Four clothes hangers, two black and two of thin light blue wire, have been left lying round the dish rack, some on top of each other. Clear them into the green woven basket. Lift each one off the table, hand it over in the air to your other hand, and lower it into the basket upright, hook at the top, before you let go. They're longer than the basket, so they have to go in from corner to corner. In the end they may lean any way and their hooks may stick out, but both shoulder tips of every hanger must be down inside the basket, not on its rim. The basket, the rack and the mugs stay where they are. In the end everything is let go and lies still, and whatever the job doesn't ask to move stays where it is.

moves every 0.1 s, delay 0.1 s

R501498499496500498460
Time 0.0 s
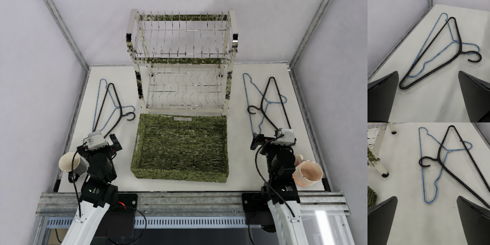C560 R578710354509511599599508490090 L409707350461506592592504539089

R502497498493500496460
R504494500486498493460
R505485503483497491481
R507481511479494490486
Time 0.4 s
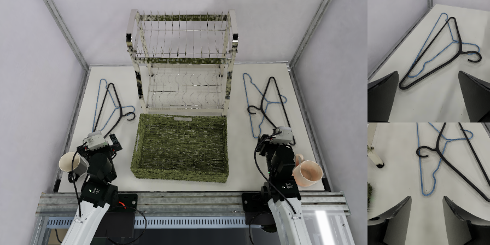C560 R579713353510526596599503489038 L409707350461506592592504539089

R506486517476491490495
R507493522474489490500
R507496524474487491500
R508497525474485491500
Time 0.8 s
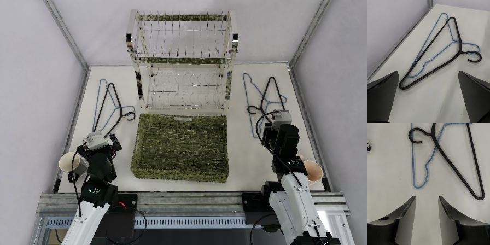C560 R582714359507554584600492496033 L409707350461506592592504539089

R510497525474485492500
R511500524473484492500
R512502523473483492500
R514507522472483493500
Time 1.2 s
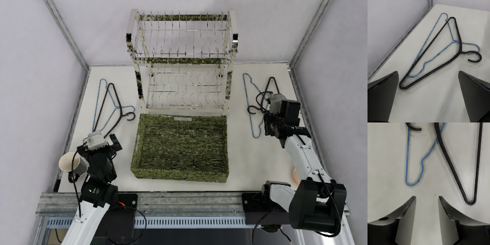C560 R585716366503575566599488510033 L409707350461506592592504539089

R516511520471483494500
R517514519470483495500
R518514518469483496500
R518514516469483496500
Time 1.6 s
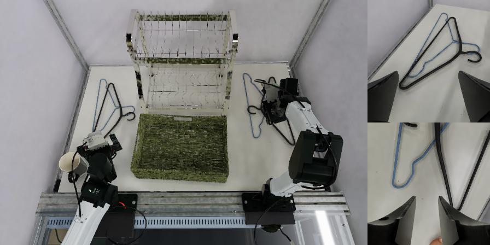C560 R591722377499592538595489530033 L409707350461506592592504539089

R519513514468484496500
R518514507471485496500
R517515501473487496500
R513517492478490497500
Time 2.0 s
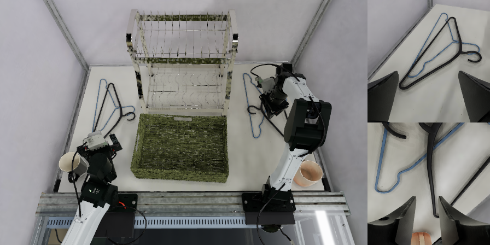C560 R595729385498599516590495544033 L409707350461506592592504539089

R510516489483493497500
R507508488489495498500
R505499490494497499500
R504492495497498499500
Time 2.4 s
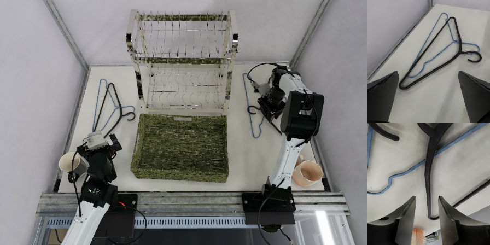C560 R596736384498600501587501550033 L409707350461506592592504539089

R504491496
R504491496
R504491497
R503492497
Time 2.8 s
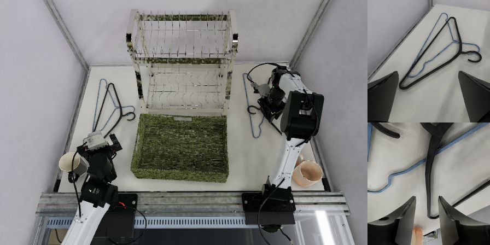C560 R597735384499600500586501551033 L409707350461506592592504539089

R503494498
R502497498
R501498499
hold
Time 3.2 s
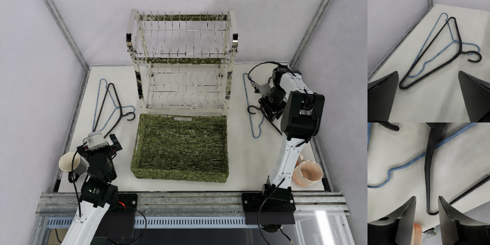C560 R597734383499600498586502551033 L409707350461506592592504539089

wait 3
R500503502
R499506502502499500500
R499510502
R499513502
R499517500
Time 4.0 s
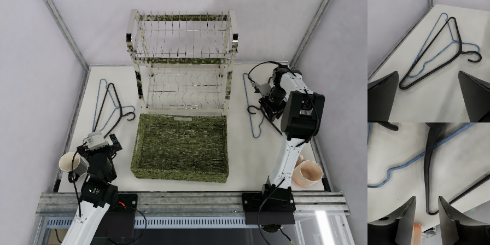C560 R598734384499600499586501551033 L409707350461506592592504539089

R499519498
R498521497
R498523496
R498521496
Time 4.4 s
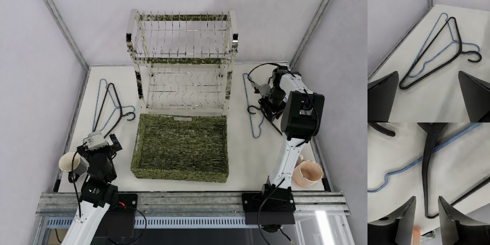C560 R598736384500600501586500551033 L409707350461506592592504539089

R498521496
R498522496
R498522495
R498524494497499500500
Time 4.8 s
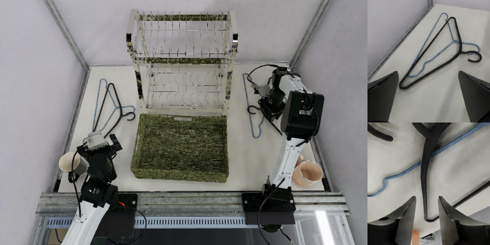C560 R598738385500600502586499551033 L409707350461506592592504539089

R498524494497499500500
R498523494
R498520494
R498517494
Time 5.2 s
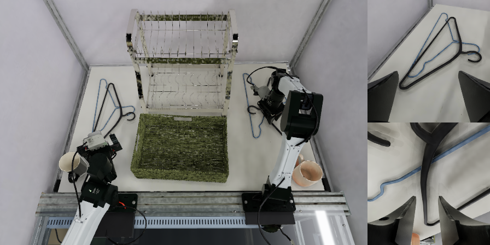C560 R598741385500600501586499552033 L409707350461506592592504539089

R497515495
R497515494
R497515494
R497514494
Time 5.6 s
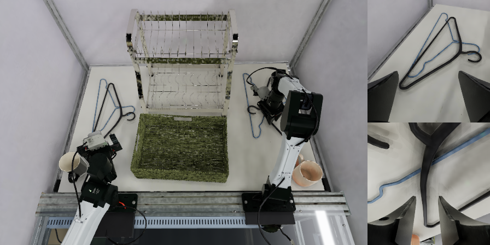C560 R598742384500600501586500552033 L409707350461506592592504539089

R498509496498500501466
R499505499499500501467
R498504498499500501479
R497504497499500502493
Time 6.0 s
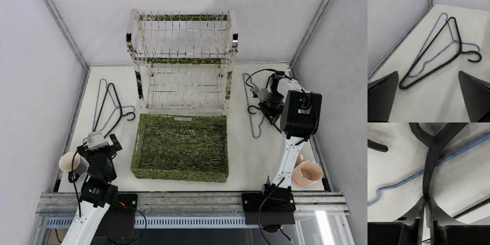C560 R598743384501600500585499552007 L409707350461506592592504539089

R497504497499500502493
R497504497499500502493
R497504498
R497504497
R497504497
R497504498
R497504497
R497504497
R497504497
R497504497
R497497497 L506493502500503498461
R497490497 L512485504501505497461
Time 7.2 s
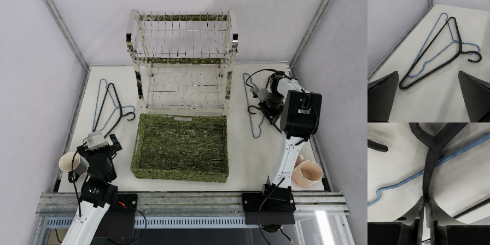C560 R598743384501600500585499552007 L409707350461506592592504539084

R497476497 L527473509500511494471
R496463498 L541459513502515490500
R490445496503502506493 L558449517503519486500
R484431496507504509493 L566448519503519484500
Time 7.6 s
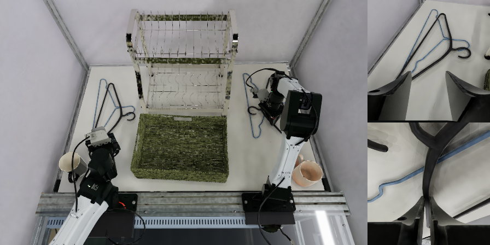C560 R598741383500600497585501552007 L419702353474513596596503526050

R473425489512506515493 L570450519503518483500
R466424484516509520493 L569450518504515482500
R460429480517511524493 L569450517504514481500
R456438473515511527493 L570450516504513480500
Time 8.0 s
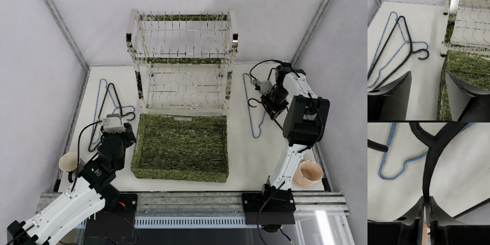C560 R591722380488599510587505549008 L442693358497519598600494504050

R453446472513511528493 L572449516503513480500
R449449473512510529493 L575450515502513480500
R444449475513510530493 L578452513502514480500
R441448477514509530493 L580453511502514481500
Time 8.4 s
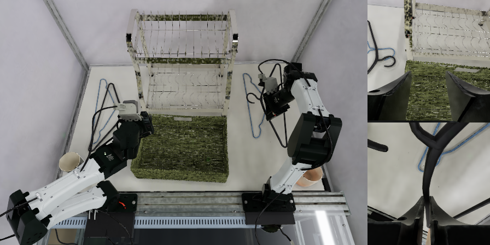C560 R581711372471593521588518543008 L460684363510521597598484493050

R438448479514508531493 L581456508501515481500
R436448483515507531493 L582454507501515481500
R438450486514505530493 L583454506501515480500
R442452487513504528493 L583455504501515481500
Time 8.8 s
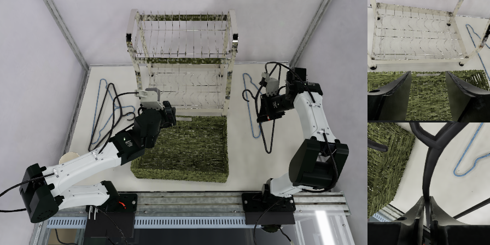C560 R567700364453581534586534539008 L484677367526523594594473480050

R451455488511503526493 L584457502500515481500
R458458488510501524493 L584456501500515481500
R467464489508500520493 L583459498499515482500
R473469489507499517493 L582462495499515482500
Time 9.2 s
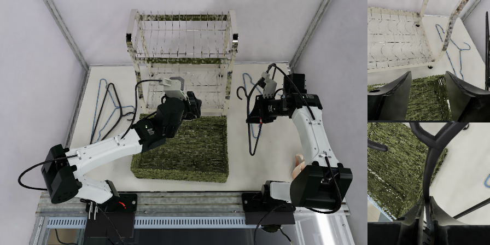C560 R554690359439567542579548538008 L511670370543521588586461467050

R480475493506498513493 L574470490499514484500
R485480496506498510493 L566475487499513486500
R488483499505498508493 L552480486499510488500
R490485500505498506493 L542479486499508488500
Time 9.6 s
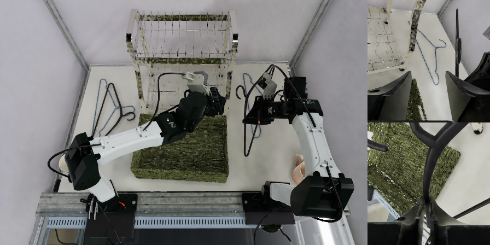C560 R551688357435562544576552538008 L529668368553521582579454460050

R491485500505497506493 L528478489500505489500
R491485500505497505493 L518476492501503490500
R492486499505497504493 L511475494502502491500
R495489500504498503493 L509475495503502492500
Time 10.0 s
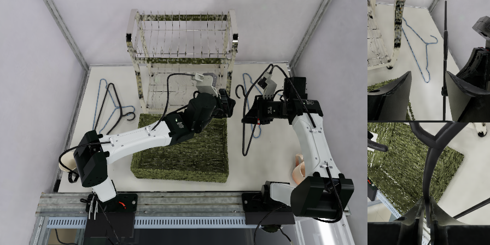C560 R549686357432559544574554540008 L535669367557521579576451458050

R497493500503499502493 L509475495503502492500
R500496502 L509476495503502493500
R501499502 L508478495502501493500
R502500501 L505484496501501495500
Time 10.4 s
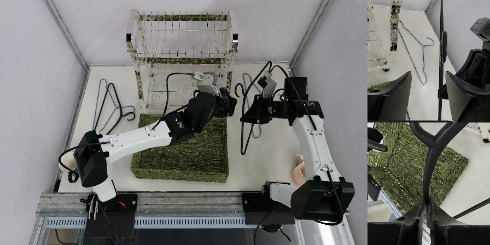C560 R548684357430556544572555543008 L537665366559517579573448456050

R502501501 L502493498
hold
L498502501
L498502501
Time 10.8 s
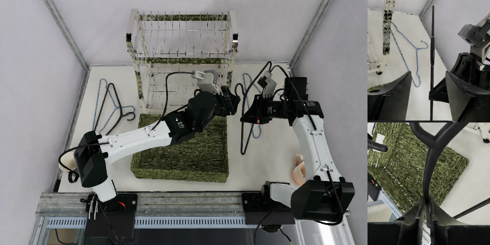C560 R548684357430556544572555543008 L538663365560515578572446456050

L498502501
L499502501
L499502501
L499502501
L499502501
L499502501
L499502501
L499502501
L499502501
L499501501
L499502501
L499501501
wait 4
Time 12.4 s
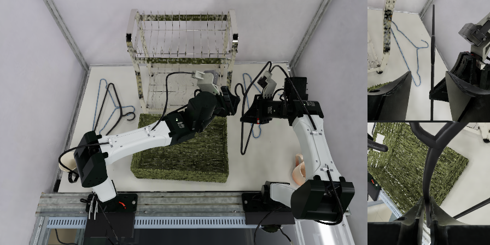C560 R548684357430556544572555543008 L538663365560516578572446456050

hold
L505499505501501499500
L510498510502501497500
L520499521502501497500
L528501532502501496500
L529501535502501497500
L526501533502501497500
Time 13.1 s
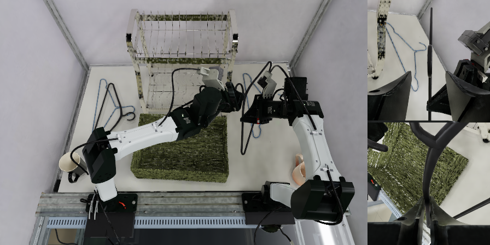C560 R548684357430556544572555543008 L544664371561515578571445455050

L518498521502501498500
L513495513503501498500
L507495506
L503496503
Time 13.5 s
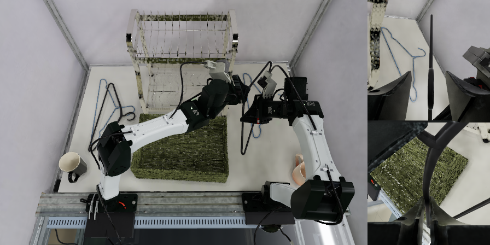C560 R548684357431557544572555543008 L549665378561514578570444455050

L502498503
L502499503
L502499503
L501498503
L501499503502500500460
L501498502501500500460
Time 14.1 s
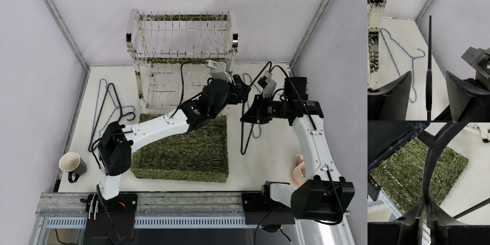C560 R548684357431557544572555543008 L549665378561513578570445454045

L500498502501500499461
L500498501500500499488
L500499500500500500494
L500499500500500499494
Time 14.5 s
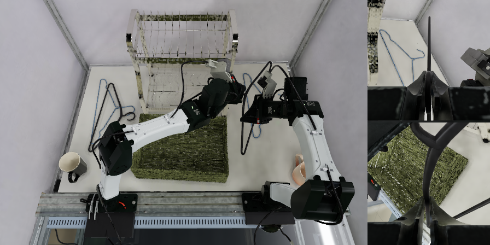C560 R548684357431557544572555543008 L550665378562512578569445453006

L500499500500500500494
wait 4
R500499500500500500526
R500499500500500500526
R500499500500500500523
hold
hold
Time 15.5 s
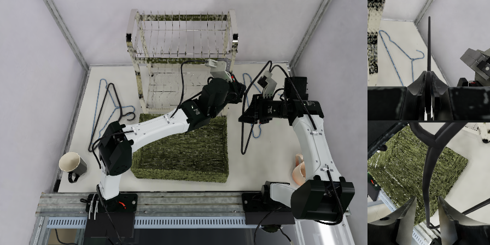C560 R548684357431556545572555543032 L550664379562512578569445453006

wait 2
R507495495
R515489490
R531491494495504496500 L493497499499503502494
R540496498489506493500 L486493497499505503494
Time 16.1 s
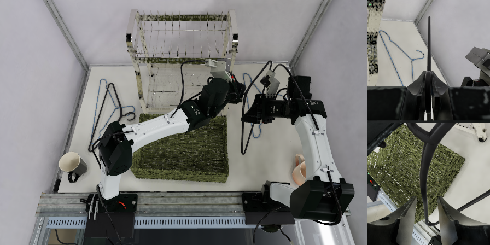C560 R553681357434558547575553541032 L550664379562512578569445453006

R540516512482510489500 L472487492499510507494
R539534522476513486500 L459479485500513510494
R537548530472516483500 L444476471502517515494
R539550536471519482500 L435478459504520518494
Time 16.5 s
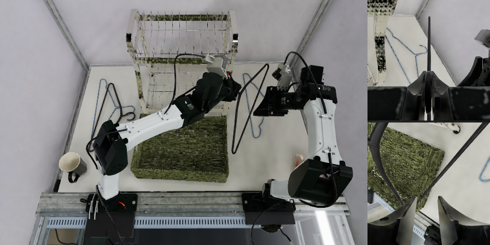C560 R564685363443570544582551526032 L544663379566517573569449449006

R540551540472520481500 L434494452506522523494
R540552540473521480500 L436510449507523526494
R539555538474522479500 L438525450507523528494
R538558536474523478500 L439533452507523529494
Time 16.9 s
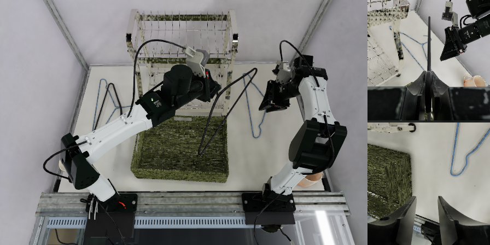C560 R578703380466590528593537495032 L522654367576524561565467432006

R537558534475523478500 L443533455506522529494
R536557533475523478500 L447530458506521528494
R531554526478521480500 L456529463505518526494
R525550517480519482500 L461533468503516524494
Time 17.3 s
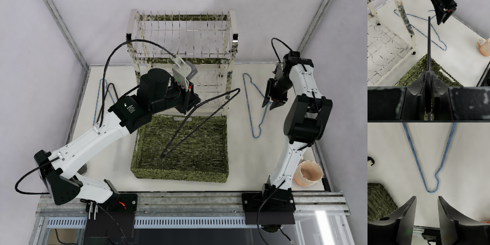C560 R589722394488599512595515472032 L506656357579536550557488419006

R516541503485514487500 L469536474501512521494
R509532497489510490500 L474537479500509518494
R503517493493506494500 L482530484499506513494
R501508494496504495500 L487522488498504508494
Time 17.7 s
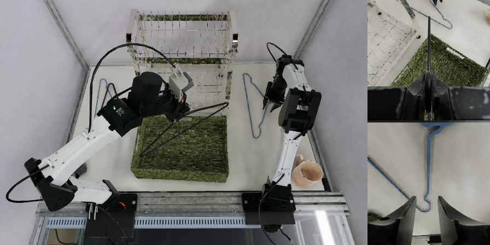C560 R593733397496600502592504462032 L500662353577546545551498414006

R499504494497502497500 L491515490498503505494
R498504494497502497500 L493512491498502503494
R498504494497502498500 L493512491498502503494
R498504494497502498500 L494512492497501502494
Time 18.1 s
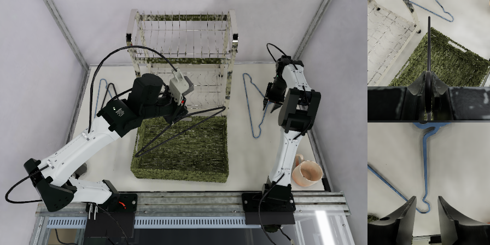C560 R594733396498600501592502460032 L499664352576549544549501413006

R497504494497501498500 L495509493497501502494
R498504494497501499500 L497505496
R499503495 L499503498
R500501497
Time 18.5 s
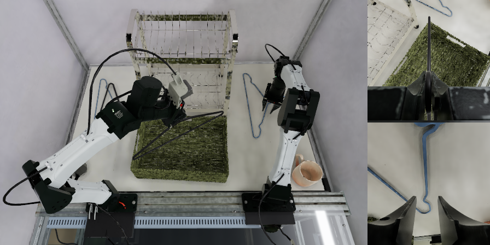C560 R593734396500600500591500459032 L497666351575551542549500413006

R501501497
R501501498
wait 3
R499504500 L500503500
R498507499500498500500 L501506499
R498511499 L501509499
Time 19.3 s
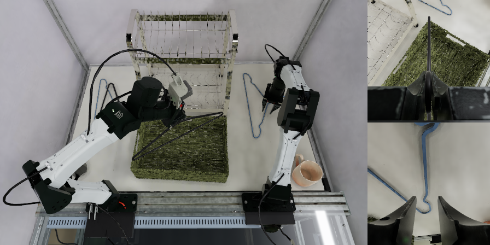C560 R593735395500600499591500459032 L497668350575552541548499413006

R498512498 L503508500502500499494
R499512503 L504506501503500498494
R500512505 L505504502503500497494
R500512506503498500500 L506503503504500497494
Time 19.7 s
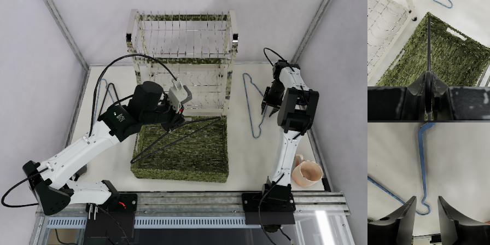C560 R593738393499600497591499459032 L496672349574554540548499413006

R500514505 L506503504504500497494
R500515504 L506503504504500497494
R500515505 L506503504503500497494
R500515505 L506503503503500497494
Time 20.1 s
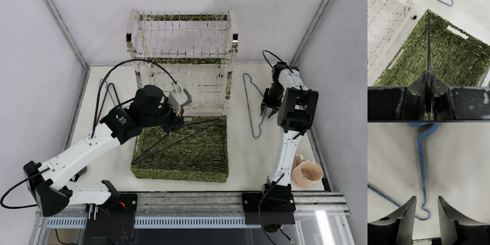C560 R593741393500600497591499459032 L496676349574554540548499413006

R500515505 L506503503503500497494
R500511504 L505500503503500497494
R500507505 L505499503504500497494
R500507504 L505498503504500497494
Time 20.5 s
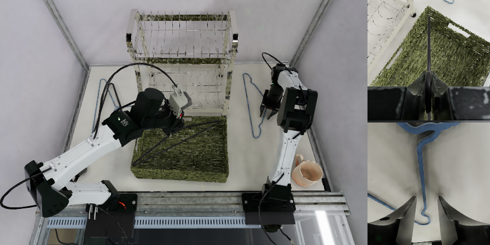C560 R593743393500600497591499459032 L496679349574554540548499413006

R500507504 L505499503504500497494
R500507504 L505500503503500497494
R500507504 L506501503503500497494
R500507504 L505500503503500498494
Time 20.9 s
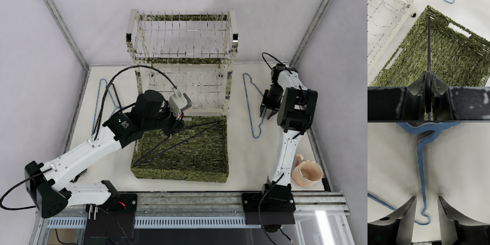C560 R593743393500600497591499459032 L496681349574553541548499413006

R500507504 L505497503503500498494
R500507504 L505495503503500497494
R500507504502499500467 L505494503503500497494
R500507504502499500467 L505494503503500498494
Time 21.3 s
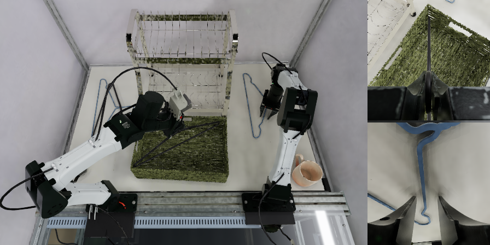C560 R592743393499600498591500459027 L496682349574553541548499413006

R501507504501499499479 L505494503503500498494
R500507504 L505494503503500498494
R500507504 L504494503502500498494
R500507504 L503496502
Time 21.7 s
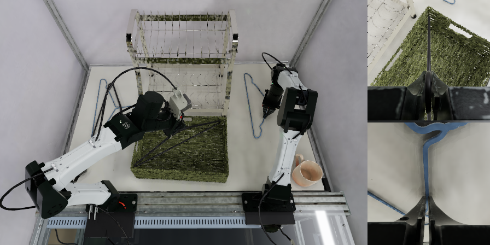C560 R593743394499600498591500459004 L497681350575552541548499413006

R500507504 L502498501
R500507504 L502499500
R500507504
R500507504
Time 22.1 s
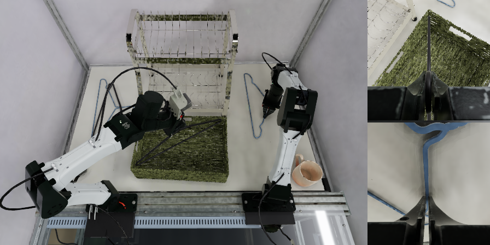C560 R593743394499600498591500459004 L497681350576550542548500412006

R500507504
R500507504
R500507504
R500507504
R500507504 L499506502499500499494
R500507504 L499512504497500499494
R500507504 L497526508494500497494
R500507504 L493541511491500496494
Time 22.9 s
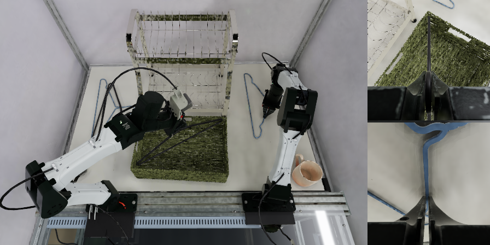C560 R593743394499600498591500459004 L498681350577549541547500412006

R500507504 L492552512488500496494
R500507504 L493552512487500495494
R500507504 L498540509490501493494
R500507504 L499530507492502492494
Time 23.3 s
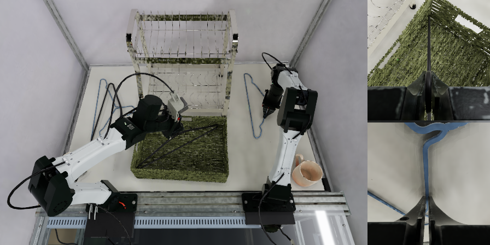C560 R593743394499600498591500459004 L495696354576553538549491414007

R500507504 L500519504494502493494
R500507504 L501512503495502494494
R500507504 L500508501496501495522
R500507504 L499507499497501497522
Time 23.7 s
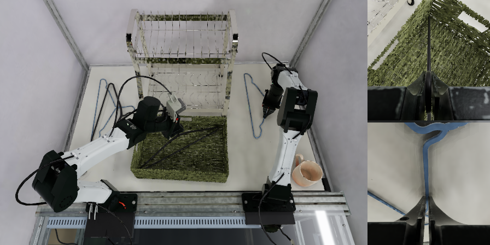C560 R593743394499600498591500459004 L495701356579550535548485414007

R500507504 L497508498496500498520
R500507504 L497508497496500499500
R500507504 L496509497496500500500
R500507504 L496510497496500500500
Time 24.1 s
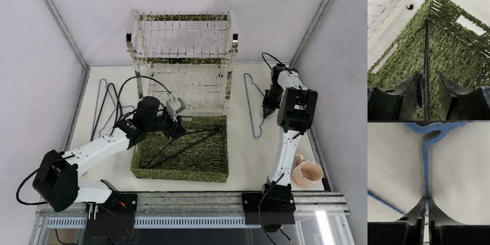C560 R593743394499600498591500459004 L495701356580548535547484413028

R500507504 L496509497496500500500
R500501504 L496496498497500500500
R500494504 L496482498
R499478503 L495465497
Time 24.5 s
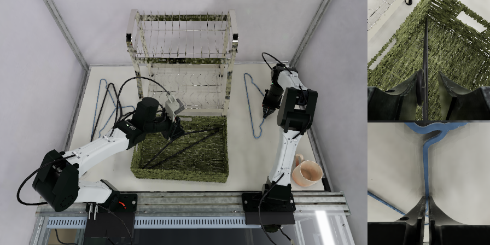C560 R593743394499600498591500459004 L494703355580549534548481414028

R498462501502499498496 L493447497
R494439493504500493496 L493442498502501498500
R489420484506501489496 L492449497502502497500
R485405472510503485496 L490468494500504499522
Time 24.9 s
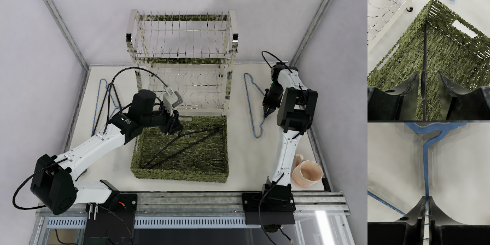C560 R592739392502600496591497459004 L493691356581548534548481414028

R484399462513504482496 L491480493499504500522
R488408450515505481496 L491481494500505499516
R493421443515506480496 L493478495502506498500
R499436436517506481496 L493475496503506496500
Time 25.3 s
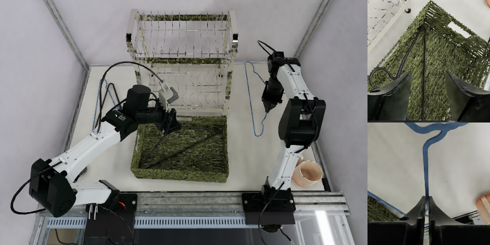C560 R585710380519598510590487458004 L490688355582548530546476414049

R503443433520505481496 L493472496504507495500
R509454431526503482496 L493471494504508494500
R514461434532501482496 L492470494504508494500
R518476446535497484496 L493469492505508494500
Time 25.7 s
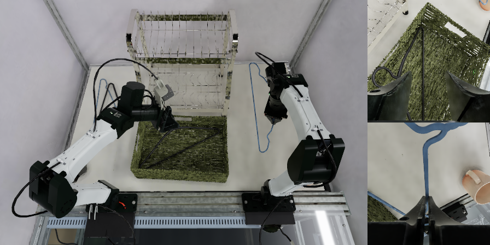C560 R585698354534590526587480455004 L488684356585545527542474413049

R519486459536493485496 L492469491505508493500
R518495481534488485496 L493469489504508493500
R515499495532483484496 L492469489504508493500
R511496511529479482496 L493470489504508494500
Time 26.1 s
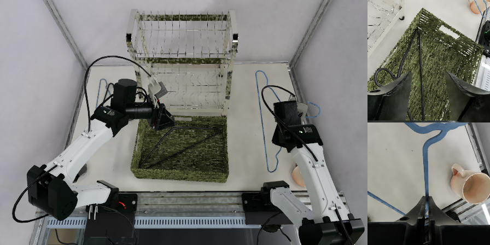C560 R588698339539576551588484456004 L485681355589540524537472411049

R507490520528477480496 L494471488504509494500
R502482529524475477496 L494472489503509494500
R496476533522474475496 L494472490503509494500
R480469536515473475496 L493473494503511493500
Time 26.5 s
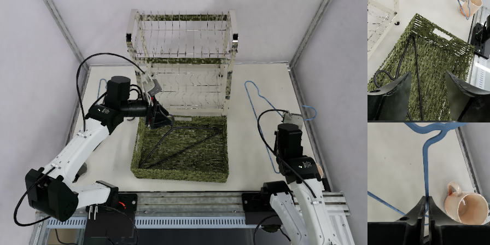C560 R590703340536556575593473475004 L483675354592534519530469410049

R467464536509473475496 L493474497503513492500
R449458533502476475496 L495478503503514492500
R440455529498482476496 L498482507502514492500
R435447523501487477496 L505483508500514493500
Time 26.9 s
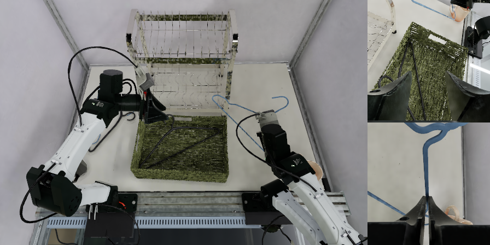C560 R574699348521553582586450511004 L481671357596527512520469407049

R436447515504491478496 L510482508500513493500
R441454503505491479496 L524477509498511494500
R445457496505489480496 L535475510495510496500
R463463493503488486496 L553468507492508497500
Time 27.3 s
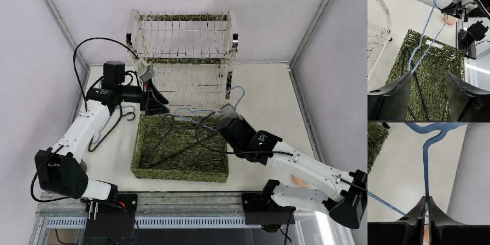C560 R552691352517552583568433528004 L483669362597522504512466407049

R480470493500487490496 L568464502489507498500
R500476493499488494496 L566464495488503498500
R506478493499487496496 L559465495489500499500
R505480491501486499496 L541471498491498499500
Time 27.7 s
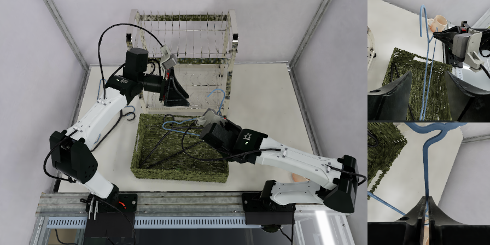C560 R544686349511553584553425540004 L505660362598520491501455411049

R503483489504486501496 L529474501493498499500
R501489492503490500496 L517482502496497499500
R498494496502494500496 L510488502498498500500
R496494501502497501496 L506491500
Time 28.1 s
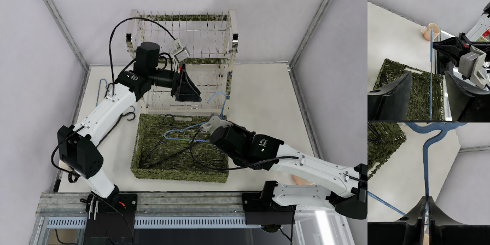C560 R546683346503552586549424544004 L510656363598518491501449414049

R496495501 L506492499
R497495501502499502496 L505492499
R497495501502499503496 L505492499
R497495501502499503496 L505493499
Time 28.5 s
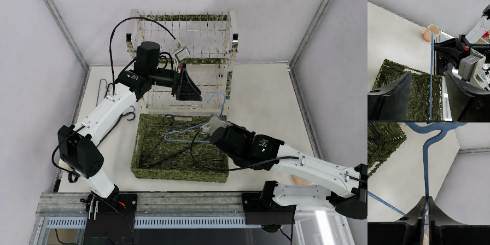C560 R546683346503552586547424545004 L511655363598518491502449414049

R497495501502499503496 L503497498
R498496501
R499497501 L499504500
L499503500
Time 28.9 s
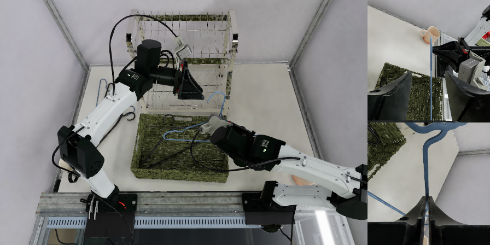C560 R545682346501551586548424544004 L512653363598518492502450413049

hold
hold
hold
hold
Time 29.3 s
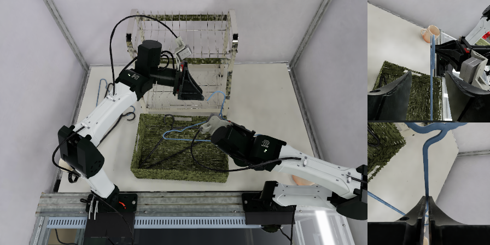C560 R545682346500550587548424544004 L512654362598518492502449414049

L508499498500501498500
L516499495499503497500
L533501493499503497500
L546504492499503497500
L550504494500501497500
L546500498502500497500
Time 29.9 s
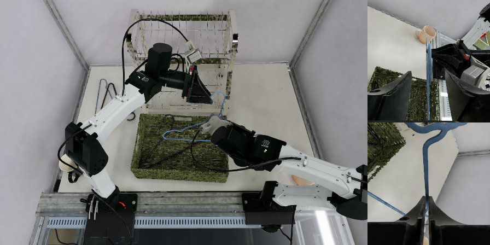C560 R545682346500550587548424544004 L521657359597518487498446416049

L532493502503498496500
L520489505504497496500
L509488505504497496500
L505489505503498496500
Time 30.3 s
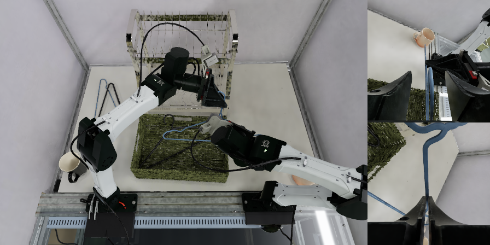C560 R545682346500550587548424544004 L531659358597518487498446416049

L504490504503499496500
L503491502503499497500
L503492502503499497500
L502492502503499497500
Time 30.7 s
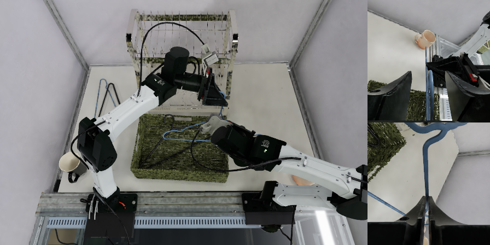C560 R545682346500550586548424544004 L532658359598517488499446416049

L502492501503500497460
L502494500502500498460
L501496499501500499461
L500498499500500499489
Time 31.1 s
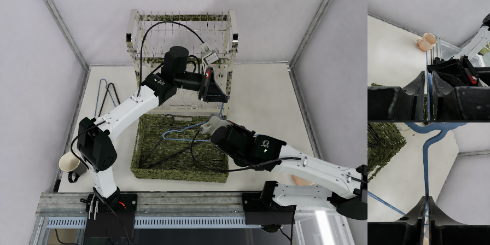C560 R545682346500550587548424544004 L532656359598515489498448414005

hold
hold
hold
hold
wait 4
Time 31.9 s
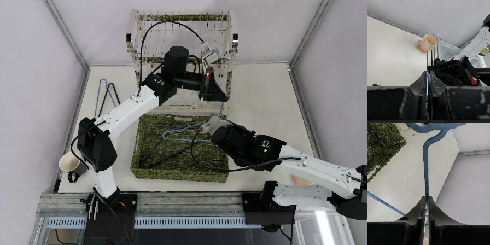C560 R545682346500550587548424544004 L532657360598515489498449414004

hold
L499499498
L499499498
L499499498
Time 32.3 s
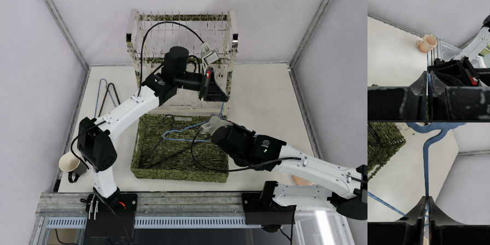C560 R545682346500550586548424544004 L533657360598515489498448414004

L499499498
L499499498
L499499498
L499498498
L499499499
L499499498
L499499498
L499499499
L499499499
L499499498
L499499499
L499499499
L499499499
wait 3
R499500500500500501529
R499500500500500500529
R499500500500500500526
L500500504502498501496
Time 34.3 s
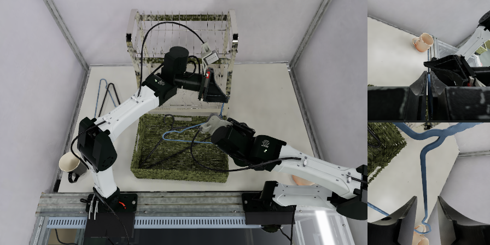C560 R544682346499550587549425544032 L532656358598514485495446416004

R502501499 L501501506503497501496
R503501499 L501501506503497501496
R503500499 L501500506503497500496
R503497494 L501499506504497500496
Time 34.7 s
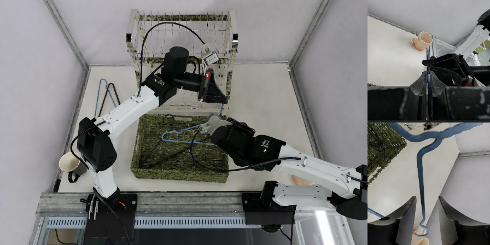C560 R544682346499550587549425544032 L532657358598515486496446416004

R503495489 L501499505503498500496
R502489479 L495497504505496500496
R502482474500501500500 L489496503507493499496
R500474470501503504500 L475496500512487499496
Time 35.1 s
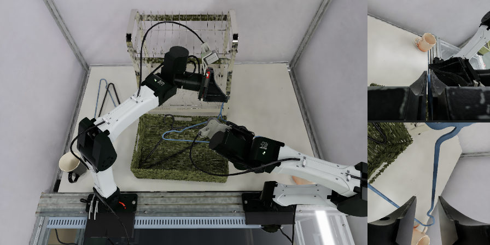C560 R542682341497553585546426548032 L532656359598515490499449414004

R500473468502504507500 L463497497516483500496
R501476471503506508500 L452497492521478500496
R502479475503507508500 L448495491525475500496
R505481483504508507500 L445501491526473500496
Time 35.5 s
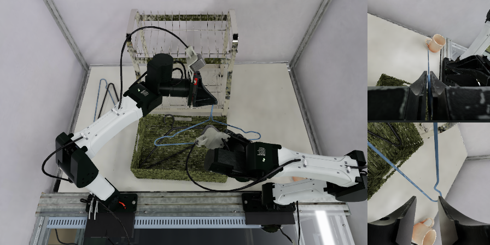C560 R538677332491554584551430550032 L520652354599516506512462408004

R506481489504507506500 L444506495526472501496
R508483495505506504500 L453517499523474503496
R509485500505505502500 L461527502519476506496
R508487503505503500500 L475534506514481507496
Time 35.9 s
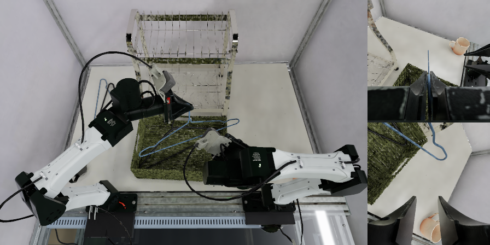C560 R537675327492554584558434547032 L500650346593509536536489407004

R507488504505502499500 L483538510509485507496
R505488504505501499500 L493532512505490506496
R505488504505501499500 L499524512502494504496
R504489504504500499500 L504515509501497502496
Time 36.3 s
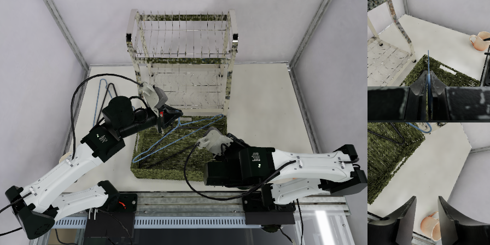C560 R538674327494552585559433545032 L494656347588511547547499412004

R503493503503500499500 L506513507
R502496502 L506513505
R501498501 L506513505
L506513504
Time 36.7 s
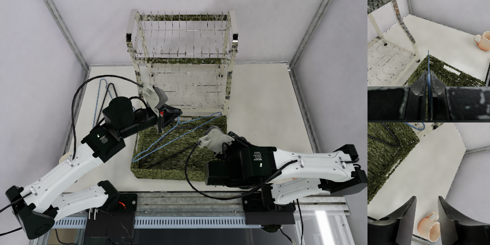C560 R539672328494550586559431543032 L494657348587510548548500413004

L505510503
L503505502
hold
hold
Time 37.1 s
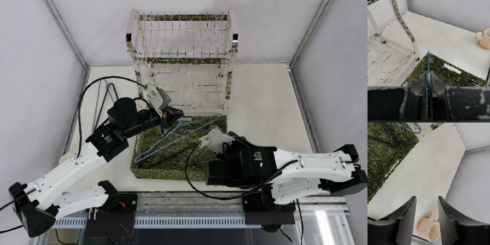C560 R539672328494550587558431543032 L495660349587511548548500412004

hold
hold
hold
L500504499
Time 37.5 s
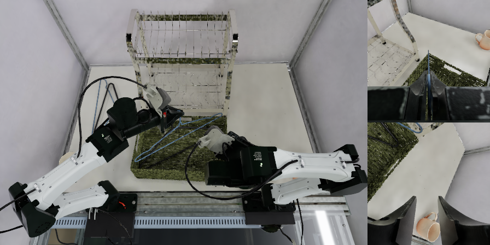C560 R539672328494550587558431543032 L495659349587511548548500412004

L500507499500501501496
L500508499
L500508499
L500507499500502500496
L500506499
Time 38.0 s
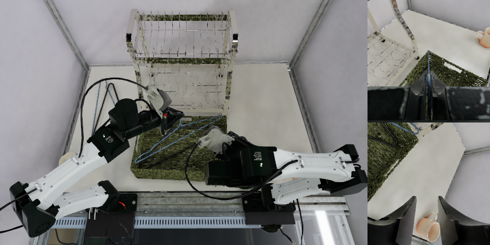C560 R539672328494550587558431543032 L495662349587513548548499412004

L500507499
L499506499
L499506499
L499505499
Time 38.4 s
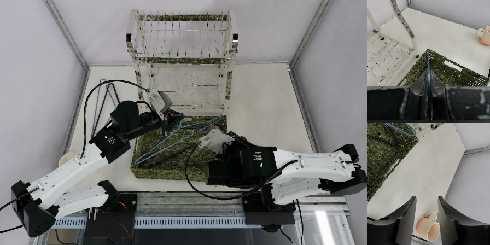C560 R539672328494550587558431543032 L496665349587513548548499412004

L499504499
L499503499
L498503499
L498504499
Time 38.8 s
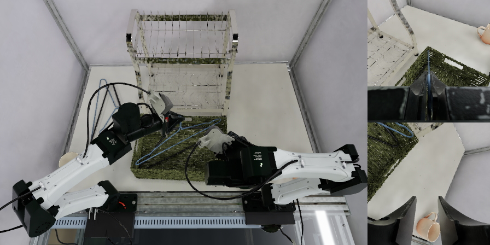C560 R539672328494550587558431543032 L496668349587514548548499412004

L498502499
L498503499
L498502499502502499496
L498502499502502499496
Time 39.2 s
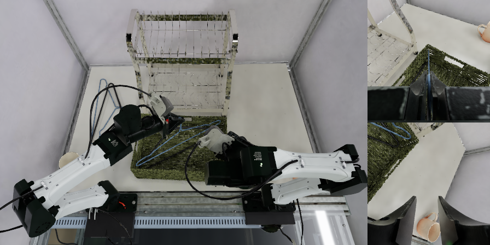C560 R539672328494550587558431543032 L496671349587514547548499412004

L498503499
L498503499
L498503499
L498500499
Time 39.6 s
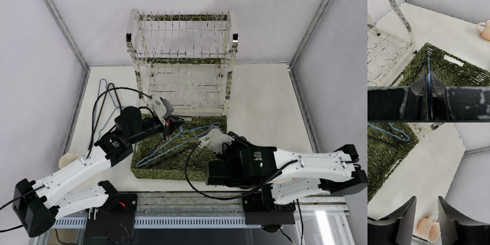C560 R539672328494550587558431543032 L496673348587514546547499412004

L498497499
L498496499
L498496500
L498497499
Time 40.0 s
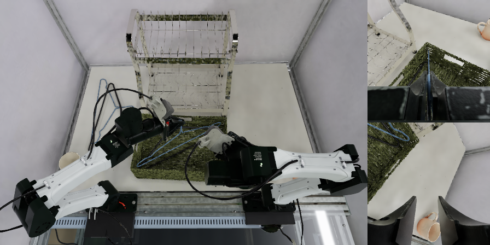C560 R539672328494550586558431544032 L496674348588514546547499412004

L498497499
L498497500
L498499501
L499500501
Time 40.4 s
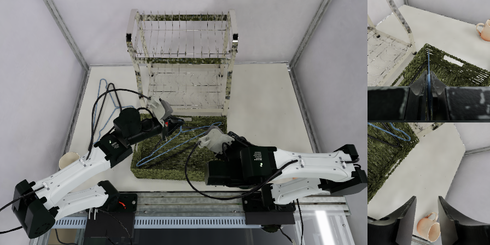C560 R539672328494550586558431544032 L496673348588512546546500411004

hold
hold
hold
L500507502499499499496
L499513504497499499496
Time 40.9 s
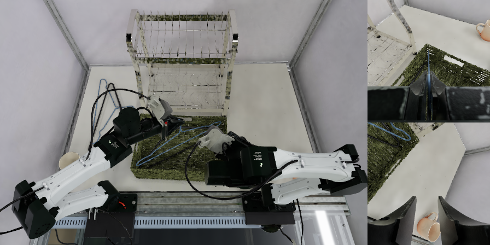C560 R539672328494550586558431544032 L495673348588512546546500411004

L496525508494499497496
L494534512492499496496
L494539514490500494496
L496540513489501493496
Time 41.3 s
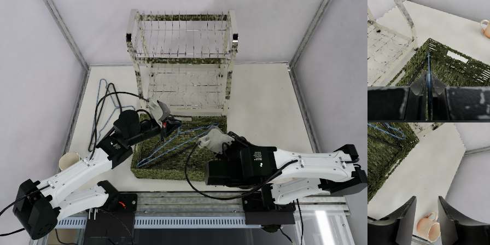C560 R539672328494550586558431544032 L492683352587514547548495413004

L499530510491502492496
L501520508493502491496
L503509504495502492496
L503503503497502493496
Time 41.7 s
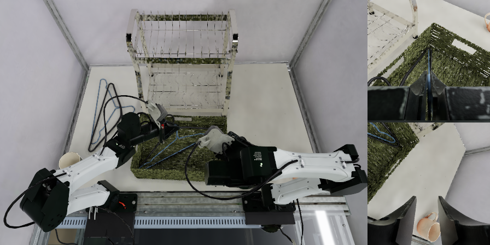C560 R539672328494550586558431544032 L491694355588515546548485414004

L503499501498502495524
L503499500498501496524
L502501500498501498522
L502504499497500499500
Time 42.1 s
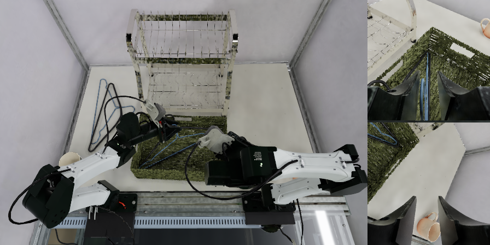C560 R539672328494550586558431544032 L491693355589510545546484413026

L501506499496500500500
L501507499495500500500
L500508500496500501500
L499497498497500501500
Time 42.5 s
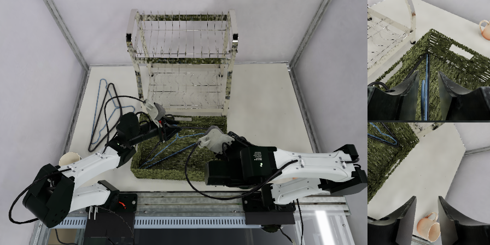C560 R539672328494550586558431544032 L492693355589510545546483413028

L497485497
L490466498498499502500
L484446500499499502500
L464454510495495508500
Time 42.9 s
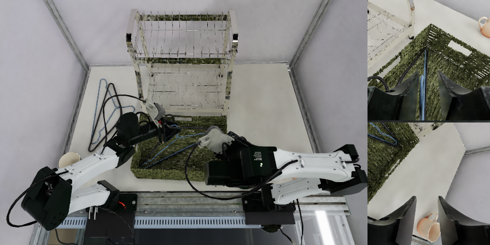C560 R539672328494550586558431544032 L490689355588513545547481414028

L445478514490491516500
L431515514482489524505
L427537510477489528505
L428541504475491528500
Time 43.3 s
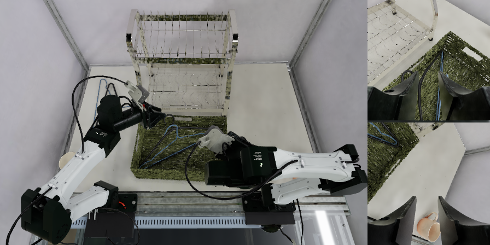C560 R539672328494550586558431544032 L474680363580524556560482422030

L430538502476492528500
L431535499476494528500
L431533497477495528500
L430537496477496528500
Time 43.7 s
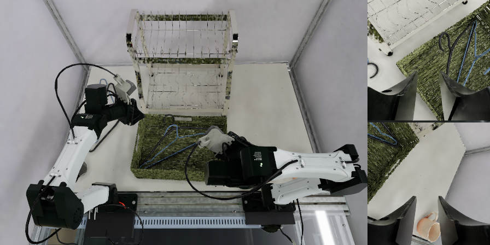C560 R539672328494550586558431544032 L451691368562555556575481436032

L429541495476497528500
L432545494475499528500
L435544495474500528500
L441542497474502528500
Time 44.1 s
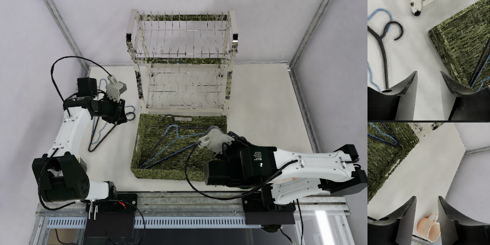C560 R539672328494550586558431544032 L429707371540582541584486447032

L444538499474503527500
L450535502475504526500
L453533503475505526500
L461532502477505523500
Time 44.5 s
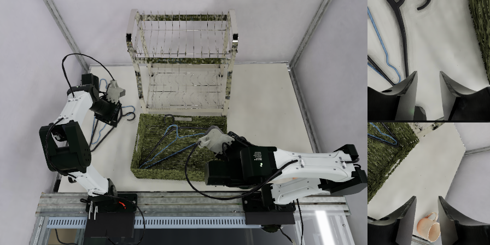C560 R539672328494550586558431544032 L416720373522595521586491450032

L467530502479505521500
L476524498484505516500
L484518496489505512500
L491506495494505508500
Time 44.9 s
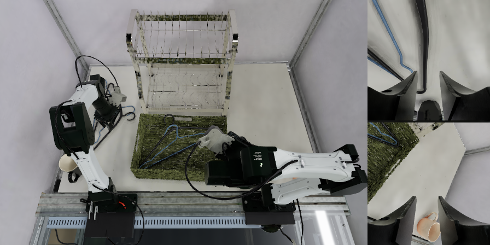C560 R539672328494550586558431544032 L407733375506600502587496450032

L496497498497505505500
L499495497497504504500
L500495496497504503500
L501495495497504502500
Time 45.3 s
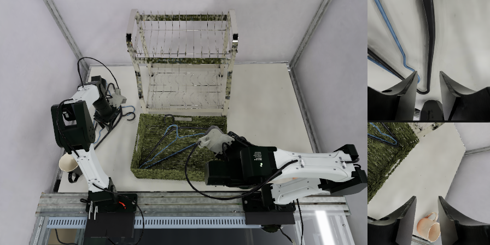C560 R539672328494550586558431544032 L405734375503600501586498450032

L501495495497504502500
L502495495496504501500
L501495495497503501500
L500495497
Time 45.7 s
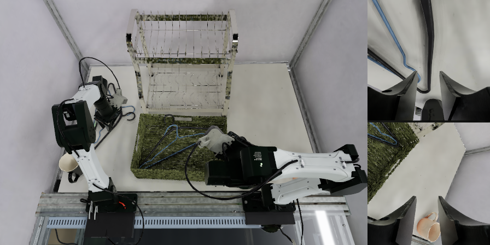C560 R539672328494550586558431544033 L406734375501600500585499447032

L499497499
L499498501
L500498502
hold
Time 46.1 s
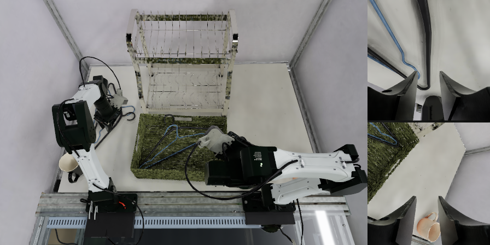C560 R539672328494550586558431544033 L406733374501600498584498446032

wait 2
L500504499
L499508498
L499512496500501500500
L499515495
L499519494
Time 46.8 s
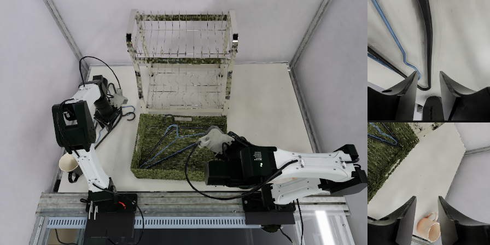C560 R539672328494550586558431544033 L406733375501600499584499446032

L499520494
L499521495
L499523495
L499522495
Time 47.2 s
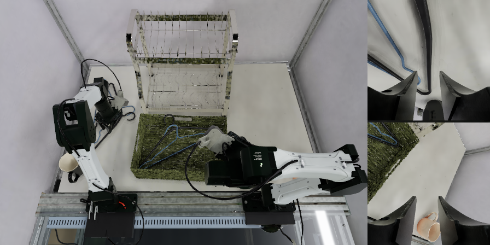C560 R539672328494550586558431544033 L406737375501600499584499445032

L499521495
L499518495
L499518495
L499518495
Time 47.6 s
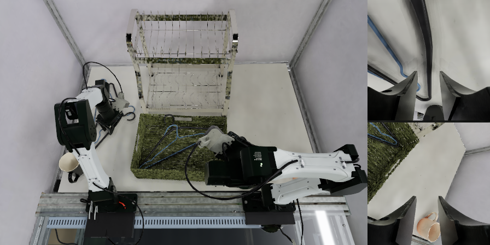C560 R539672328494550586558431544033 L406740375500600499584499445032

L499518494
L499516493
L499513493
L499510493
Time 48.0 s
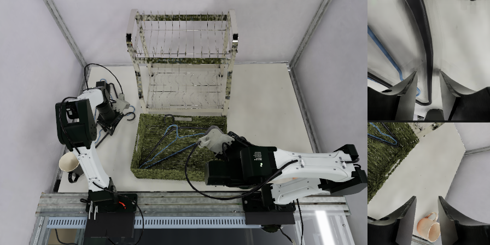C560 R539672328494550586558431544033 L406742375500600499584499445032

L499510493
L499510493
L499510493
L499510493498499499468
L499510494498499499468
L499510494499500500478
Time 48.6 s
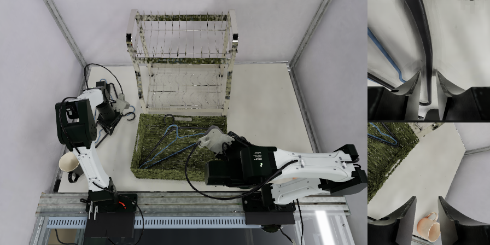C560 R539672328494550586558431544033 L406742375501600499584499445007

L498510494499500500494
L498510494499500500494
L499510494499500499494
L499510494
L499510494
L498510494
L498510494
L498510494
L498510494
L498510494
L498510494
R494504500498501503517 L498499494
R489507500496502506517 L498489494
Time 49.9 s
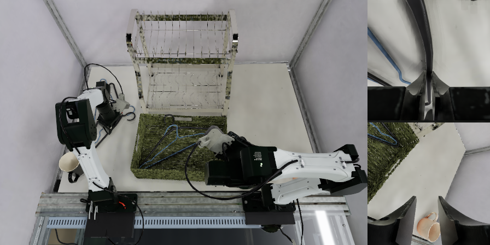C560 R539672328494550586558431544037 L406742375501600499584499445007

R477510502492502513512 L499469500500498500493
R468511506489502518500 L500448505502497500493
R458504514488500524500 L503427518507493499493
R451496521489497528500 L508414528514489498493
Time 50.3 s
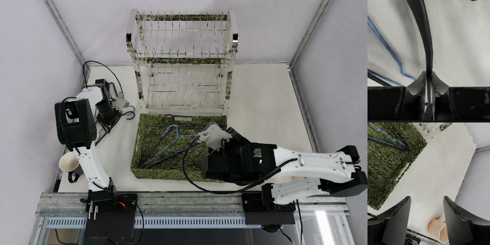C560 R534674329492554584567441545049 L406737376501600498584498445007

R447486527492492532500 L514408525519483496493
R445478531495489535500 L521409516521479494493
R444473534498485537500 L526418493521476490493
R444473535499483536500 L528425477523474487493
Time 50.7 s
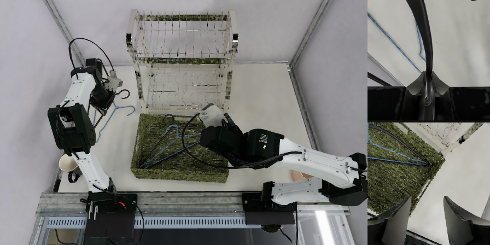C560 R523670339474556579583471548049 L408710385500598519591508460007

R446477539500482535500 L531433460524473484493
R448480541500480534500 L534442450524474481493
R451479545501479534500 L541442456523477478493
R452476547502477535500 L546440465523481476493
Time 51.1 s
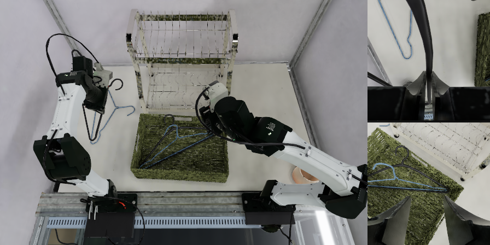C560 R515666351455547576585496553049 L414693372504592538598504480007

R444472546504476535500 L554439476522485474493
R437469542505475535500 L560443478520489472493
R423466527506476533500 L570459488520491471493
R415463516507477531500 L575471499522492469493
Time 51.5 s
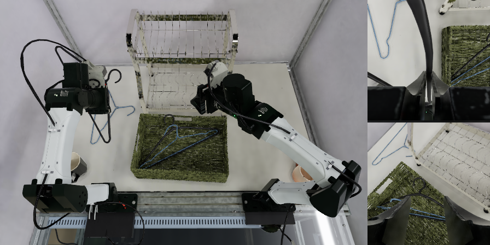C560 R501663369433531567574522564049 L432673362517577561598485492007

R414456503508481530500 L576487509523491468493
R415447495510484530500 L571493517524490467493
R426444490512486529500 L557487520523488468493
R438446491512488527500 L546478519523488468493
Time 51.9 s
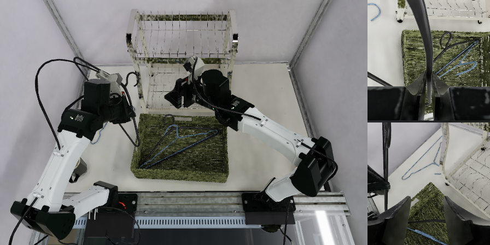C560 R477659370419515557558535573049 L455678358534563570592463489007

R459451497512491523500 L531466516521489471493
R474455501512492520500 L522462511518491475493
R486462500511494515500 L512465510514493481493
R491468498509495511500 L507473510511495487493
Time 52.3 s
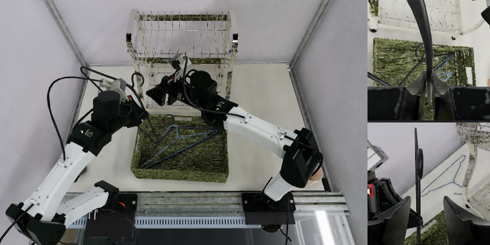C560 R467652370415499553548539578049 L463673359540546579584446489007

R494475497508496508500 L504483509508496491493
R495480496507496506500 L503488508506497494493
R495484496506496505500 L502489507505497495493
R495485497505496505500 L502489506506498495493
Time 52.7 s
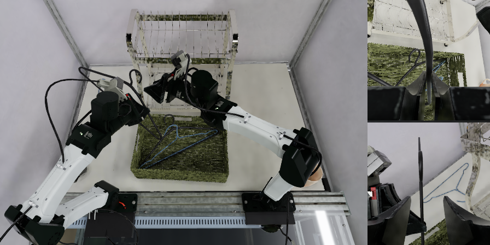C560 R467649370415495552547539580049 L463671360540543581582444490007

R496487497505496504500 L502490505505499496493
R497490498504497503500 L502491503504499497493
R498494499503499502500 L502492502503500498493
R500497500 L501494501
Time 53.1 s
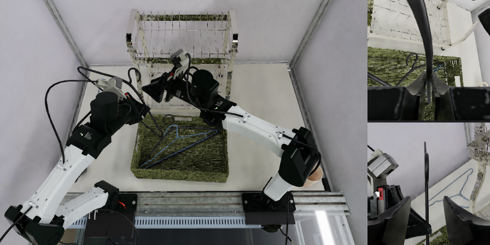C560 R466646369413490549543538582049 L463670361540539583580442489007

L500497501
R500502501
R500503501
R500503501
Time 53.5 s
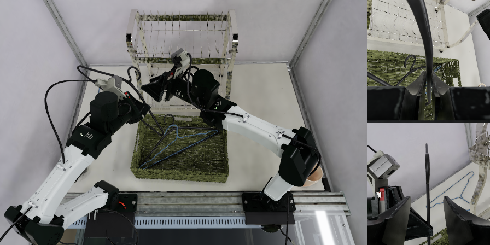C560 R465645369413488549542537583049 L464669362540538583580441488007

R501503501
R501503501
R500503501
R500503500
R500503500
R500503501
R500503501
R500503500
R500502500
R500502500
R501502500
R494500504499499499500
R488499508
R474495516
R464493519500498500500
R462493519
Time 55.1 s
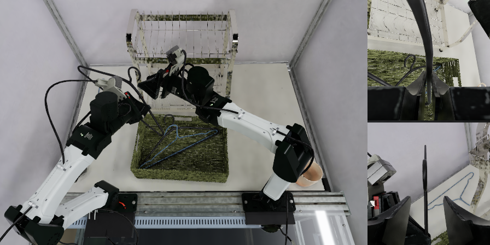C560 R461644373413489549542537583049 L464669362541538583580441488007

R465495516
R475497508
R485495504
R494495501
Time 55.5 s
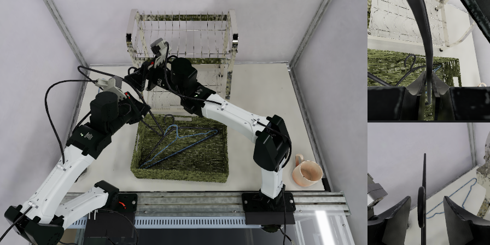C560 R450644379413490547541537583049 L464669362540538583580441488007

R498494500
R499495499
R499496499
R499497499
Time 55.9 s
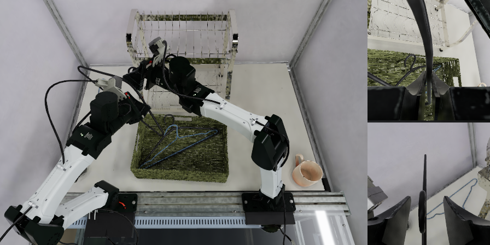C560 R450643379413490548541537583049 L464669362540538583580441488007

R499497499
R499498499500500501460
R499499499500500501460
R499500500500500500462
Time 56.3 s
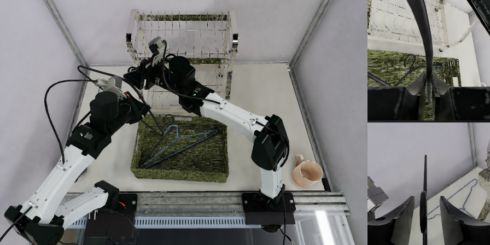C560 R449643379413489547541537583010 L464669362540538583580441488007

R500499501500500501489
R501500502500500500494
R501500502500500500494
R501500501500500500494
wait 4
L500500499500500500526
L500499499500500500526
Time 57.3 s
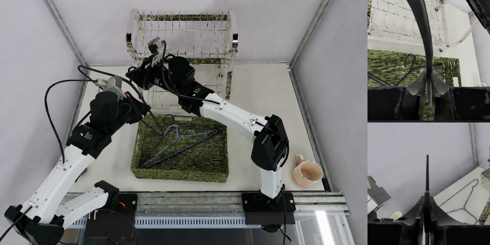C560 R449643379413489547541537584007 L464669362540538583580441488009

L500499499500500500524
hold
hold
hold
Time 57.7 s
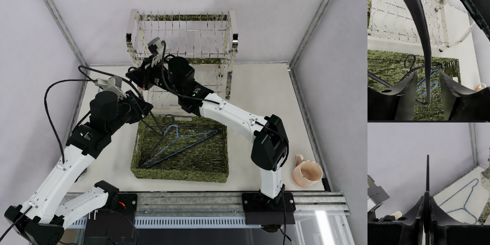C560 R449643379413490547541537583007 L464669362540538583580441488033

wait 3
L496497491
L492493483
R499504496501499495494 L483488474495498503500
R498509492502497490494 L476485468489496506500
R501516487503493483494 L472491477481494513500
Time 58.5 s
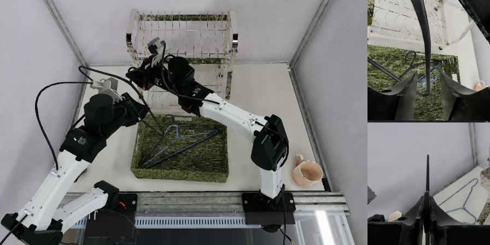C560 R449644379412492547542535584007 L460663356540539583580441488033

R505521484504489479494 L468504486474492518500
R513528480504483476494 L465518501468492524500
R521532477504479475494 L463531511463493528500
R534531476505475477494 L458537518463498529500
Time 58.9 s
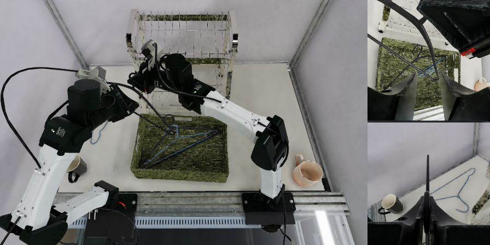C560 R449649375408506538538526589007 L454655355531554579586449501033

R545526476505471481494 L455535519464503528500
R552515471507468486494 L451541522466508525500
R556510468507466489494 L452545524468513522500
R549507461506465492494 L456559523470516520500
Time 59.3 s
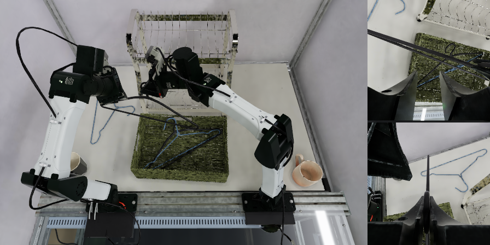C560 R462657370403523512516517597007 L438664369509583555596479517033

R542507457505465494494 L459568521472518518500
R534504456504467496494 L464572518475519515500
R530500457504470497494 L466573518478519514500
R528499458503472499494 L467578518480519512500
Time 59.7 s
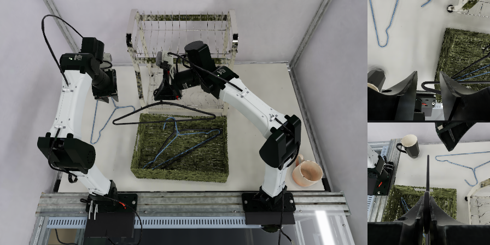C560 R471658362404527489491510599007 L427680377502594535600495507033

R526501460502474500494 L466581521481520511500
R526509463500477500494 L462580525482520509500
R526515467499479500494 L460578528482521508500
R526519470497482501494 L459576528483520505500
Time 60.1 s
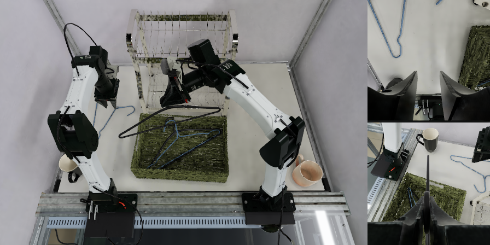C560 R478657352410529469468502595007 L416705385499599515599503488033

R525517472497484502494 L460570528485520502500
R522515476496487502494 L466559523489518500500
R519516477494490502494 L472551517492515499500
R515516480493492501494 L483542507493511498500
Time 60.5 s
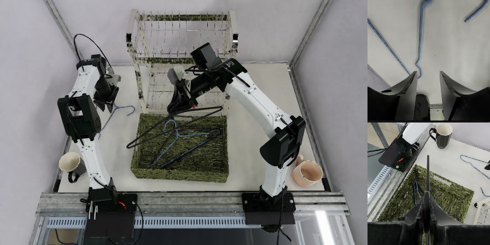C560 R483661348413529460457496590007 L404726394499600502596502472033

R513515483492494500494 L490536502495508498500
R511505485493496501494 L497524499496506498500
R509501486493497502494 L500515497497504498500
R508500487492498501494 L502511493496502498500
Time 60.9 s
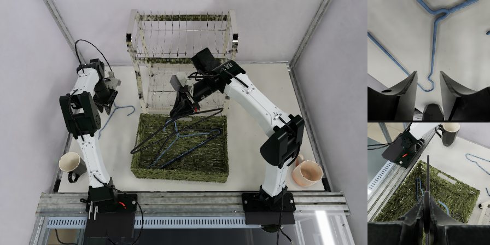C560 R484665347415530457454497589007 L401732397499600502594502466033

R508497488492498501494 L502511491495501498500
R507493488494498502494 L503511490494500498500
R507492488494498502494 L503511489494500498500
R507493489494498502494 L503510489494500499500
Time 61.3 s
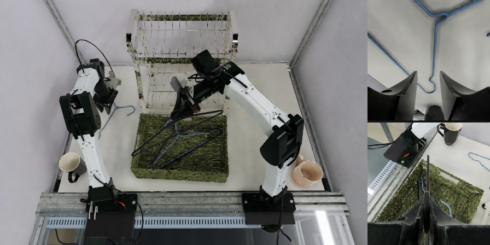C560 R485666346415529456454499589007 L401733397500600502594501465033

R506495491495499501494 L502508490495500499500
R504497494496499500494 L502505491496500499500
R501501497 L501503491496500499500
R500502499 L501503493497500500500
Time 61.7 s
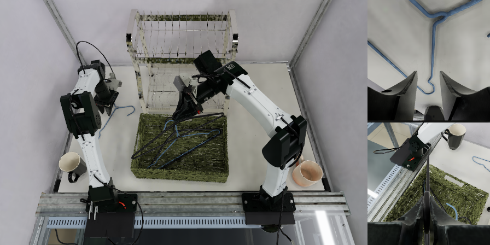C560 R486664344415526454453502588007 L401734396500600500594500465033

R499502501 L501501496
R498502502 L500501498
R498502502
R498502502
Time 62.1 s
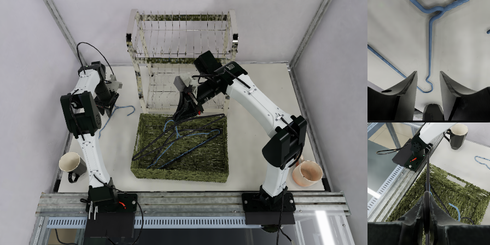C560 R486664343415525453452503588007 L402735395501600498594499465033

R498502502
R498502502
R498502502
R498502502
R498501502
R498501502
R498501502
R499501502
R499501502
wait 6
R500504501 L501503502
R500508501502500500494 L502506504
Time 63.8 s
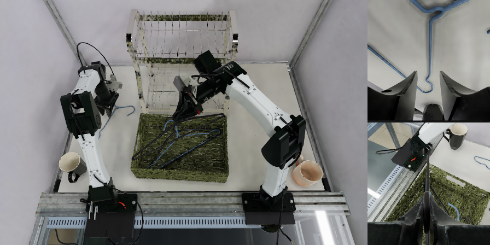C560 R486664344415525453452503588007 L402735394501600498594498465033

R499512501 L503508505
R500516501502500499494 L504511506
R501519500 L504512505
R501518500502500498494 L504512505
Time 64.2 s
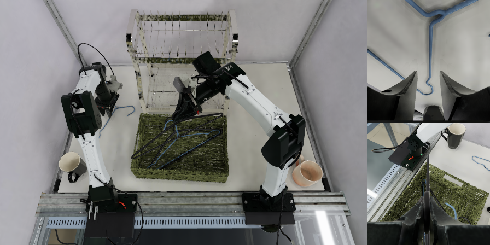C560 R486666345415526454453501588007 L402737395501600497594498465033

R501517499 L504512504
R501517499 L504512503
R502518498 L504514503
R502517497 L504514503
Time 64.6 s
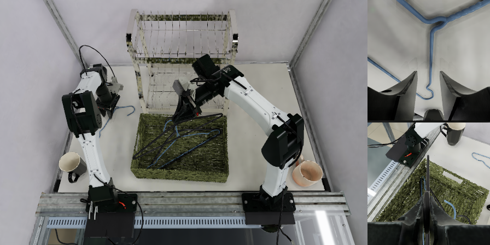C560 R485670346415527455453500588007 L402739395501600497594498465033

R502516496 L504514504
R502515496 L504514503
R502514496 L504510504
R503512496 L504507503
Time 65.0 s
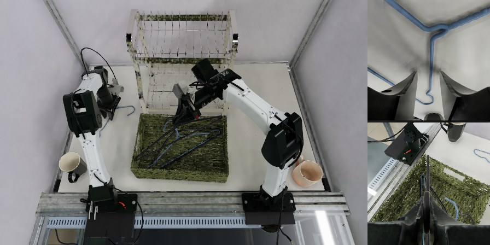C560 R485675346415528454453501588007 L402742395501600497594498465033

R503511495 L504507503
R503510495 L504507503
R503508495 L504507503
R503507495 L504507503
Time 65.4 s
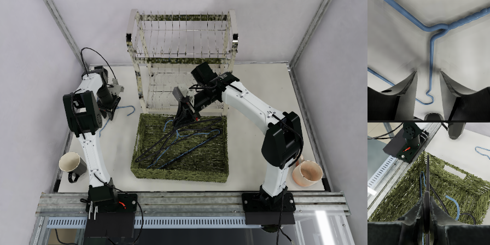C560 R485679346415528454453501588007 L402742395501600497594498465033

R504508494 L504507503
R504508494 L504507503
R504505494 L504507503501500499467
R504500494 L504507503501500499467
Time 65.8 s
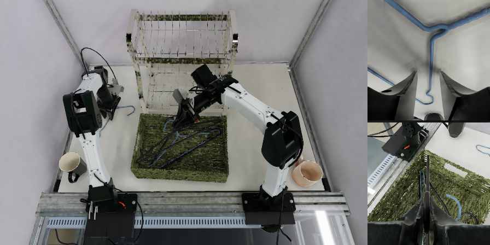C560 R485682346416528454453501588007 L402742395500600497594499465027

R504499494 L504507503501500499478
R504499493 L503507504
R504498494 L503507503
R502497496 L502507503
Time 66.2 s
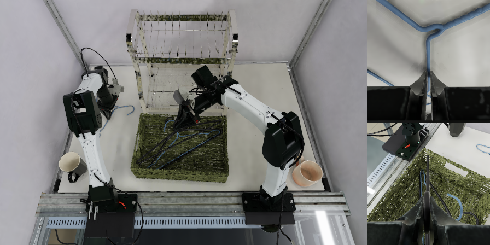C560 R486682346415528454453501588007 L402742395501600497594498465004

R501497498 L502507503
L502507503
R500502499 L502507503
R500502499 L502507503
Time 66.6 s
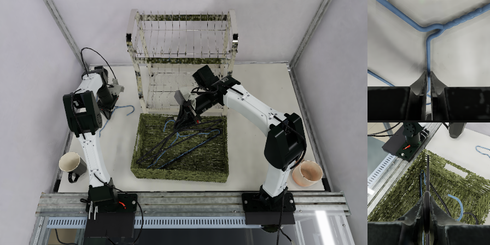C560 R486681345415528455453499588007 L402742395501600497594498465004

R500502499 L502507503
L502507504
L502507503
L502507503
R502505497499500498494 L502499503
R504509494497500497494 L502491503
R501521498494500496494 L502474502
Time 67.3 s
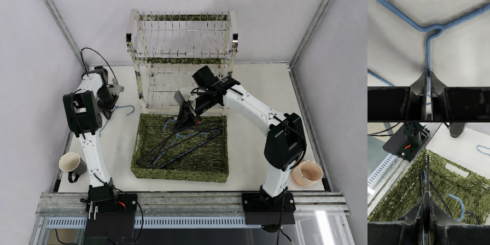C560 R486682345416528454453500588007 L402742395501600497594498465004

R499529503492500495494 L502457502502499500497
R496535509491500495494 L503438494508494498497
R493544513489500494494 L504423486514489497497
R493543513489500494494 L507416472519483494497
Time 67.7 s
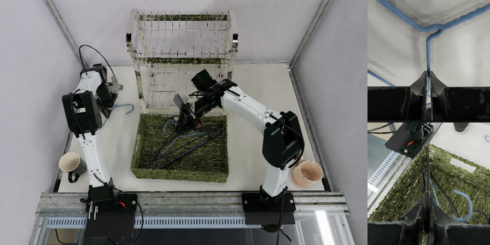C560 R486690345417529452453509588007 L403735393502600498594498467004

R494536512491500496494 L510414465523480491497
R495523510495501498494 L513421463524479488497
R496515509496501500494 L517429468523479487497
R497509507498501500522 L524433474522482485497
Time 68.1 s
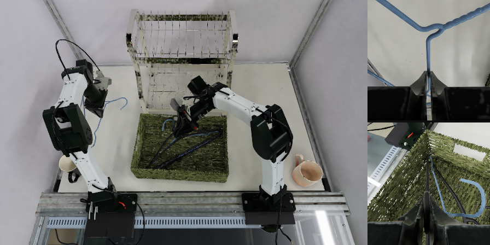C560 R485699346419530450453517587007 L404711379507598517599496485004

R498508506497500500522 L528434478521484484497
R500498506497500500520 L536434480520485482497
R502487507496501499500 L542434480519486481497
R505464506497501499500 L552438483519486479497
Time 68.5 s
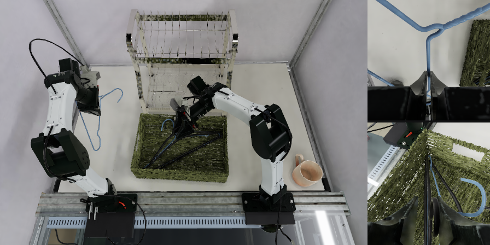C560 R484699346419530450453517587027 L410695373513593536599487497004

R508445505 L559442485519486477497
R513434489500505499500 L569449490520488475497
R517431472501509498500 L574453497523489475497
R516433469499518500522 L573461503525489474497
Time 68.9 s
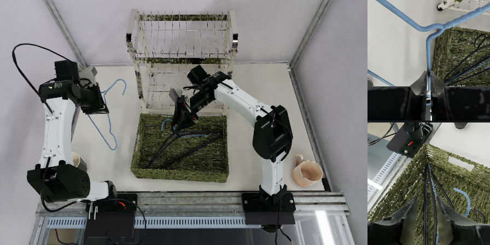C560 R485685347418530452454514587027 L426680366523582552595470506004

R509430478500525504522 L572466507528489474497
R492446514496531507516 L564469508528489474497
R479462550491535508500 L555469509528489474497
R473478567488538508500 L541465509526489475497
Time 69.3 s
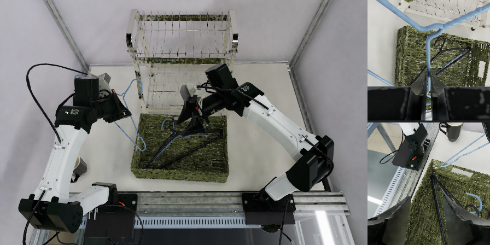C560 R490664337409527469471509595049 L447678361535567566587450504004

R475488567487540507500 L531463508523490476497
R479484557489541509500 L522462507520492479497
R478473550492541512500 L516463505517494482497
R473463545493540515500 L511467506514496487497
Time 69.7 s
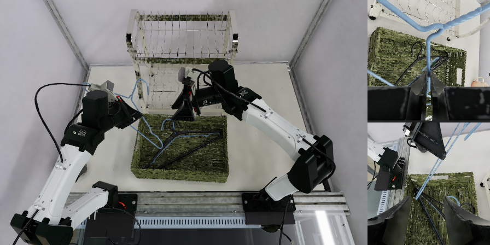C560 R483663354403522503508521597049 L457675359541549577575434502004

R467455542494539517500 L507471507512497491497
R471451538494535519500 L506475507510499493497
R477449537494532521500 L505479507509499495497
R486452533496525521500 L505480506509500496497
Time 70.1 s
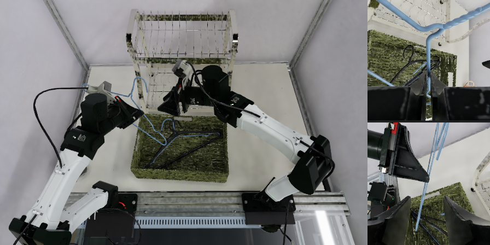C560 R475656358405515526530528591049 L457673359541545579572431502004

R492456528497520520500 L505480505509500496497
R496465522499514515500 L504481504508500497497
R496472517500510512500 L503485503506500497497
R496477513501506509500 L501491503504500499497
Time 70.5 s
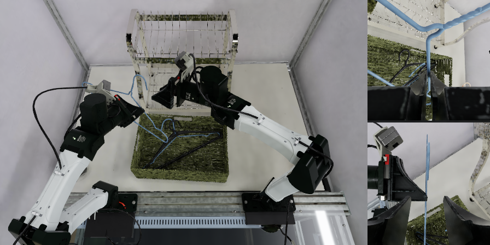C560 R473649363409506541540536584049 L458670360542540581570429499004

R496479511502505507500 L500496502
R496481510503504507500
R496481510503504506500
R497483509503503506500
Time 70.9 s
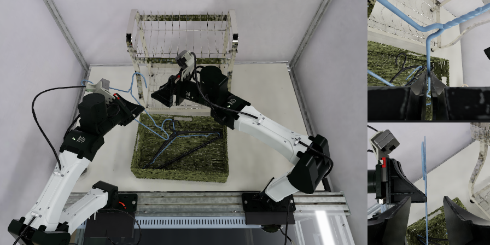C560 R473647364410504544542538583049 L459668360543537583569428497004

R498488507502502504500
R499495503
hold
hold
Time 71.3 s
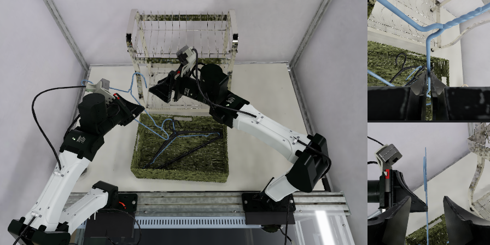C560 R472643366411498546542538583049 L459668360543537583569428497004

hold
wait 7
R492501503500497499500
R484500506500495498500
R468499512500494498500
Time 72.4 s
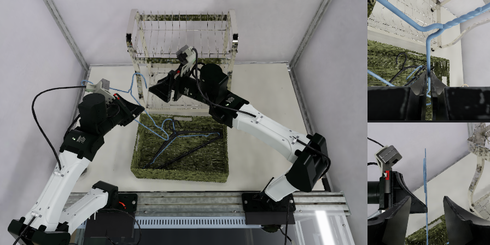C560 R470642367411497546541537583049 L459669360543538582569428497004

R456502515499493498500
R455504515499495497500
R457507511498496497500
R471507505498497497500
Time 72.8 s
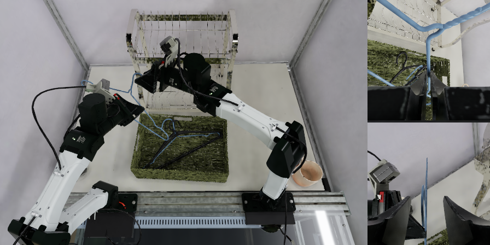C560 R456642374409498542538538584049 L459669360543538582570428497004

R483503502
R493502499
R498500498
R499502497
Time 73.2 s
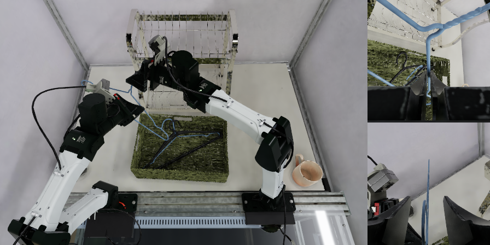C560 R452642375409498541537538585049 L459669360543538582570428497004

R499503497
R499503497
R499503497
R499503497500499499460
R499501497500499499460
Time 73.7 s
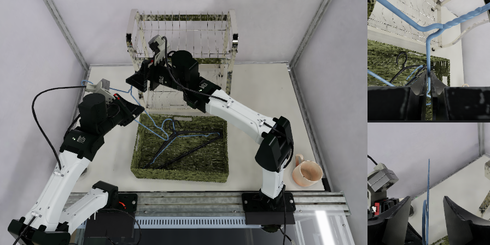C560 R452643375409500540537538585038 L459669360543538582570428497004

R499500498501500499462
R500500500501500500490
hold
hold
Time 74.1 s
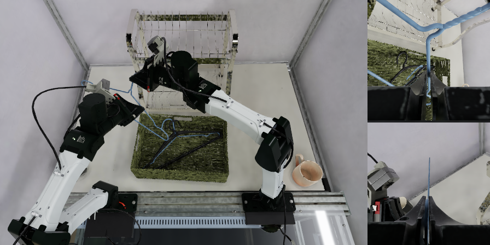C560 R452643374408500540537537585004 L459669360542538582570428497004

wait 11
L501499501500500499530
L501499500500500499530
L501499500500500499526
R500502500
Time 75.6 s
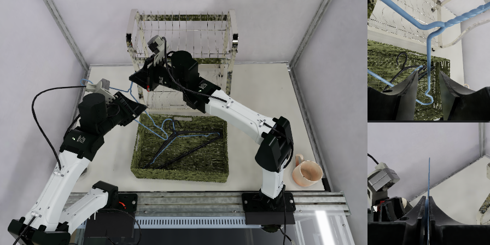C560 R452642374408499540537537585004 L459669360542538582570429497032

R500504500
R501504500
R500503500
R500502499 L498498496
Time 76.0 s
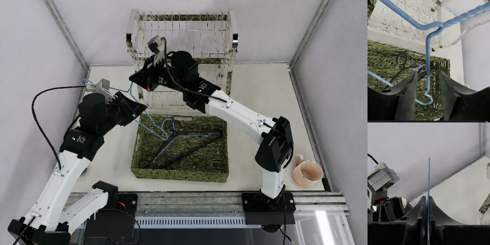C560 R452643374408499540537537585004 L459668360542538582570428497033

R500500499 L495496491
R503500499500497497496 L491492482
R505500498501493495496 L487489473
R511501495502486492496 L484486467499501500500
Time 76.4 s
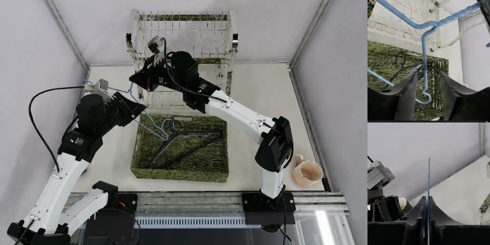C560 R452644374408500539536537585004 L458666358543535583569428495033

R516499493504480490496 L483487464498502500500
R525500488506474488496 L484495466496502501500
R530505480507470486496 L485503468494503502500
R533514467508466485496 L490511473492503504500
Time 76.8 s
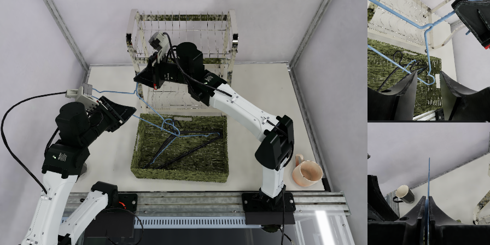C560 R457643373403506524525532591004 L452657350542529586567426492033

R535520458508464485496 L494515475492502504500
R538523452510462487496 L499515481493503504500
R543520450511462489496 L501513485494503503500
R549515450514462494496 L501511491495502503500
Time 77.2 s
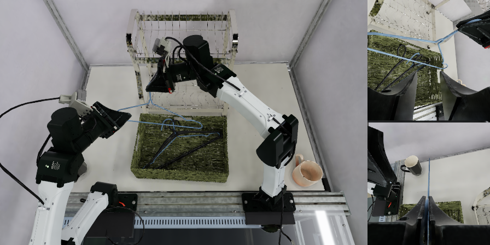C560 R466650365402519496500523597004 L449657345541532585567426495033

R553512450515463497496 L502510493496502503500
R552515453514466500496 L502509494497502503500
R550517455512469502496 L501509495497502503500
R540520461507475503496 L499508497497501502500
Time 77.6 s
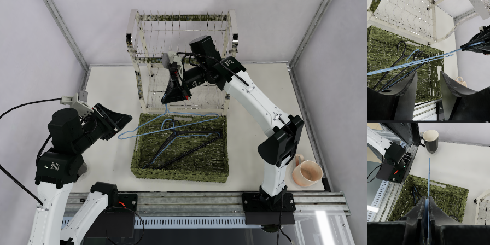C560 R480655354410528468468505595004 L450658343543535583568427495033

R531522467503481503496 L499506498
R520515476499487503496 L499504499
R513507481496491503496 L499502500
R509499486494495503496
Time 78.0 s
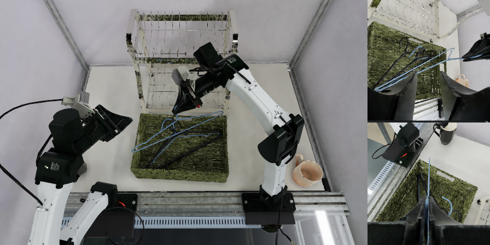C560 R486662348415531458455497589004 L450660342543537582569428497033

R507497488493496502496
R506496490492497502496
R506496490492498501496
R505496491492498501496
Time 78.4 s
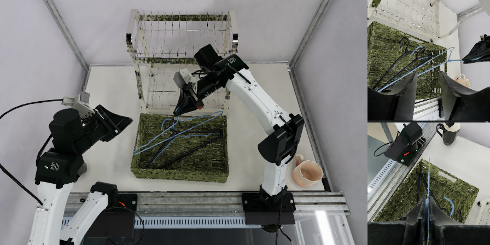C560 R487662347415530457453496588004 L450660342543537582569428497033

R503497493493499500496
R502498495495499500496
R501499498
hold
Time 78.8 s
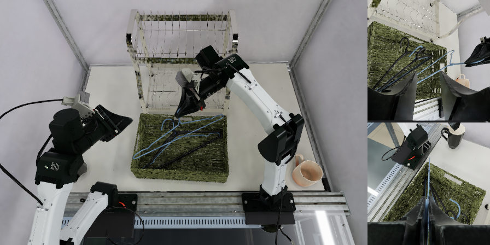C560 R488661345416527453452503588004 L450660342543537582569428497033

hold
R499498501
R499497501
R499498501
R499498501
hold
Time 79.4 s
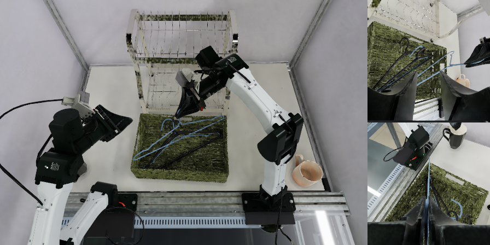C560 R488661345416526453452503588004 L450660342543537582569428497033

hold
hold
hold
hold
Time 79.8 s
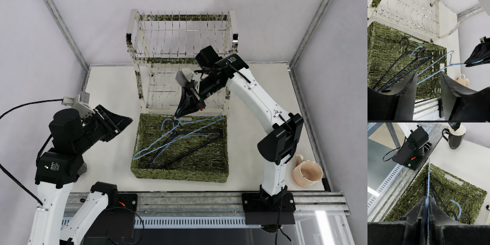C560 R488661345416526453452502588004 L450660342543537582569428497033

hold
hold
hold
R501503499
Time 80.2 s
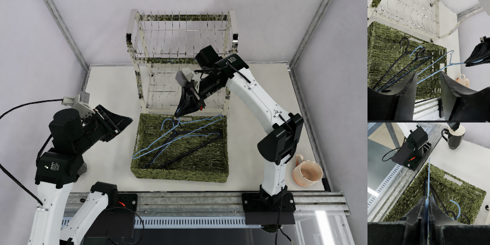C560 R488661346415526454452502588004 L450660342543537582569428497033

R501506499501499500496
R501507499
R501510499502498500496
R501513499502498499496
R502515498501498499496
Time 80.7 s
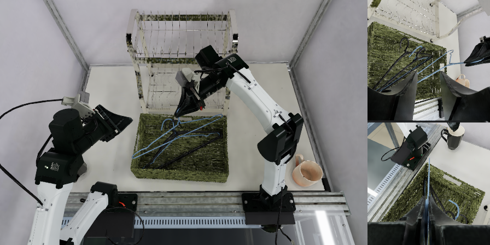C560 R488661346415526454452500588004 L450660342543537583569428496033

R502518498500498498496
R502520498500497498496
R502518498500498498496
R502519498499498498496
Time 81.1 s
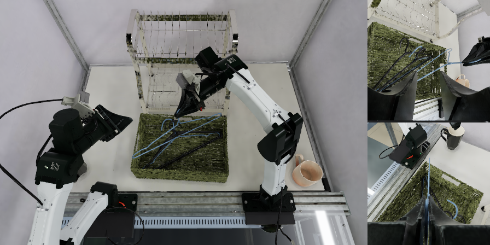C560 R488662346416526453450496587004 L450660342543537583569428496033

R502522498498499497496
R502520498498499497496
R501519499
R501517499
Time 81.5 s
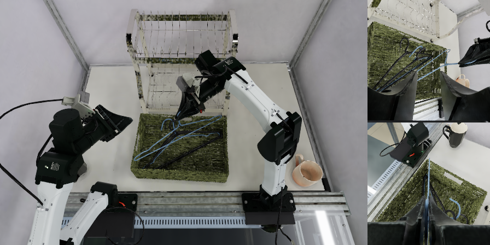C560 R488666346417527452450498586004 L450660342543537582569428496033

R501517500
R501517499
R501515499
R501514499
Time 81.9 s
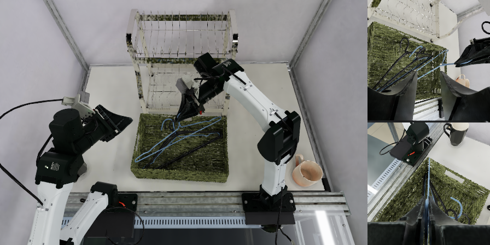C560 R488669346417527452450500586004 L450660342543537582569428496033

R502514498
R502513498
R502512497
R503511497
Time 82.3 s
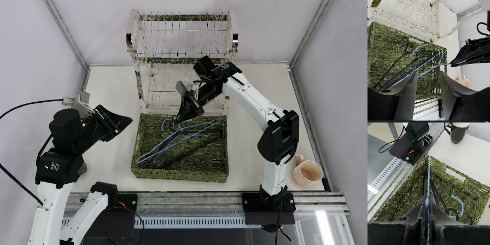C560 R488673346417527451450501586004 L450660342543537582569428496033

R503510497
R503509496
R503506497
R503503496
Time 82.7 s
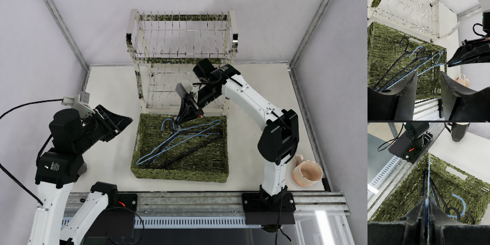C560 R488675346417527451450501586004 L450660342543537582569428496033

R503502496
R503502496
R504502495
R503502496
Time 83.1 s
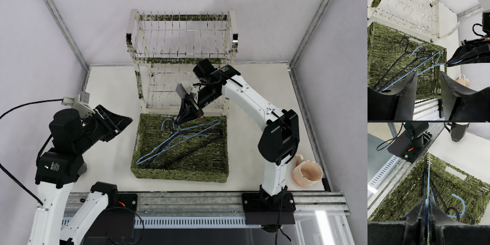C560 R488676346417527451450500586004 L450660342543537582569428496033

R502501498
R501502499
R501503500
R501502500
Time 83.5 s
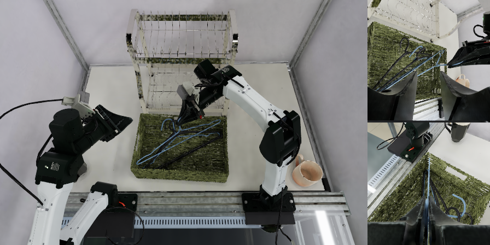C560 R488675346417527451449498586004 L450660342543537582569428496033

R500502500
hold
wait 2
R503505494497500499496
R505510489495500498496
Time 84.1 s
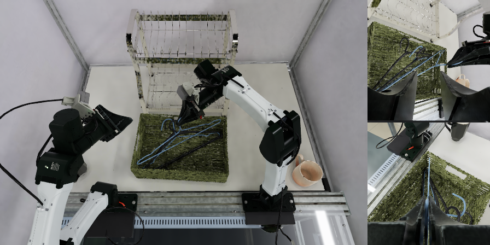C560 R488676346417528452449498586004 L450660342543537582569428496033

R503521494492500496496
R497526503492500496496
R493530511491500496496
R490540515489500495496
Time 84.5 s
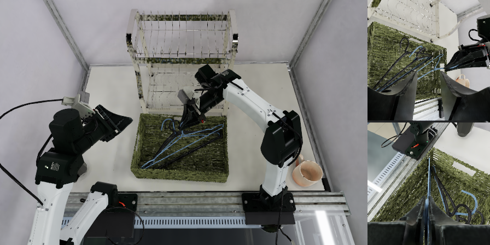C560 R490681344418528450449506586004 L450660342543537582569428496033

R490540515489500495496
R491533513491500497496
R493520510494500499496
R494511509496500501496
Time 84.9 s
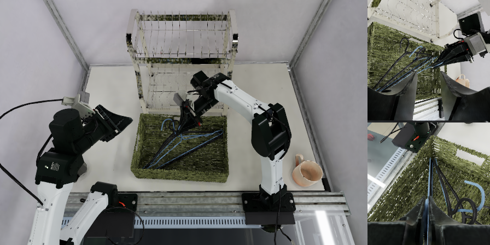C560 R488693346420529447450517585004 L450660342543537582569428496033

R495506508497500501524
R495504507498500502524
R496503506498501501521
R496502506
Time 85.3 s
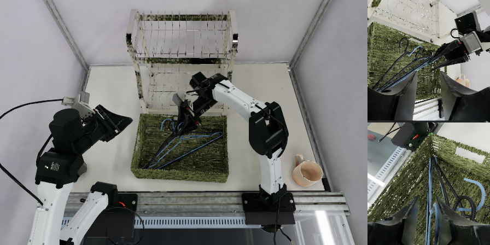C560 R487694347420528447450518585026 L450660342543537582569428496033

R496502505
R497502505
R497502505
R499491505
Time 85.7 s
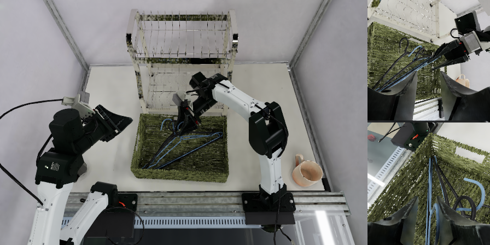C560 R487695347420528447450519585027 L450660342543537582569428496033

R501479506
R504460499500500501500
R508447489500499500500
R511451462501497497500
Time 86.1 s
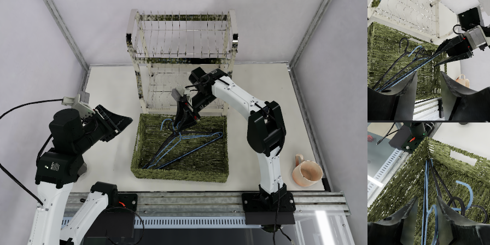C560 R486689350420528448450516585027 L450660342543537582569428496033

R513456440503496495500
R510461452502497496523
R504463475501499499523
R499472504498502501517
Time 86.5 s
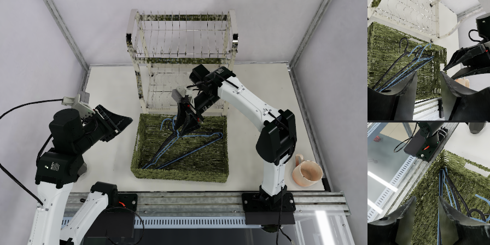C560 R488675338422529445447516584041 L450660342543537582569428496033

R500483516494504500500
R501492510492503499500
R502495501493502499500
R503495495495500499500
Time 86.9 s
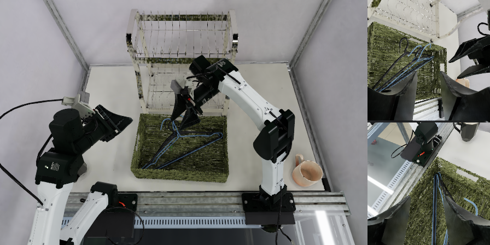C560 R487670343420528448450515585050 L450660342543537582569428496033

R503495495497500499500
R503495495
R502496496
R501497497
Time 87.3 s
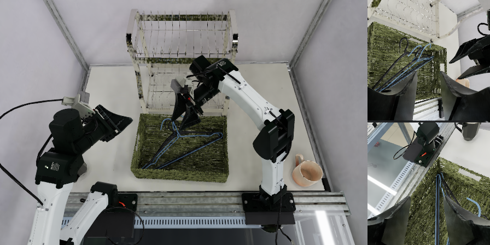C560 R487669342420528447450518585050 L450660342543537582569428496033

R501497497
R501497498
R500497499
R500498499
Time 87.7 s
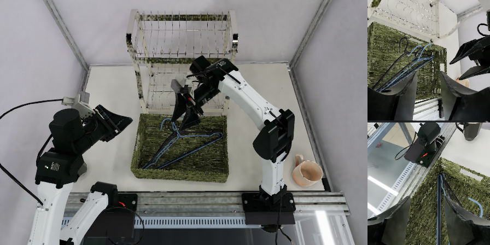C560 R488669342420527447450519585050 L450660342543537582569428496033

R500498499
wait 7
R501499499
hold
hold
hold
hold
hold
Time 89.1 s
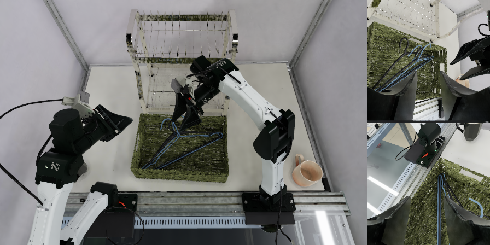C560 R488669341420527447450519585050 L450660342543537582569428496033

hold
hold
hold
hold
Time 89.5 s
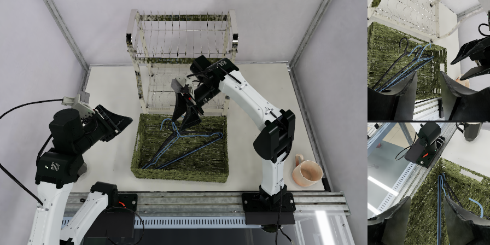C560 R488669341420527447450519585050 L450660342543537582569428496033

hold
hold
hold
hold
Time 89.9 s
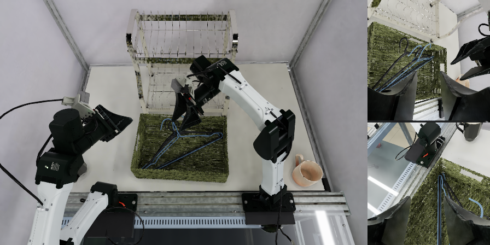C560 R488669341420527447450519585050 L450660342543537582569428496033

done
